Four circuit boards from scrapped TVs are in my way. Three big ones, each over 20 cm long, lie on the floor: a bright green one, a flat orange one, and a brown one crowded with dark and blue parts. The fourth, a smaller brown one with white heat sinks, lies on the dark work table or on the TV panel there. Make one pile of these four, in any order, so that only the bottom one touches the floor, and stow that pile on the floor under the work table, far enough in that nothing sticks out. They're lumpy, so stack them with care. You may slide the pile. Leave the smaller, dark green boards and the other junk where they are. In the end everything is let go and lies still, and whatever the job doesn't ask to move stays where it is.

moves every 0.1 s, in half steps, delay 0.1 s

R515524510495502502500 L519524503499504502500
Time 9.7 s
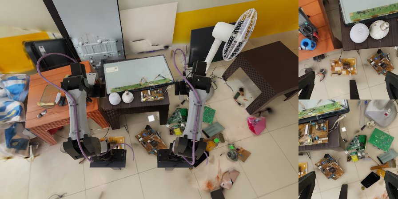C559 R548677366500588547600500500090 L428680364503590544600496500090

R531548520490506502500 L536548504497510501500
R542570528485508504500 L548566506497512501500
R529556523489504504500 L532538507502508501500
R529552523492502503500 L530532511505506503500
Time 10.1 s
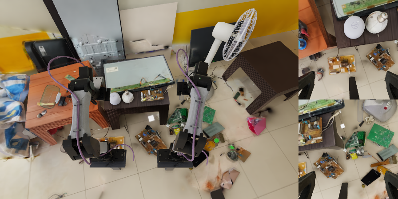C559 R553686369501591541600502494090 L434691364506592538600496492090

R532552525495502502500 L536536513507506504500
R539566528491504505500 L547556508505510503500
R529554523491502505500 L534540508505506503500
R527554522492502503500 L530536511508504502500
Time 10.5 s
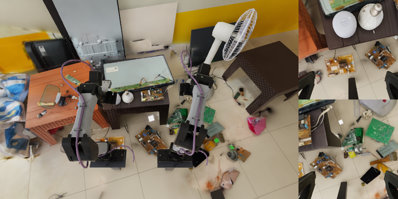C559 R559695372502593536600502490090 L441700364508593536599497485090

R530556521494502504500 L534538512508504502500
R539570521491504505500 L545554509506508501500
R530558517491502505500 L534538508504506500500
R528558516493500505500 L532536511506504501490
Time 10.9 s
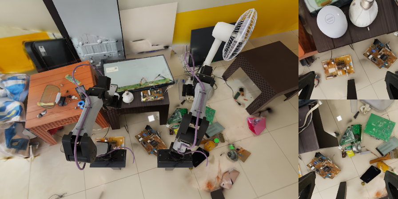C559 R565705375501595531599503487090 L448709363509593535598498480090

R530558517494500504500 L537542511508506502490
R538572519491504505500 L547562505505508503494
R527560513491502505500 L533544505504506500500
R525562512491502505500 L533542510504504500493
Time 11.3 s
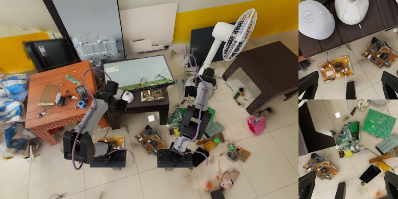C559 R570714377501596527599504484090 L454718362511593534596499473080

R530562511493502505500 L539546511506506501493
R539576512491504505500 L548566502504508502500
R529564505491502505500 L535550502
R524564505491502505500 L533546505504504500492
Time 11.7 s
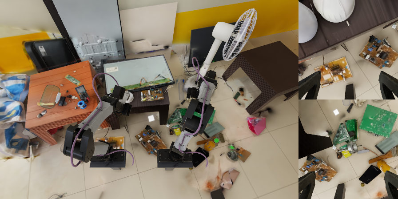C559 R576724379500597523598505480090 L461727361512594533595500468074

R528564507491502505500 L537548507507506499492
R537578507489504504500 L545564500504508500500
R528564503491504505500 L536548500503506499500
R530560503492504503500 L537544503504504500493
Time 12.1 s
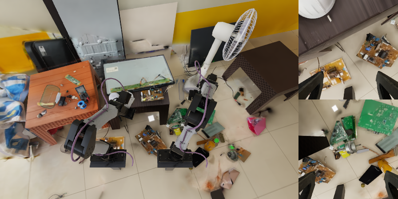C559 R581734381499598520597505477090 L467737359513594532593500462067

R530560506495504502500 L541546502507506499493
R538578505492504503500 L548564493506508501500
R530562503492502503500 L532550494504506500500
R530560503493502501500 L532546498507504499492
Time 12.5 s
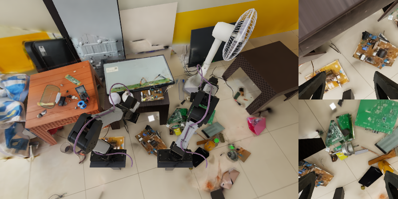C559 R585745381498599516596506474090 L473746356514594531590501456061

R534558508496504500500 L540546500510506498492
R541570511495504502500 L547562490507508499500
R533556505495504502500 L536548491504506500500
R531558504495504502500 L534544494508504497493
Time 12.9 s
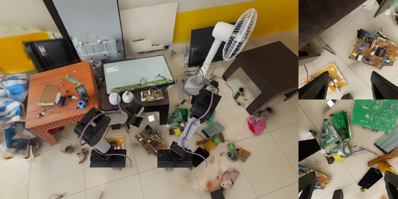C559 R590755382498599513595506470090 L479755353515594531587502451053

R531560504496504500500 L538546494509506495493
R538574508493504501500 L544564484508508497500
R529560501493504501500 L533548487505506498500
R528562498493504501500 L536544491508506497493
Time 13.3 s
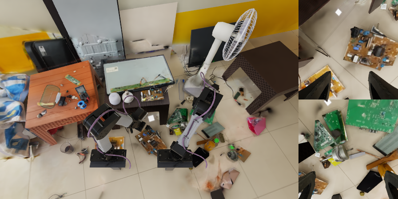C559 R595765383498599511594505468090 L484765349517594530583503445047

R530562499495504502500 L539544493510506494493
R538576501495506502500 L543560481508508497500
R527564495495506502500 L529548481505506498500
R522566491495506502500 L531544486509506495500
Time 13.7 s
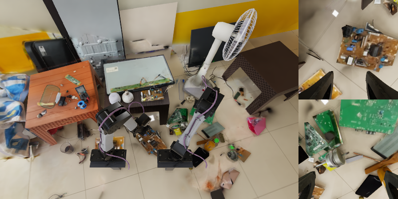C559 R599775383498600509593505465090 L489773344519593530580504440041

R525568495495506502500 L538546487510506494500
R532582498495506502500 L538564477509508495500
R523566494495506502500 L529546481506506496500
R519566489492506503500 L533542487510506494500
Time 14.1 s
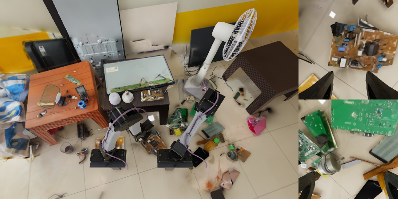C559 R603786383499600508592504462090 L493783339521593530575504434041

R520568492495506502500 L540544491512506490500
R529584496495508502500 L540564482511508492500
R517570488495508502500 L532548485508506493500
R514572485492508503500 L536544491511506492500
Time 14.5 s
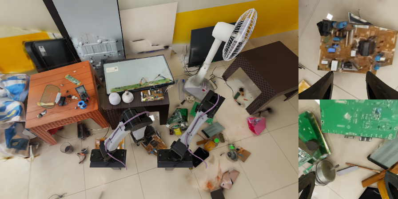C559 R607796383500600507592503460090 L497792334524592530571505430041

R514570489495508502500 L538548494512506488500
R520578496496510500500 L536560491511508492500
R512570490495510502500 L524550487508506493500
R504562487494508504500 L521538499508502493500
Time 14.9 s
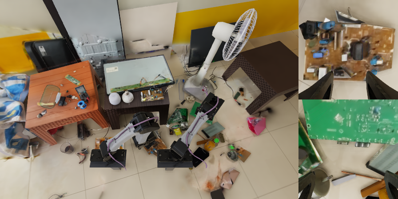C559 R610806384501600507590502457090 L501801332528591532567505426041

R502550492494506504500 L521532508508500493500
R505544498496504503500 L516534508506500496500
R503540495496504504500 L507532504
R496538489496504504500 L502526501
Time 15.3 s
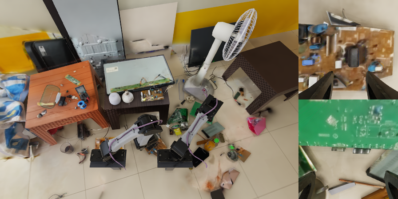C559 R612812385502600507590501456090 L505806332531589534567505426041

R494536486493504505500 L499524502
R492534485493504505500 L497524501504500502500
R495532488493504505500 L497524501
R492532485493504505500 L496524500
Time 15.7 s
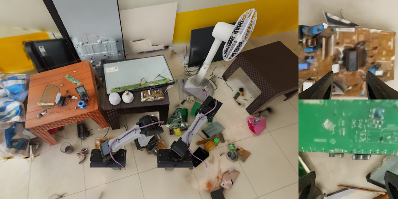C559 R613815386502600507590501456090 L506809333532588534566505425041

R490528484493504505500 L496520500
R487524480492504507500 L496514500
R487520480492504507500 L492510498
R489518481492504507500 L490508497
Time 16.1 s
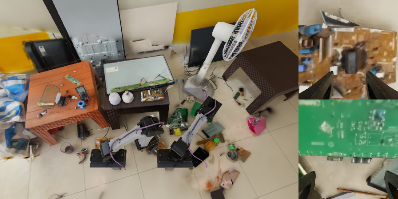C559 R613817386503600507589501455090 L506810333532588534566505425041

R487516480492502507500 L489508499
R485516477492502507500 L489508499
R485516477492502507500 L489508499
R487512480493502505500 L494504499
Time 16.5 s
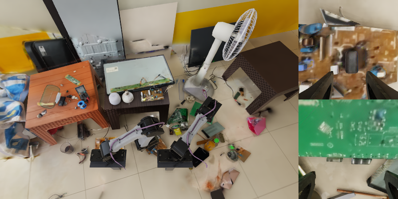C559 R613818385501600506589501455090 L505811333531588535566506425041

R492506489
R497502496
hold
R504496504
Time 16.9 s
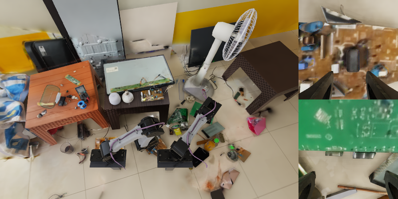C559 R611819383499600503589502454090 L505811333531588535566507425041

R502498505
R503498504
R503498504
R503498504
R503498504
R503498504
R503498504
R503498504
R503498504
R501498503
R503498504
R503498504
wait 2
L513524506
L524548510
R496516498502502501500 L523560512
R493534496502504501500 L509558509
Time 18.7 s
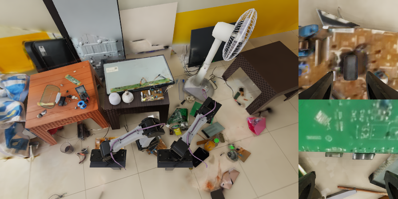C559 R612819384500600504589502454090 L509817334533587536567506426041

R492554494 L497548505
R488570488 L496542504
R487566487 L496534503
R487554489 L498526504
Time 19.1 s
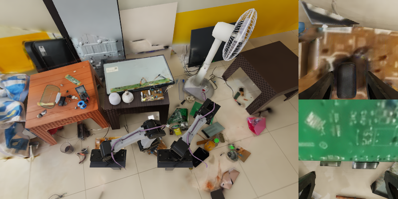C559 R611827383500600504588502453090 L510824335532587536566506426041

R495534497 L494518504
R500520504 L492514503
R504512511 L490512502
R503508513 L488510501
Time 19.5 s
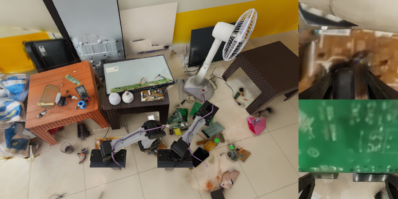C559 R613831385502600506588501453090 L511825335533587537567506426041

R496508507 L487510500
R494506504496502504500 L486508497
R493506501496502504500 L486506497
R495506502496502504500 L486504497
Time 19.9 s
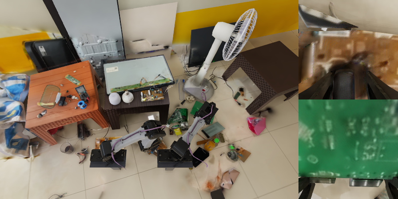C559 R614830387501600506588501453090 L511825335533587536566506425041

R493506501496502503470 L484506497498500504466
R490508497496502503470 L486504497498500504466
R486510493496502503480 L490504493496502503484
R486508493498502504480 L492504494496502503484
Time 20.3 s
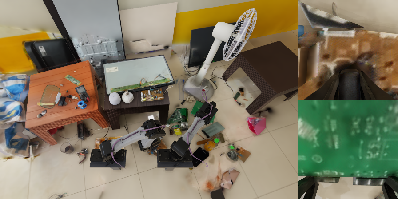C559 R615830388502600506588501452080 L511825336533587538567507426024

R486508493497502505480 L492504494496502503484
R487496496 L495492493
R487484500 L493480492
R486462506 L493458492
R486440511 L497434496
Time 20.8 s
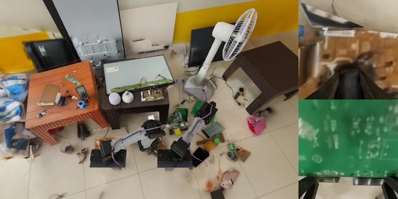C559 R615830388501600505587502451080 L508825334531588535565507425024

R489440513 L514422507
R498444517 L540418522506498487490
R509452522 L554424531511496483490
R513454524505498498490 L554432531513496482490
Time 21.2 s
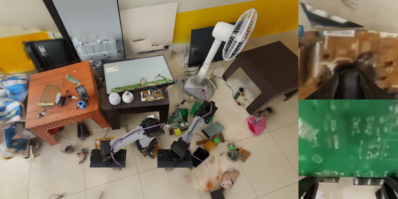C559 R612828386499600502587502451080 L504818332527591530565506424024

R513454524505498498490 L545438527512496486490
R513454524505498498490 L536444522511498487490
R514456527506498496490 L538446523511498487490
R517464529509498495490 L541444525512498486490
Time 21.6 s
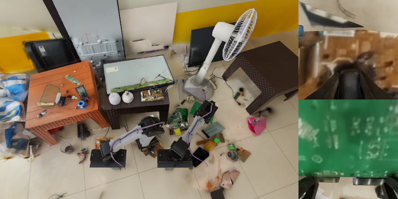C559 R611825386498600501587502451080 L504815332527591530565506424024

R513478524509498495490 L545442527512498486490
R505494512 L547448528512498486490
R499506502 L547454528512498486490
R496510498 L543460526512498486490
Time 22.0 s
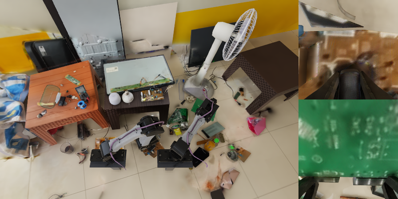C559 R613822389500600504587502452080 L504813332527591530565506424024

R500508500 L539462526512498486490
R502506501 L540462527512496486490
R502506501 L542460528512496486490
R501506498 L540464527512498486490
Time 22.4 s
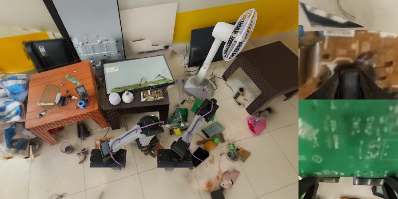C559 R613822390500600505587502452080 L505811332528591530565505424024

R499506497 L530474521512498490490
R499506497 L515486514507498495490
R497506496 L504496506
R499506497
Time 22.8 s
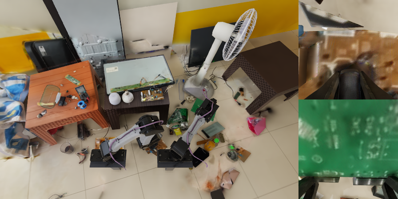C559 R613822390500600505588502452080 L509808334531589534566506425024

R499506497
R499506497
R499506497
R499506497
R497506496
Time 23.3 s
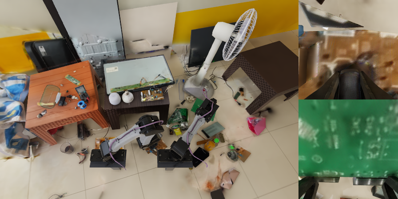C559 R614822390500600505588502452080 L509808335531589535566506425024

R496506494
R496508494
R496508494
R496506496
R497502496
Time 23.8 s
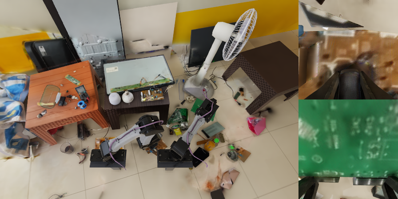C559 R613823390500600505588502452080 L509808335531588535566506425024

hold
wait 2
R510468467498484499490 L480456499501488498490
R517436435498468499490 L462412497501474498490
R516406410499454497490 L442376496501464498490
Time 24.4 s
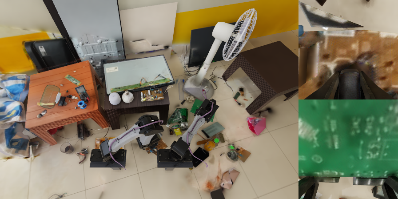C559 R610823383496600501590504458080 L508802335532588536569505428024

R540376419507450490490 L430372497499458502490
R544380452516450486490 L428400493497462505490
R531402473517452484490 L422426486495466511490
R507428472513454487490 L416446481494470517490
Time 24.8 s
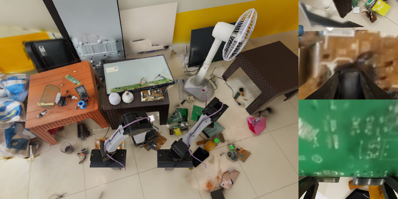C559 R612809367496600501597504476080 L503779336531585543581500442024

R492456476509464491490 L423472480493478519490
R476466463505466494490 L423470484493478519490
R469468463505468494490 L421462488494478517490
R465462454506468492490 L415450487494476517490
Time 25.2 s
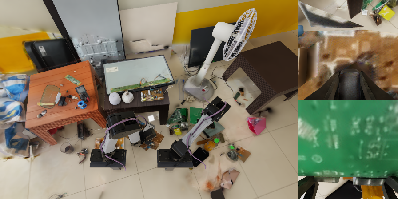C559 R606806360496600500600504494080 L496770334526586544587499451024

R481462471508474493490 L427462489497480516490
R481468475509474491490 L420468494496480518490
R473472473509474491490 L409470495494478521490
R454474462508472493490 L398458494491476522490
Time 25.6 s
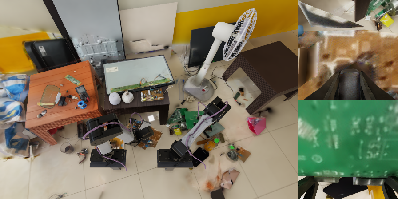C559 R599804352497600501600503508080 L490759334524585547591497459024

R461478470507476495490 L416468494494480521490
R462482472507476495490 L416470494492480521490
R461482476508474493490 L410472493490480524490
R447482467508472493490 L407456499492478521490
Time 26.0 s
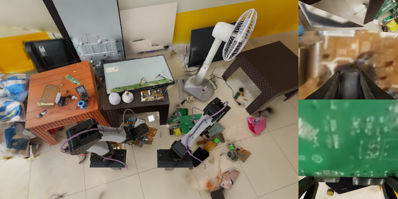C559 R590803344497600501598502519080 L481751336518585549595497469024

R457484474507478495490 L428462498493484519490
R453488477507476495490 L431460499493486519490
R452488479507474495490 L428456502491486518490
R441488471507470495490 L421444506492482516490
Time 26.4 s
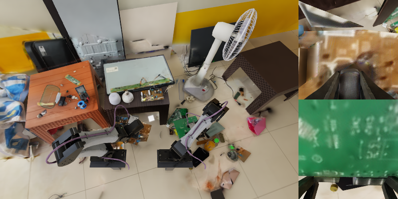C559 R581803338498600502595501530080 L472743337512586550598498480024

R452488476506476496490 L437454500493490514490
R450492475506474496490 L441456498490494515490
R448494474506472496490 L437458500488494516490
R436496471507468495490 L430446506487492513490
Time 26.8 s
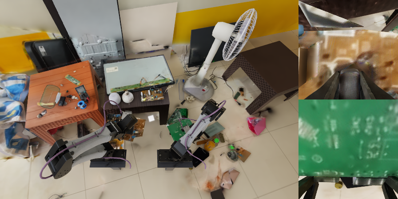C559 R573802333499600503591499542080 L463734340506585552599499490024

R441496471504474500490 L449454504490496511490
R436502466502474501490 L454456506488500510490
R435508468502474501490 L453458510487502509490
R424510465502470501490 L445446522488498507490
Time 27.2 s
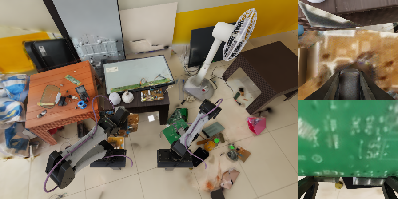C559 R565802330501600506584496555080 L454726344501586551600500499024

R431506464498474504490 L460454518490502506490
R437508469498476504490 L469458523491508505490
R443510481502474501490 L468462529489508504490
R434514481502472501490 L459456542490504502490
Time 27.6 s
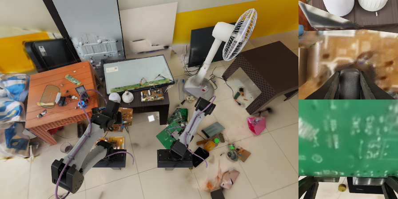C559 R556805327501600506574495567080 L446718348497586551600501505024

R440508473498478504490 L472462538492506503490
R442508473496482504490 L478464545496510500490
R445512484498484504490 L475464550496510500490
R438518490498480504490 L465458563496506498490
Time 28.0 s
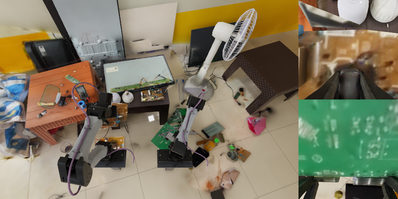C559 R547808327500600508561494579080 L439713355494587548600502508024

R450514484496486504490 L475464555498506499490
R452516494496488503490 L479468556499508497490
R449518504496488503490 L477472565499508497490
R439524506496482503490 L466468579500506496490
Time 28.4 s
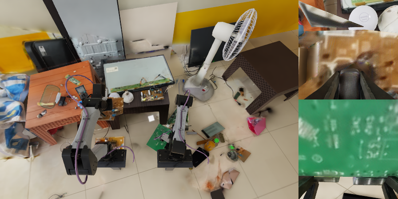C559 R539811330498600509549493587080 L433708363493588547599502511024

R453518492493488501490 L473472567502506496490
R453520488490490502490 L491480545504510497490
R446524491487486500490 L505486525504510497490
R437530500487482498490 L510490516502510496490
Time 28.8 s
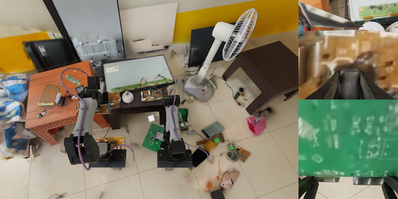C559 R529815336496599511536491593080 L429706370493588547599502511024

R457520488487488498490 L508490515502508496490
R467518486486492497490 L508490515502508496490
R470520489483490494490 L505490516501506498490
R454526508485484495490 L505492513
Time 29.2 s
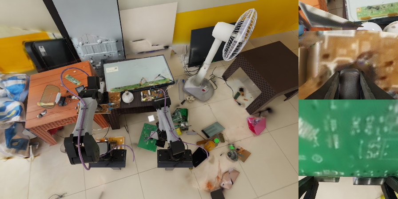C559 R520819341494599511525491596080 L429705371494588548600502510024

R464518500488486496490 L503498508
R473516500487488494490
R477518502486486493490
R475518510486484493490
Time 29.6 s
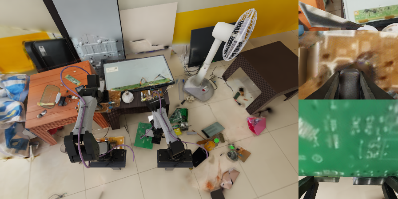C559 R511823348493599511515491598080 L430705372495588548600501508024

R476518513487482494490
R482520509487480494490
R493520496484482492490
R498520490484482492490
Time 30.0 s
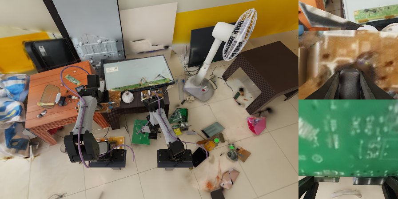C559 R505825359492599512506488599080 L430705372495588548600501508024

R505524476484486492490
R500500500500500500490
R500500500
R502494496
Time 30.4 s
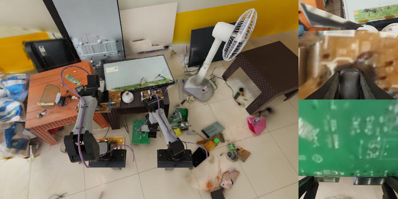C559 R504827360493599511502489599080 L430705372495588548600501508024

R502494496
R503496495
R504496493
R505498485495500497490
R504500482492498498490
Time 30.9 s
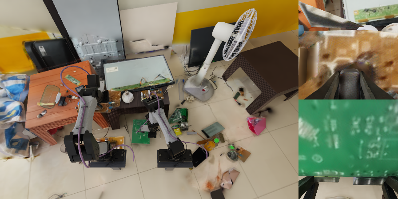C559 R504827360492599512502489599080 L430705372495588548600501508024

R504502482492498498490
R507506477490496497490
R509508469487496496490
R510510467487494496490
R509512469487494496490
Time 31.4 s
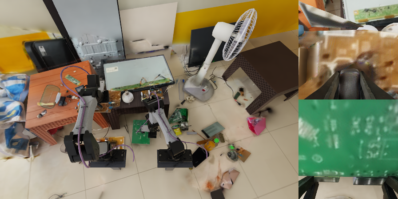C559 R504827359493599510502490600080 L430705372495588548600501508024

R506514470487496496490
R508514470488496496490
R508512470488496496490
R508510470490496497490
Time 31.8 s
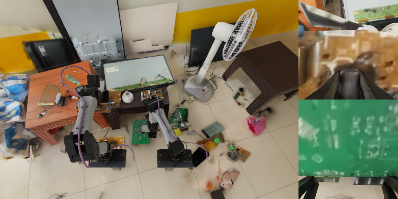C559 R504827359494599509501491600080 L430705372495588548600501508024

R508510470490496497490
R508510470490498497490
R507508472490498497490
R504506478492498498490
R502502487
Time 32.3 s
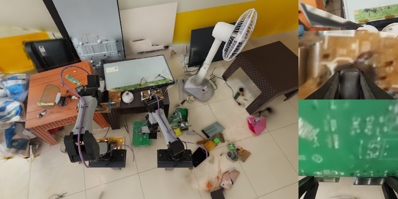C559 R505828356495600505500495600080 L429705372495588547600501508024

R499502493
hold
hold
hold
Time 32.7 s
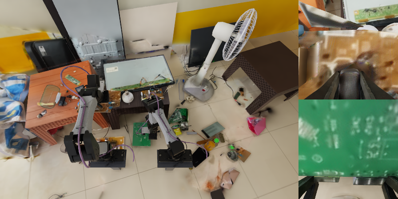C559 R505828356495600504499496600080 L429705372495588547600501508024

hold
R500500500499500502514
R500500500500500500510
R500500500500500500509
hold
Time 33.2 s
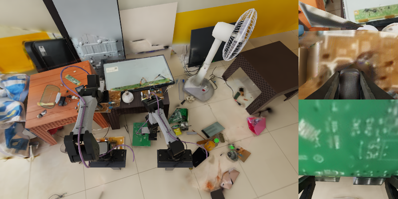C559 R505828355494600504499496600089 L429705372495588547600501508024

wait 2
R513496504501500494500
R524492505502500487500
R535488506502500479500
R541484507503500472500
R537480498503500475500
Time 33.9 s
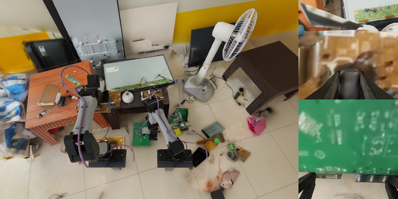C559 R507829354499600503499497600089 L429705372495588547600501508024

R531476486503502479500
R510450458505502489500
R496428431505502498500
R479408438508510502500
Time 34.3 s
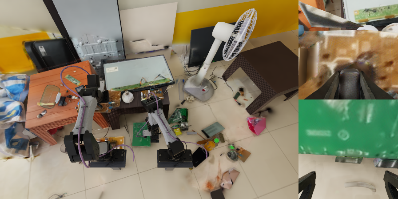C559 R511824344507600499496501600089 L429705372495588547600501508024

R463406466513520504500
R437426502516538508500
R422444517516552508500
R416466517512558508500
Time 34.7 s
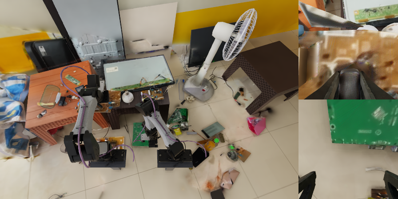C559 R504812338505600503504497600089 L429705372495588547600501508024

R418476508504562504500
R437482505503554504500
R435482506503552504500
R427480508504552504500
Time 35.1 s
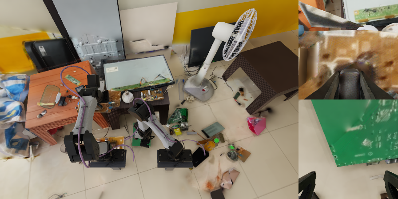C559 R492811337503600503526497596089 L429705372495588547600501508024

R424480509505548503500
R413478513506548505500
R414478511506550505500
R423478511504548504500
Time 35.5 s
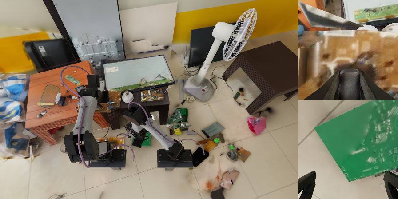C559 R479810337501600504544496590089 L429705372495588547600501508024

R420478508504550504500
R420480508505552503500
R428482505505548503500
R428486502506548501500
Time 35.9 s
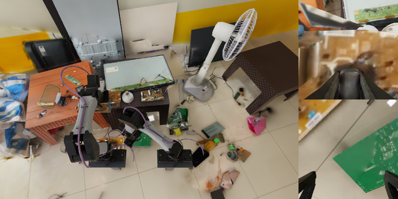C559 R464808337497600505560498580089 L429705372495588547600501508024

R433490500506550501500
R444496501505548498500
R444496501507548499500
R441496502508552497500
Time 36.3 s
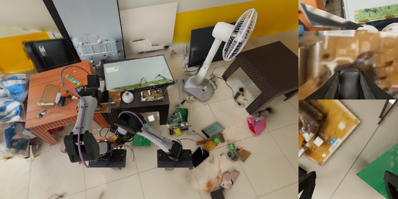C559 R450806335494600506574501567089 L429705372495588547600501508024

R449496504508546497500
R440496504509548500500
R440496504511552501500
R454498506510546498500
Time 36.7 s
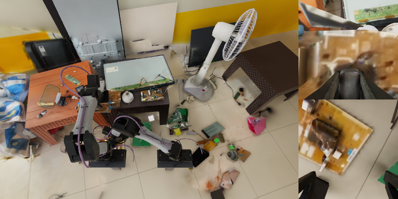C559 R438806334493599508586502551089 L429705372495588547600501508024

R451498505512550499500
R453498506512554499500
R466502510512546499500
R475510510512546499500
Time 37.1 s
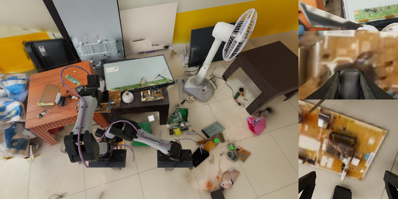C559 R427805332492599511594504533089 L429705372495588547600501508024

R485520513513550497500
R489520517513542495500
R498524517513530495500
R505524518511522496500
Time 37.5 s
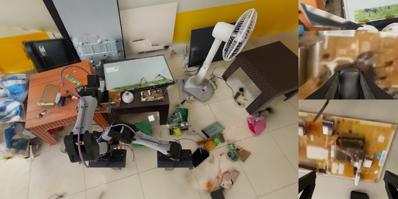C559 R424809331494599513599503517089 L429705372495588547600501508024

R505524522513518497500
R503524521513514497500
R501518521513512497500
R498514521512510499500
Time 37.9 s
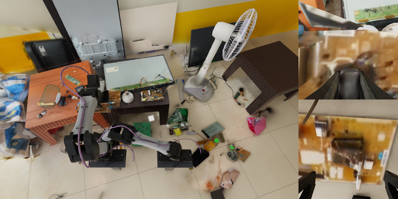C559 R424813331496599513599502512089 L429705372495588547600501508024

R497514521512510499500
R497514521512510499500
R499512520512508499500
R502506519512508499500
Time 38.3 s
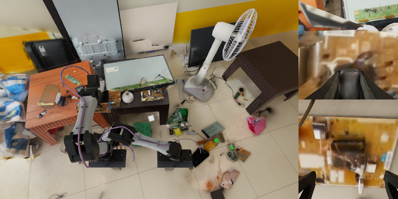C559 R424816331496599513600502510089 L429705372495588547600501508024

R502500519512506499500
R501498521512506499500
R499498520512506499500
R499498520512506499500
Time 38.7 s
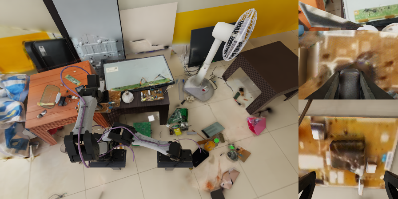C559 R424816331497599514600502509089 L429705372495588547600501508024

R501500516512504499500
R501500512507502499500
R501500507
hold
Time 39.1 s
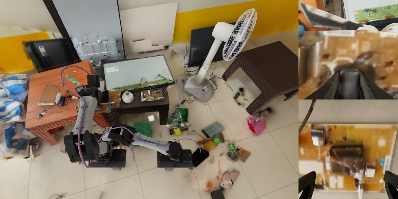C559 R424816334498598518600501507089 L429705372495588547600501508024

hold
hold
hold
L471500495500494500490
L441500489500486500490
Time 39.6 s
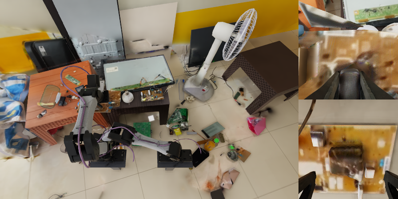C559 R424816334498598518600501507089 L429705372495588547600501509024

L416500485500482500490
L441500489500490500490
L449500486500494500490
L446500482501494498490
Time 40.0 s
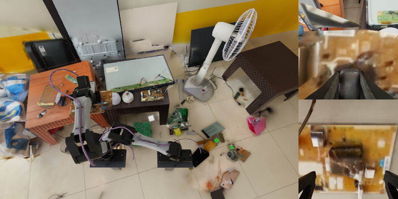C559 R424816334498598518600501507089 L416705369488588546598503521024

L432500475501490498490
L447500481500492500490
L452500479500494500490
L450500475501494498490
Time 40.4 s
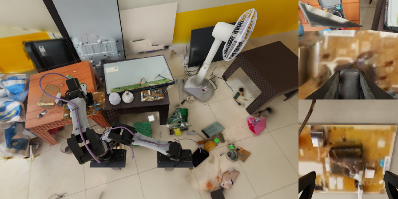C559 R424816334498598518600501507089 L405705365483588545595503530024

L435500465501490498490
L451500473501494498490
L458500472501496498490
L458498468501496498490
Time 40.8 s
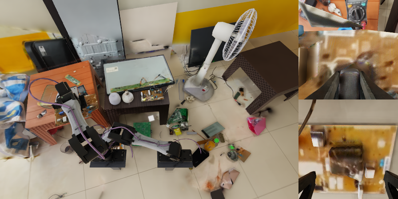C559 R424816334498598518600501507089 L395705360479588543592503539024

L445498457502492496490
L458498468501494498490
L463500466501496498490
L463500462504496497490
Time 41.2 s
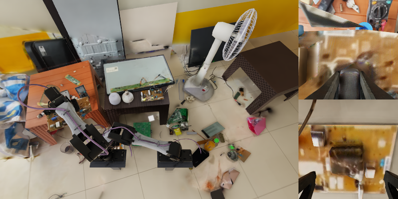C559 R424816334497598518600501507089 L386705353475588541588503547024

L451500449504490497490
L464500460501494498490
R496516498501502498500 L471500463501496498490
R496532496503502495500 L471498459504496497490
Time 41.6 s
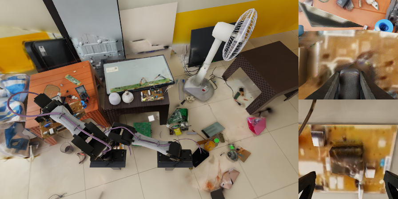C559 R423816334497598518600502507089 L378705345472588538584503555024

R497546492503502490500 L461498443505490498490
R514536489502502487500 L470498456504494497490
R527538491502502487500 L492498485
R529540494502502487500 L507498508504510497490
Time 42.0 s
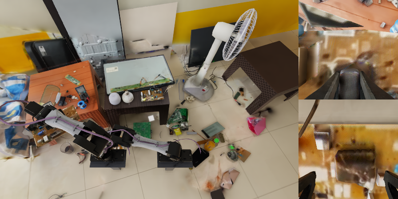C559 R421822333497598518600501507089 L371705335468588535578504562024

R522546500503502490500 L511498514505510498490
R521550502504502493500 L510498512505508498490
R524542501504502493500 L510498512505508498490
R519534503504502493500 L508498511504506497490
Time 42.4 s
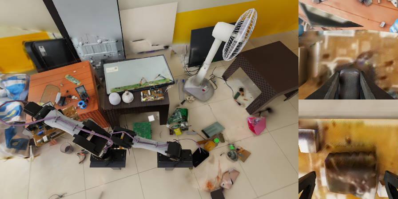C559 R423830332499598518600500507089 L371705336469588536580503560024

R508522506504502496500 L507500508504504497490
R500500500500500500500 L500500500500500500490
R500500500 L500500500500500500490
R514502498
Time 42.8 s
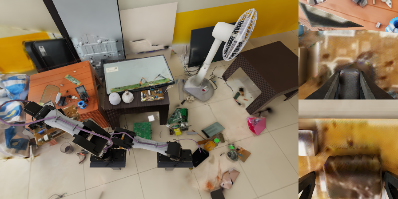C559 R421831333497598518600501507089 L372705337471588538581501559024

R513502497
R513502497499500497460
R513502495499500497460
R508502497498500499476
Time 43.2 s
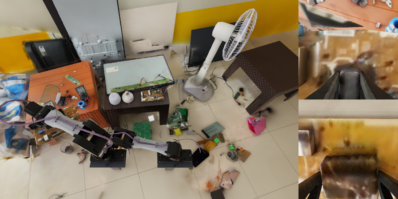C559 R422830333498598518600500507068 L372705337471588538581501559024

R508504497498500499480
R508504497499500497480
R507504495498500499480
R511496496498490499490
R514488498499480497490
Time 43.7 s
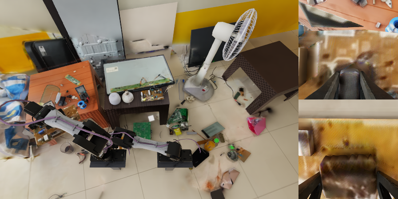C559 R422830333498598518600501508068 L372705337471588538581501559024

R521484495499468497490
R518478491500458500490
R525466490500460500490
R524454492500464500490
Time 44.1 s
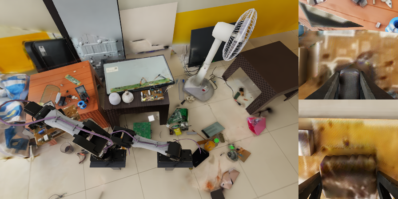C559 R429831330497599517597499522068 L372705337471588538581501559024

R519420498501480503490
R509388504502492505490
R478394514504498511490
R441412524506500519490
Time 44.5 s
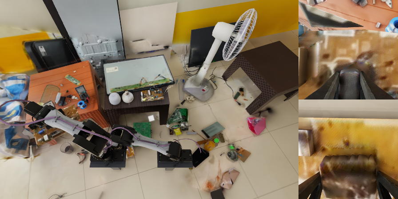C559 R442824326504599514595492529068 L372705337471588538581501559024

R429438525506498519490
R450454520505498513490
R459460515504498511490
R459460515504498511490
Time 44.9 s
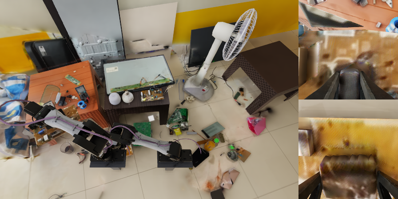C559 R438821328499599515596496529068 L372705337471588538581502559024

R461460516505500509490
R464466514505500509490
R475478510504500506490
R491492505
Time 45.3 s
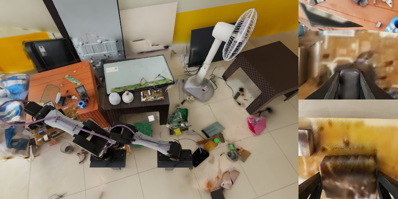C559 R432816329494599516596501529068 L372705337471588538581502559024

R506504501
R509508500
R509508500
R509506500
R509506500
R509506500
R509506500
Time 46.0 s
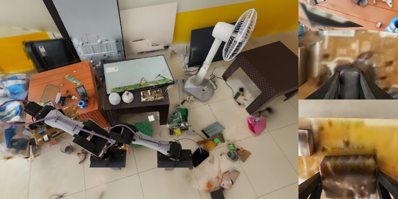C559 R432815330494598517596501530068 L372705337471588538581502559024

R507506499
R507506499
R508506497
R508506497
R508506497
R505506498
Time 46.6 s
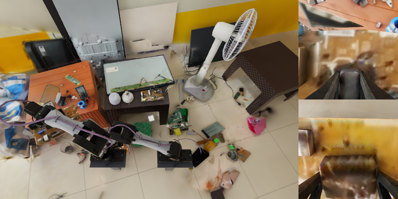C559 R433816330495598517596500529068 L372705337471588538581502559024

R503504499
R501504498
R526490511500508500490
R549474522499514502490
R561460530498520504490
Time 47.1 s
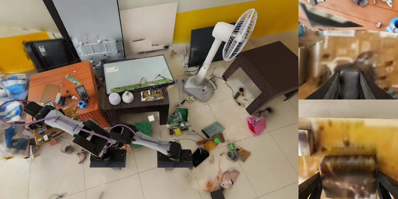C559 R439817329498599516596498528068 L372705337471588538581502559024

R550448534500520509490
R527446531504516520490
R524452523505512522490
R537464516504510520490
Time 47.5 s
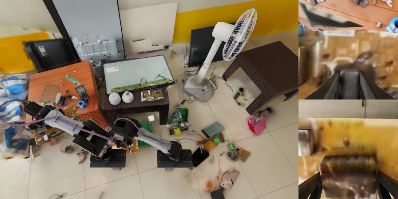C559 R454813333501599515598496520068 L372705337471588538581502559024

R544474515503508517490
R547478517503506517490
R514478516503502517490
R510478521504500520490
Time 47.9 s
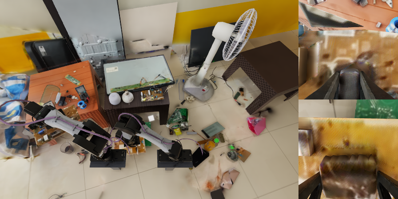C559 R469812333503599515599495514068 L372705337471588538581502559024

R512478526503500521490
R531476527503500521490
R521482521501500516490
R521486526502498514490
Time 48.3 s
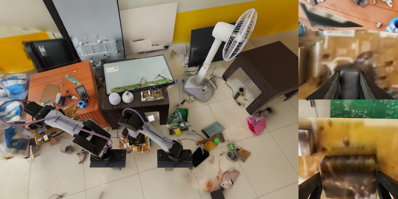C559 R479810336501599515599498511068 L372705337471588538581502559024

R519488534503498517490
R532490538503498517490
R541496553504500515490
R538504559502498514490
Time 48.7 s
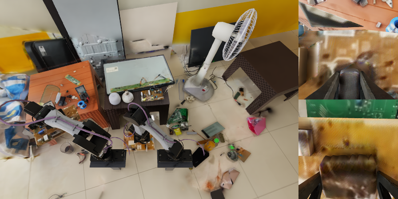C559 R488810341498599516600501508068 L372705337471588538581502559024

R527508558502494514490
R514520554503494513490
R505528540500492509490
R498532530498492508490
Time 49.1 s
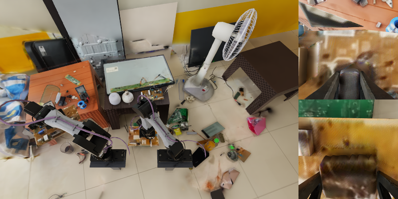C559 R495812351496598518600503505068 L372705337471588538581502559024

R496526522498492508490
R493518510496492507490
R494520504496494507490
R489522499496496507490
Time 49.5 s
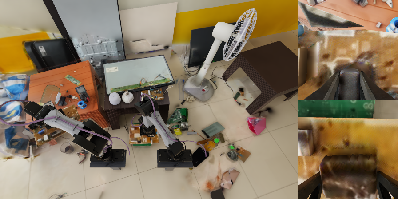C559 R495815355495598518600504507068 L372705337471588538581502559024

R490526497496496507490
R490524497496498507490
R491522500496498507490
R490522502496498507490
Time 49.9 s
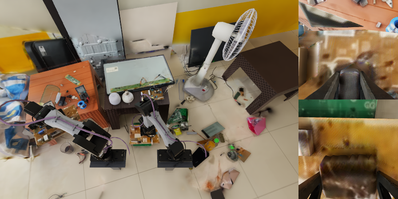C559 R495818355495598517600504507068 L372705337471588538581502559024

R488520501498498508490
R490514497497498505490
R490510493497498505490
R490508493497498505490
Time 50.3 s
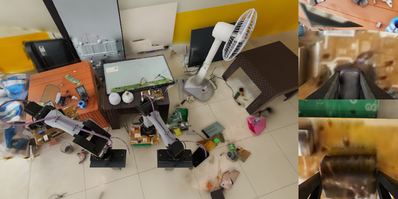C559 R495819356495598518600504507068 L372705337471588538581502559024

R490508493496498507490
R490508493496498507490
R492506494497498505490
R493502496
R494500499
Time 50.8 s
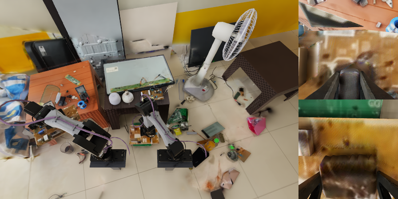C559 R495820355493598516600506508068 L372705337471588538581502559024

R496500503
hold
hold
hold
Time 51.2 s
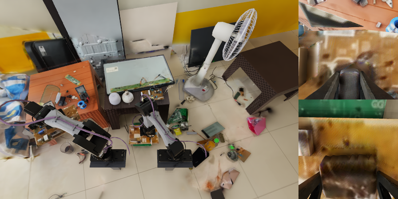C559 R494820356492598517599507508068 L372705337471588538581502559024

hold
hold
R505498498500500500506
R510496498
R508496497500500500514
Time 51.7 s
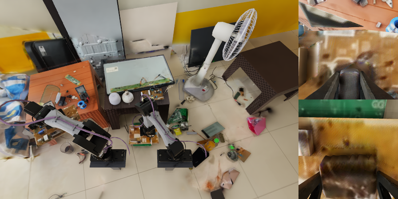C559 R494820356492598517599507509068 L372705337471588538581502559024

R506496501500500500511
R504496500500500500507
R505498498
R506498496
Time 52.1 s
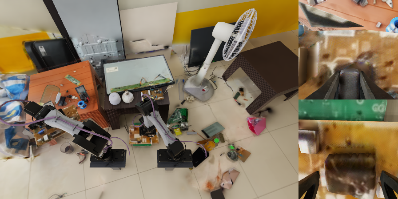C559 R494820357490598518599508509080 L372705337471588538581502559024

R506498496
R504492500
R499488506
R496476509
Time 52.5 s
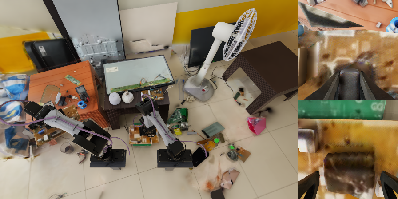C559 R494820356491598517599508509080 L372705337471588538581502559024

R493466510
R496454498 L527514504500504500490
R498452486 L553528506500508500490
R503454472 L577540507500512500490
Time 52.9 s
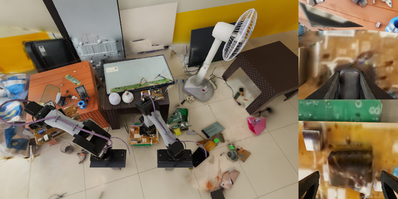C559 R495815355491598517599508509080 L375706338471588538582502557024

R498468481 L561530499500506500490
R494458477 L555528501499506502490
R493444470504502500500 L556534503498506504490
R492428462506504501500 L572546502498508504490
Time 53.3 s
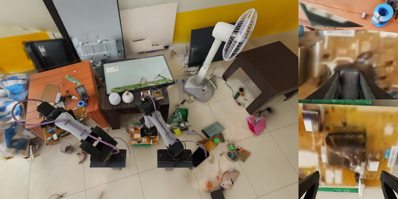C559 R496810349492598515599507510080 L385711339474588540586502551024

R492446476504504500500 L555536498
R495442493508506497500 L548534497499502502490
R498432504509506495500 L549536500499504502490
R498412504510506494500 L567548500499508502490
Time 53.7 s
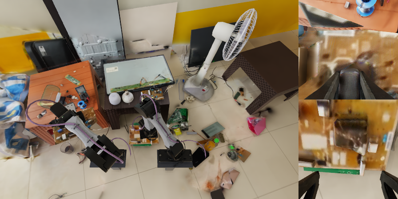C559 R495800345491598517599507511080 L396716340476588541589503546024

R503432499505504494500 L551538496
R509438500504506491494 L546538496499502502490
R514436503504506488494 L547542499498502504490
R515418505505504489500 L564554501498506504490
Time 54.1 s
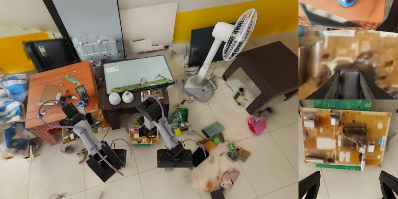C559 R495789346492597521599506511074 L406722341479588543592503539024

R510436507506504492500 L546542496
R512438508505504489492 L538540494499498502490
R520440505504504488492 L538542499500496504490
R518422513506502487500 L554554500498502504490
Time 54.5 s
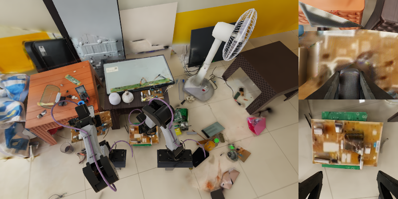C559 R495778348493597525599505511067 L417728342482588544595503532024

R510434516506502492500 L539544497
R510436521507502490493 L532544498498492504490
R514434525505502489493 L532544503501492507490
R515418532509502491500 L549556504501496507490
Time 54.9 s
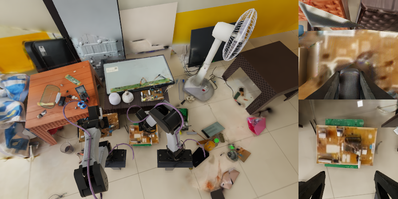C559 R495768351493596528599504511061 L427734343487589544597502525024

R509430531510500494500 L530544499502492505490
R511432532508500493493 L524544501501486507490
R514434531507500490493 L525546503503486508490
R515418543509502491500 L543558503502490510490
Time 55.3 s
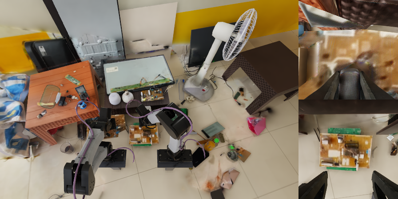C559 R495758355494595531599502510054 L437740344489589545598502520024

R509430536510500494500 L524546501501488507490
R509428540509500495493 L520544501505484509490
R512430539508500493493 L521546502507482508490
R512418548508500493500 L537556498506490510490
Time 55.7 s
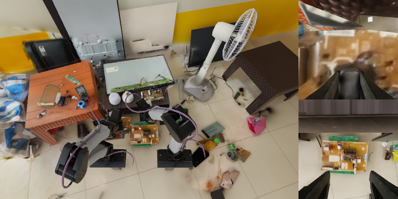C559 R496748361495594534599501510048 L447748344489589544598503518024

R506430541509500495500 L520544496505488507490
R508430542511500496495 L513546497507484508490
R512430544509500495495 L518546500509486509490
R511418555511500496500 L529560494507490512490
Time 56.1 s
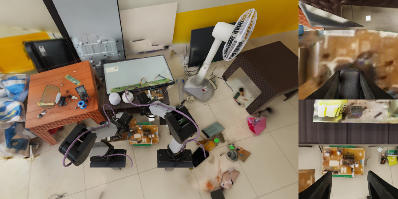C559 R497740368496593537599500510044 L455756344489590543598503518024

R506428547510500498500 L514544494506490510490
R505432549510498498500 L516538503510488507490
R509438549509498495500 L522540513513488506490
R511430563509500495500 L530556506510492512490
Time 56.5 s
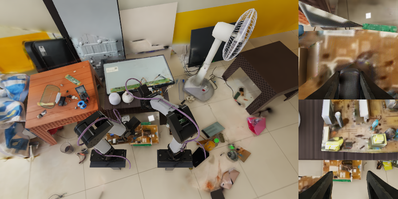C559 R497729376495591542599500510044 L463765343489590542598504517024

R505446549508500497500 L513542502508494511490
R506462552 L509540504508494511490
R507474553503498495500 L508546506510494512490
R507470571 L513564502505496516490
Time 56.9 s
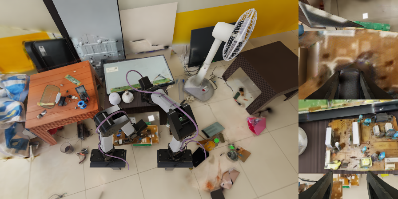C559 R498723386496589545600499510044 L472773344491590543599502517024

R502472555 L497546496504496515490
R498494544504496500500 L496544500506496514490
R496518536 L496548503505498516490
R496536545 L500568500504500520490
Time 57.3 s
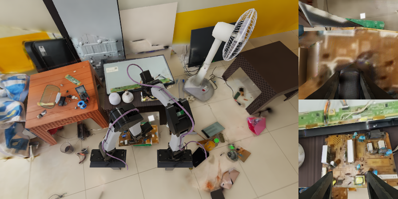C559 R499722393497589546599498510044 L480782345492590544599501516024

R493526541 L485550495504500520490
R490504533508498502500 L483548498504500520490
R488482525512498504500 L484552505504500520490
R488476523512498504500 L488562507503500521490
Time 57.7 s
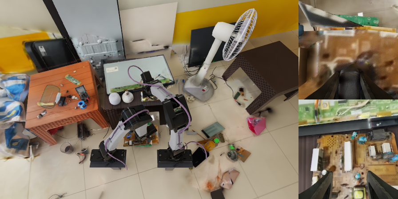C559 R500728395498590544599497511044 L487791347494590544599501513024

R490478520509500504500 L483560507503502521490
R492480516507500504500 L473548505502502523490
R492480516507500504500 L465540503502502523490
R494486513 L460534500501504525490
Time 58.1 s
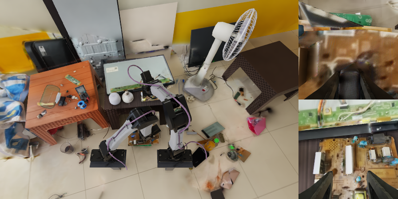C559 R499726397497589546599498511044 L493799350495589545599499512024

R495492506 L453530499501504525490
L450526498501504525490
L448522497501502525490
L446520496500502527490
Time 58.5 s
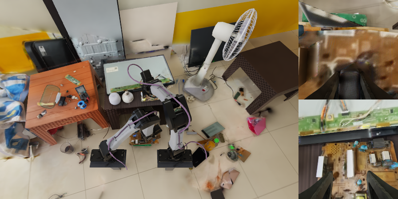C559 R499725398496588547599498511044 L496803351496589545599499510024

L446520496500502527490
L444520497498502526490
L438520494498502526490
L436516490498500526490
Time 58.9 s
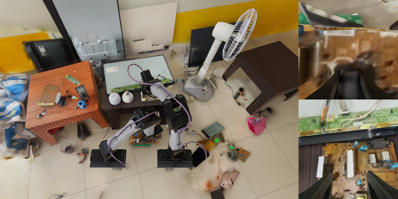C559 R499725398496588547599498511044 L498805353497589546600499509024

L436514489498500526490
L437510487499500524490
L439510488499500524490
L438510485499500524490
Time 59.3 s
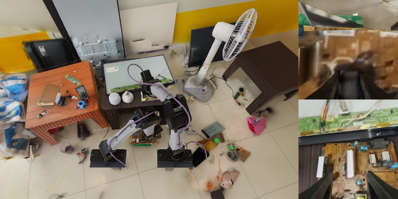C559 R499725398496588547599498511044 L498805353497589546600499508024

L436510484498498526490
L438508485499498524490
L452506490499498520490
L470502494498500513490
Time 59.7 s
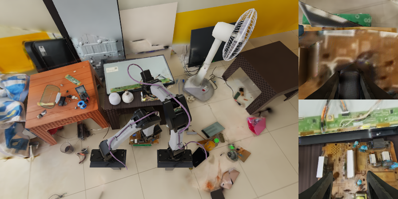C559 R499725398496588547599498511044 L492806352490588546599507509024

L487500498
hold
hold
hold
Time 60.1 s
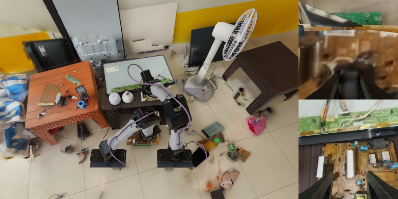C559 R499725398496588547599498511044 L490807352487588546599510509024

R503520508500500500489 L504498511
R500538518500500500489 L505496521501500498490
R498538517500500500494 L505496521
R502552514 L510498529
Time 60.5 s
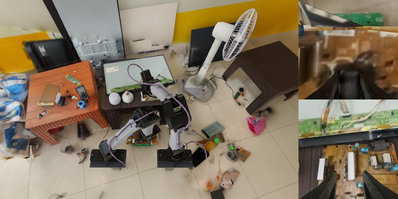C559 R498727400496588548599499511033 L489806353486588545599511509024

R504552511 L514498536
R505546507 L514500531
R505550503 L510502529
R507548499 L508504524
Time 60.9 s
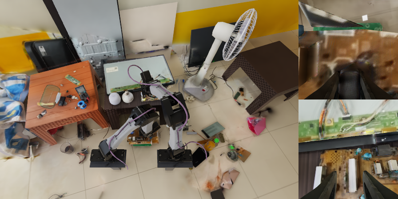C559 R498731402495587549599499511033 L490806358487588546599510510024

R505546498 L506504523
R508544497 L507506521
R507544495495498497500 L508508520
R507542495495498497500 L510510516
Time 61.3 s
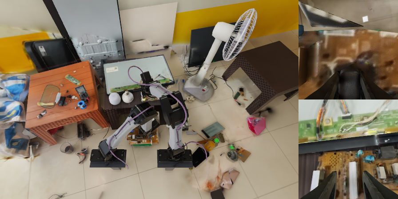C559 R497733403495587550599500511033 L489806362486587547599511510024

R508542493495498497500 L512514512
R508542493496498496500 L513516511
R509538491496498496500 L512514508498502495490
R509534491496498496500 L513510506498502495490
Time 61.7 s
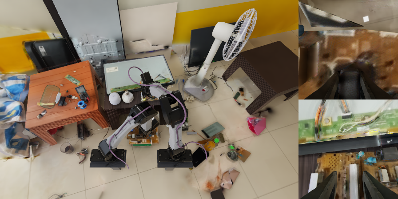C559 R497735404494587550599500511033 L488808363485587546599512509024

R509532491494498495500 L513506504499502493490
R509530491494498495500 L513504504501502494490
R510532489494498495500 L513504504499500493490
R509526491495500497500 L513504504499500493490
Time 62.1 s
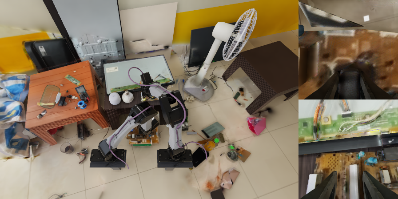C559 R498737403495587549599499512033 L488808363485588546599512508024

R508516493 L513504504501500494490
R503504499 L513502504
R501504498 L511500501
R499504497 L507500499
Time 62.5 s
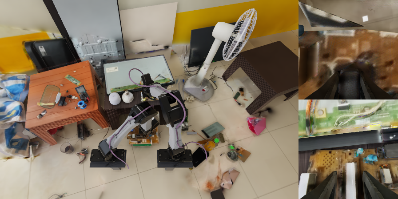C559 R498738403496588548599499511033 L489809363487588546599510509024

R499504497 L504500500
R500504496
R502504496
R502504496
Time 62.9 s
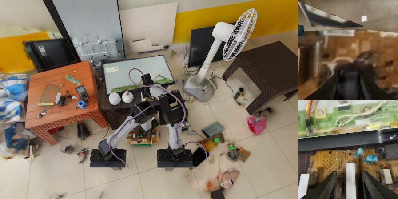C559 R498738403495587548599499511033 L489809363487588546599510508024

R502504496
R502504496
R502502496
R500504496
R502502496
R502502496
R500504496
R502504496
R502502496
R502502496
R502502496
R502502496 L500500500500500500514
R502502496 L500500500500500500511
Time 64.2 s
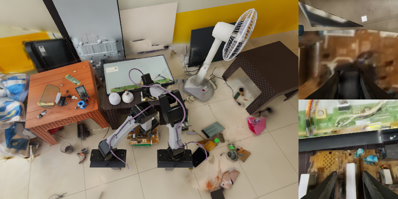C559 R498738403495587548599499511033 L490809363487588546599510508025

L500500500500500500509
hold
hold
hold
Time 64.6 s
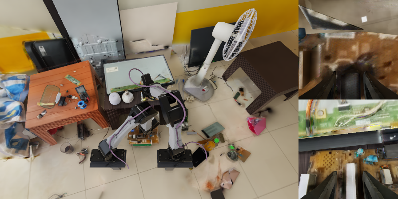C559 R498738403495587548599499511033 L490809364487587547599510509034

L504496502
L506490505
L507480504
L508472502
R500502500500500500467 L507458481
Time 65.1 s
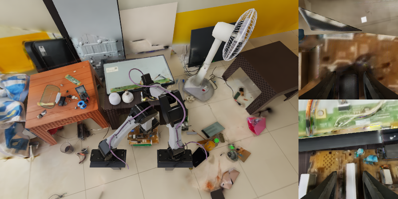C559 R498738403495587548599499511033 L490808364487588547599510509034

R500502500500500500467 L507448463
R496494494500498500486 L505446440496502494500
R496488489500498500486 L503450426495502491500
R497486487500498500486 L501460436494500490500
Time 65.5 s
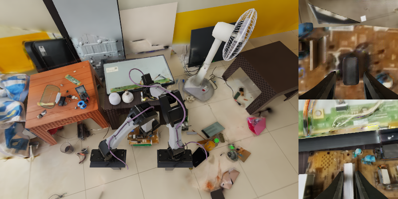C559 R499738403496587549599498511015 L490801356488588546599510506034

R500470473 L485466448486502478500
R502454461 L470466461481504466500
R500446437 L452468472479504461509
R492438425 L452470485482508460509
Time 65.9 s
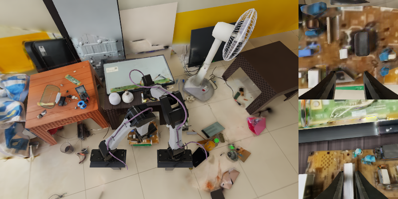C559 R501738396497590544599497512015 L480797346494592538600503506038

R485434421511502505490 L464474496485512457505
R483434454516502508490 L496474504493516461500
R481430466522504509490 L494474508497518461514
R477428471524504510490 L485476508497518461514
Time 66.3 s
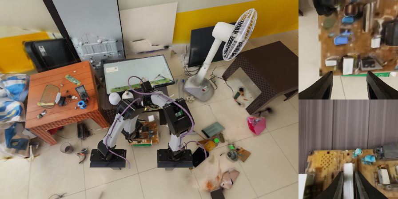C559 R500736381497592539599497513015 L470795345507595530599490508049

R473428455526504511490 L465476503496518458507
R476432472524504510490 L472480497496516467500
R477438471524506510490 L482488496501522467513
R476446468525506508490 L484494492503524466513
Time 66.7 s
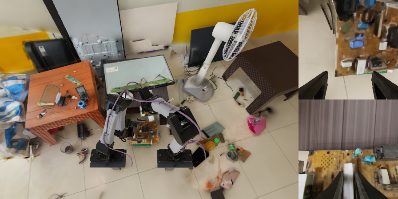C559 R498734370495591541599499515015 L461792346520594528597476509061

R471450450524504510490 L465500485503520463507
R473448469524504510490 L477496484502518470500
R472454475525504512490 L487500487507520468513
R468464471525504512490 L490504484512522466513
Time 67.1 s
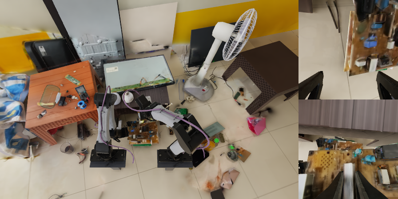C559 R495733358494591542599498517015 L452794345531591528593465510074

R462472455525500512490 L475514479511516463507
R463464475524502514490 L485506486511514468500
R460472487525504517490 L495506488518516469509
R452484490526502520490 L501512480520516465509
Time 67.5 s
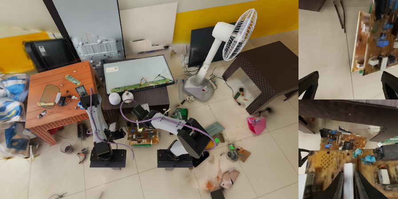C559 R493736347493590543598497522015 L444797344540586532589455510084

R446500478524498519490 L494522468519512461505
R448488492523500520490 L500510473516510468500
R439490506526500524490 L512504475520510468500
R432502511526498524490 L520504472524510465500
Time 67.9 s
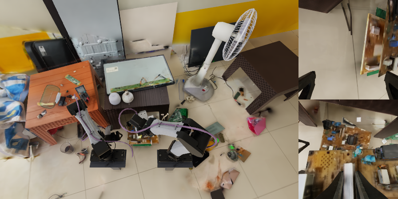C559 R490743339491590543596497526015 L437803341548579538584446508088

R428522502524494523490 L513514469524504461500
R434508507522496524490 L515504474520502468500
R429506516524496528490 L525498477523502467500
R420510521525494530490 L533496474527502464500
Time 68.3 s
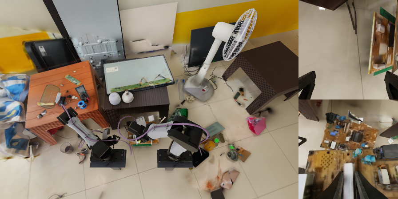C559 R487752335488589544595497532015 L433809338554571545578438505088

R417526515525490530490 L528504471528494461500
R427510517522492529490 L527492478523494467500
R421508528523492534490 L537474489520500474500
R413512535524490537490 L543462499515504478500
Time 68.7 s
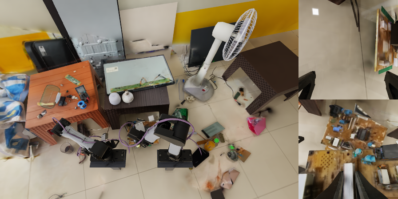C559 R484763332485588544593498537015 L432814334558563552572431503088

R414524534523486534490 L537466503512502481500
R420530541522486533490 L531470504511500483500
R414526551523486536490 L527470504509498482500
R412524561523486538490 L522474504507498486500
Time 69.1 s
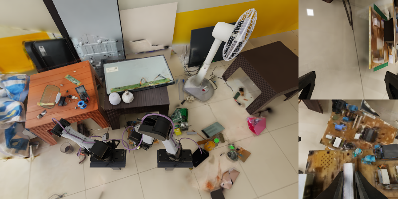C559 R483776333481588544590498543015 L434812334561559552570429499088

R421520575523490538490 L518482504505496489500
R424514587523490540490 L510488503504498493500
R424504590525492539490 L507494499
R434500592524492537490 L503498499
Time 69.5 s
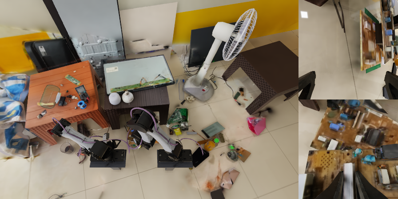C559 R483788340477587544590502543015 L436809334563555555566425498088

R441496587524490532490
R448488579523492529490
R454482575522492527490
R454476571523492525490
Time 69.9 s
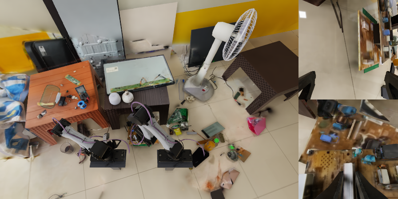C559 R483794347472585546590506543015 L437809334564554555566425498088

R456476567522492522490
R458474562522494520490
R456470557520494519490
R455466556521494517490
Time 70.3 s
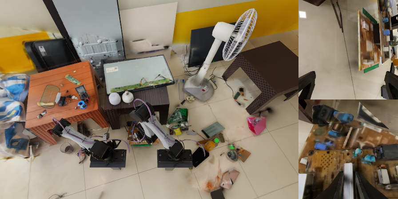C559 R483795352469583546589508544015 L437809334564554555566425498088

R455466556521496517490
R457468555519496516490
R459468556517496515490
R464470551518498513490
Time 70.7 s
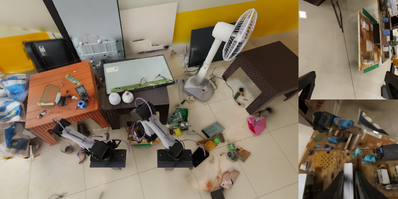C559 R482795355467582547589510545015 L437809334564554555566425498088

R465472543517498511490
R466470537517496511490
R465470534516496512490
R465470534516498512490
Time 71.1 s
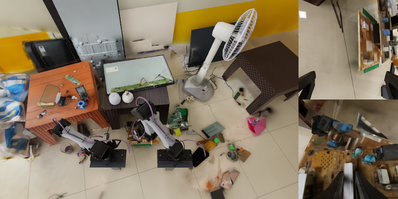C559 R482795356467582547589509545015 L437809334564554555566425498088

R467470535516498512490
R467470535516498512490
R470470534516498512490
R475472528513500509490
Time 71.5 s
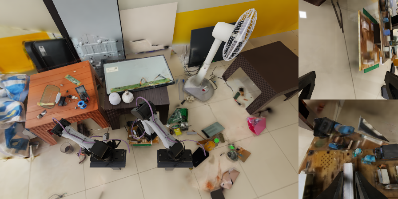C559 R480794358466580549588510546015 L437809334564554555566425498088

R481478520510500507490
R488484514506500505490
R492486512505500503490
R494488508
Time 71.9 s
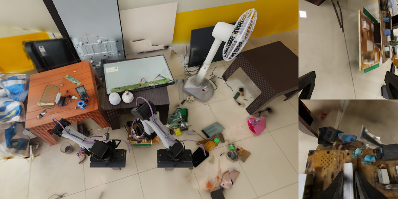C559 R478793359463578551588511547015 L437809334564555554566425498088

R495490506
R497494505
hold
hold
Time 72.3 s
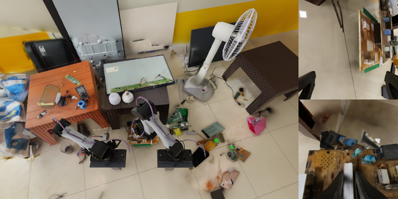C559 R478791360463577552588511547015 L436809334564555554566425498089

hold
R504506500
R507512499501500498490
R509514500
R512520499504500497490
R517528497
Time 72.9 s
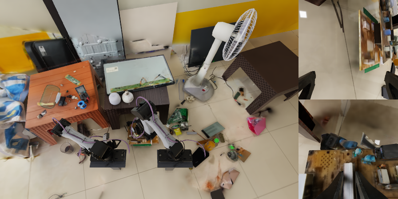C559 R477791362462575554587510547015 L436809334564555554566425498089

R521534493502500496490
R523534494
R522532495502502496490
R518526495
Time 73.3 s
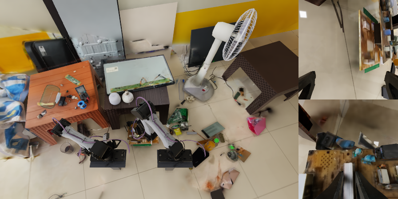C559 R479794362463575555588509547015 L436809334564555554566425498089

R513526495
R513528497500500496490
R513530495
R515532492496500494490
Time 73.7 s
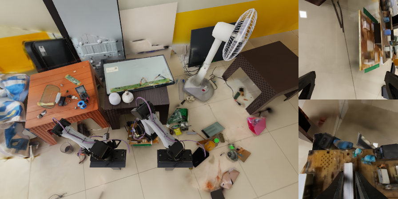C559 R479795363462573557588508548015 L436809334564555554566425498089

R517532488496500496490
R516532486496500496490
R516532486496500496490
R516532486496500496490
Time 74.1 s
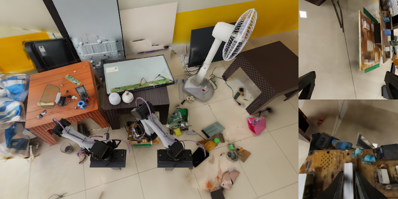C559 R479797363463573557588507548015 L436809334564555554566425498089

R513530487496500496490
R513530487496500496490
R514530485496500496490
R514530485496500496490
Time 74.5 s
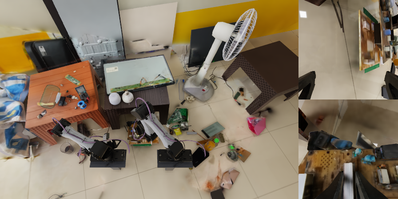C559 R479798364463573557588507548015 L436809334564555554566425498089

R515530483496500496490
R515530483494500495490
R515530483493500496490
R514532480493500496490
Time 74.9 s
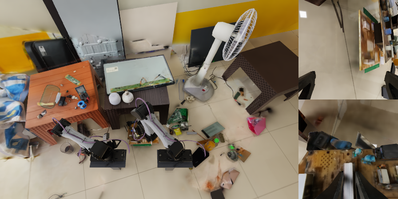C559 R479798364463572558588507547015 L436809334564555554566425498089

R514532480491500496490
R500500500500500500490
hold
hold
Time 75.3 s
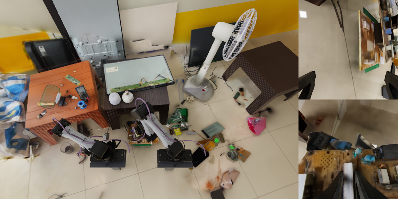C559 R479798364463572559588507547015 L436809334564555554566425498089

hold
R500500500500500500514
R500500500500500500512
R501500498500500500510
R504504496
R505506494
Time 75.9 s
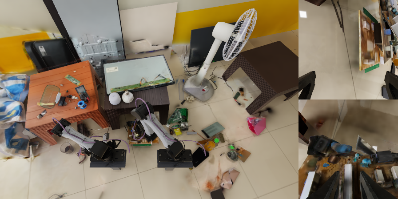C559 R478798365462571560588507547026 L436809334564555554566425498089

R504506496
R507494490
R509484487
R517468470
R520450463
R527442446497502501500
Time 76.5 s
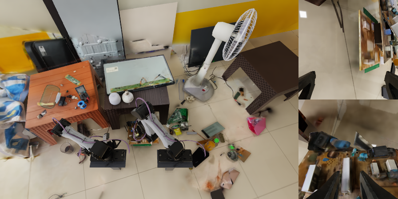C559 R481794361464572559588506547026 L436809334564555554566425498089

R529438436493504501500
R522456446483510498500
R515476461475516497500
R512508457466524492512
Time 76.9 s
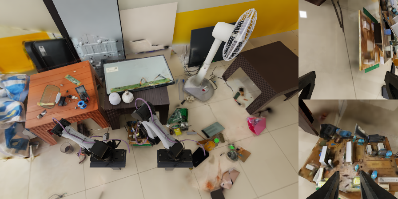C559 R484785353464575556588508546026 L436809334564555554566425498089

R523538435457530483512
R533564411455534478521
R542576402459536475515
R543568417466536479508
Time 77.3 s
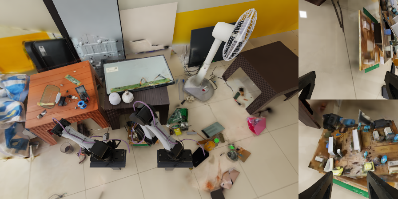C559 R482788344473584546593510536051 L436809334564555554566425498089

R547576427472538480512
R552584430476540477512
R551588429478538476506
R551588434482538478500
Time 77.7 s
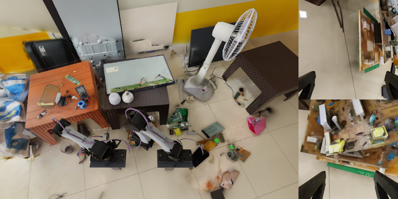C559 R483799334483590539597508523063 L436809334564555554566425498089

R553588442486540479500
R558588446487540480500
R560590456492534480500
R555584469495530482500
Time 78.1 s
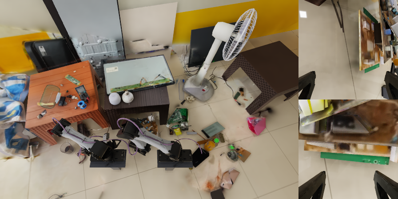C559 R483812326491593535599506510063 L436809334564555554566425498089

R552574481497524483500
R548552488498520486500
R546544492500514487500
R544540493500508487500
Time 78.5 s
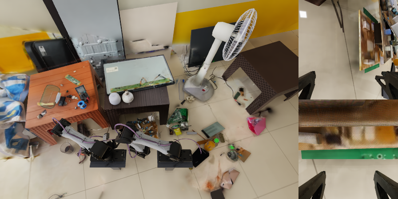C559 R485821325494594535600506501063 L436809334564555554566425498089

R544540493501506485500
R539536493500504487500
R536530495502504487500
R537528494502504487500
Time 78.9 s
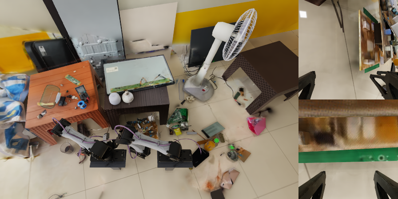C559 R485825325495594535600505500063 L436809334564555554566425498089

R538528494502504487500
R538528494500504487500
R538524494500504487500
R539518493500504487500
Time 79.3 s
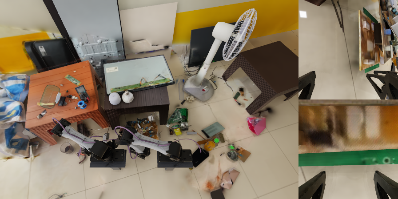C559 R485828325495593535600505500063 L436809334564555554566425498089

R541514494500504487500
R544512493500504487500
R542512492500504487500
R542512492500504487500
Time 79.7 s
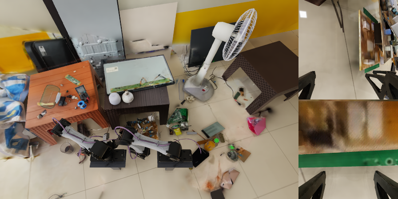C559 R485829325496593535600505500063 L436809334564555554566425498089

R537510494499504488500
R527506495500502491500
R514502498501502494500
R507500499
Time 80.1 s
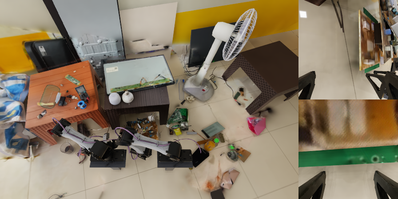C559 R489830324500593536600500498063 L436809334564555554566425498089

R505500498
hold
hold
hold
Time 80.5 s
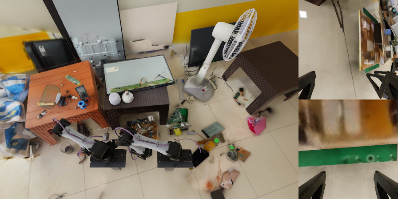C559 R490830324501593536600499498063 L436809334564555554566425498089

R497502510504498500507
R497504519511498501507
R497506525515498501500
R497504528519498503500
R493500532521498503500
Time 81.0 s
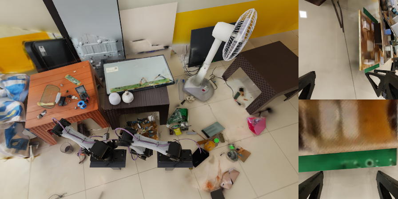C559 R491831326503591540600498497069 L436809334564555554566425498089

R491496536523498503500
R487492545527496504500
R486488551531494504500
R483484565536496504500
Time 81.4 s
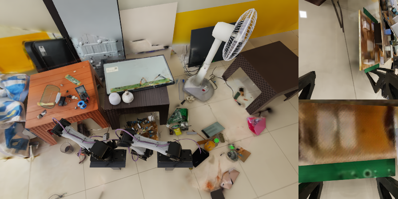C559 R492832328502588547600498500069 L436809334564555554566425498089

R481478580542498505500
R479474592541498507500
R475472599543498508500
R474474603538498508500
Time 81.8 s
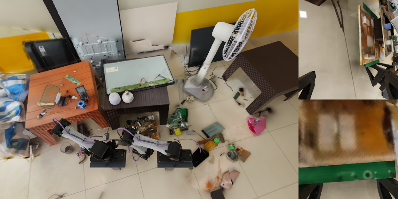C559 R493832336502582557600496501069 L436809334564555554566425498089

R472474602534496508500
R468474600530496508500
R466476597528494507500
R462476595527494509500
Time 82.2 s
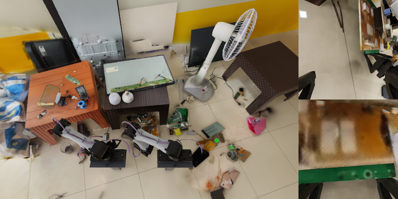C559 R492832348502576565600496501069 L436809334564555554566425498089

R463476593525494508500
R466476592522494509500
R465474594521496508500
R465476594521496508500
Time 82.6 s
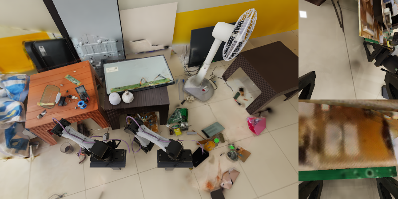C559 R491831358502572569600496502069 L436809334564555554566425498089

R465476594518496509500
R467476593518494509500
R470478592518494509500
R470478592518494509500
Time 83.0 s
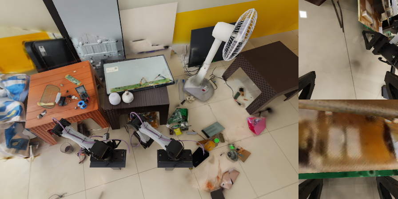C559 R489831369502569573600496502069 L436809334564555554566425498089

R470478592516494508500
R470478592514494507500
R472478589514494507500
R475478568513494506500
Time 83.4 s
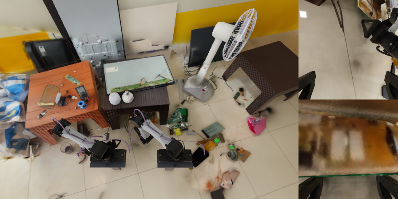C559 R487831379501566575600497501069 L436809334564555554566425498089

R477478565513494506500
R479478561512494508500
R477478565512494508500
R478478558512494508500
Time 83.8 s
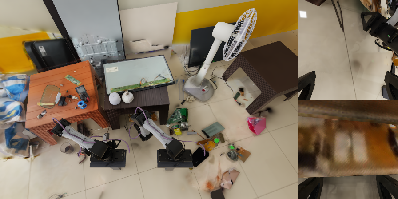C559 R487830385501565576600497502069 L436809334564555554566425498089

R481480553512496508500
R481480548512496508500
R481480548512496508500
R482480549512496508500
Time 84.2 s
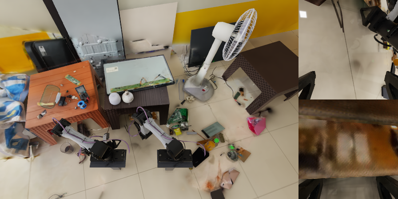C559 R486830389500564577600497502069 L436809334564555554566425498089

R485480548510496507500
R484480546510496507500
R487480540510496507500
R487480536510496507500
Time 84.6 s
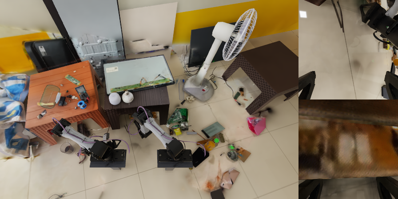C559 R485830391500563578600497502069 L436809334564555554566425498089

R487480531510496507500
R487480531510496507500
R487480531510496507500
R487480531510496507500
R487480531510496507500
R488480530510496507500
R489486513508494506500
R492492494505494507500
R495492475504494506500
R497492456502494505500
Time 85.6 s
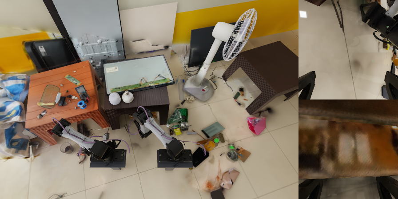C559 R486830390500563578600497502069 L436809334564555554566425498089

R499470435504494506500
R497448420505496507500
R495408424511498510500
R483368449517500515500
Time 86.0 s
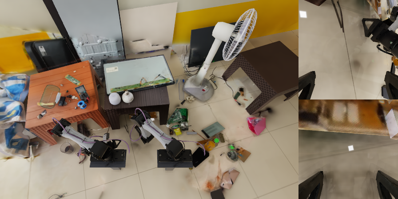C559 R491829372502568573599490507069 L436809334564555554566425498089

R466330483529504523500
R454358517531506527500
R458360513530506526500
R471406513522504522500
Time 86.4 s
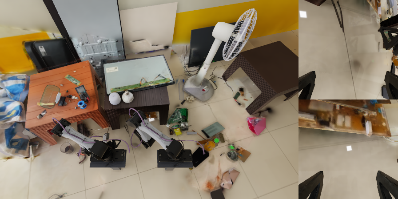C559 R489811367500562578600493506069 L436809334564555554566425498089

R482430509516504517500
R477456520514502516500
R474466521512502517500
R474468521510502516500
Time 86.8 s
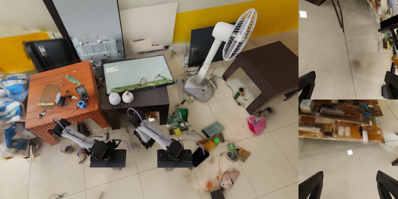C559 R490806365500560580600493505069 L436809334564555554566425498089

R474468521511500514500
R476470517509500513500
R481476515508500511500
R490486506504500506500
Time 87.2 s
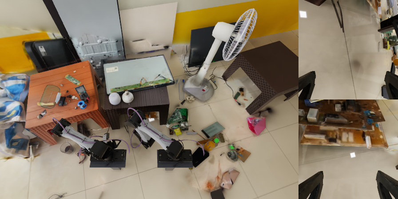C559 R487803368497557582600499505069 L436809334564555554566425498089

R499496502
R504502497
R503504499
hold
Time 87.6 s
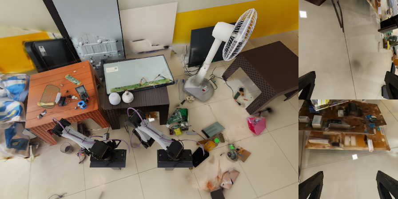C559 R487802368496556583600500505069 L436809334564555554566425498089

hold
hold
hold
hold
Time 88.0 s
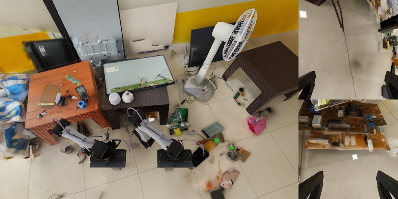C559 R487802368496556583600500505069 L436809334564555554566425498089

hold
hold
hold
hold
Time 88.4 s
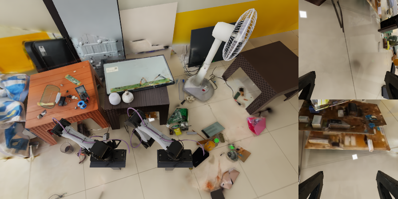C559 R487802368496556583600500505069 L436809334564555554566425498089

hold
hold
hold
hold
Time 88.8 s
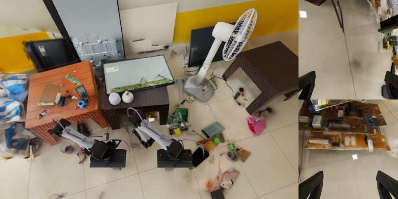C559 R487802368496556583600500505069 L436809334564555554566425498089

done
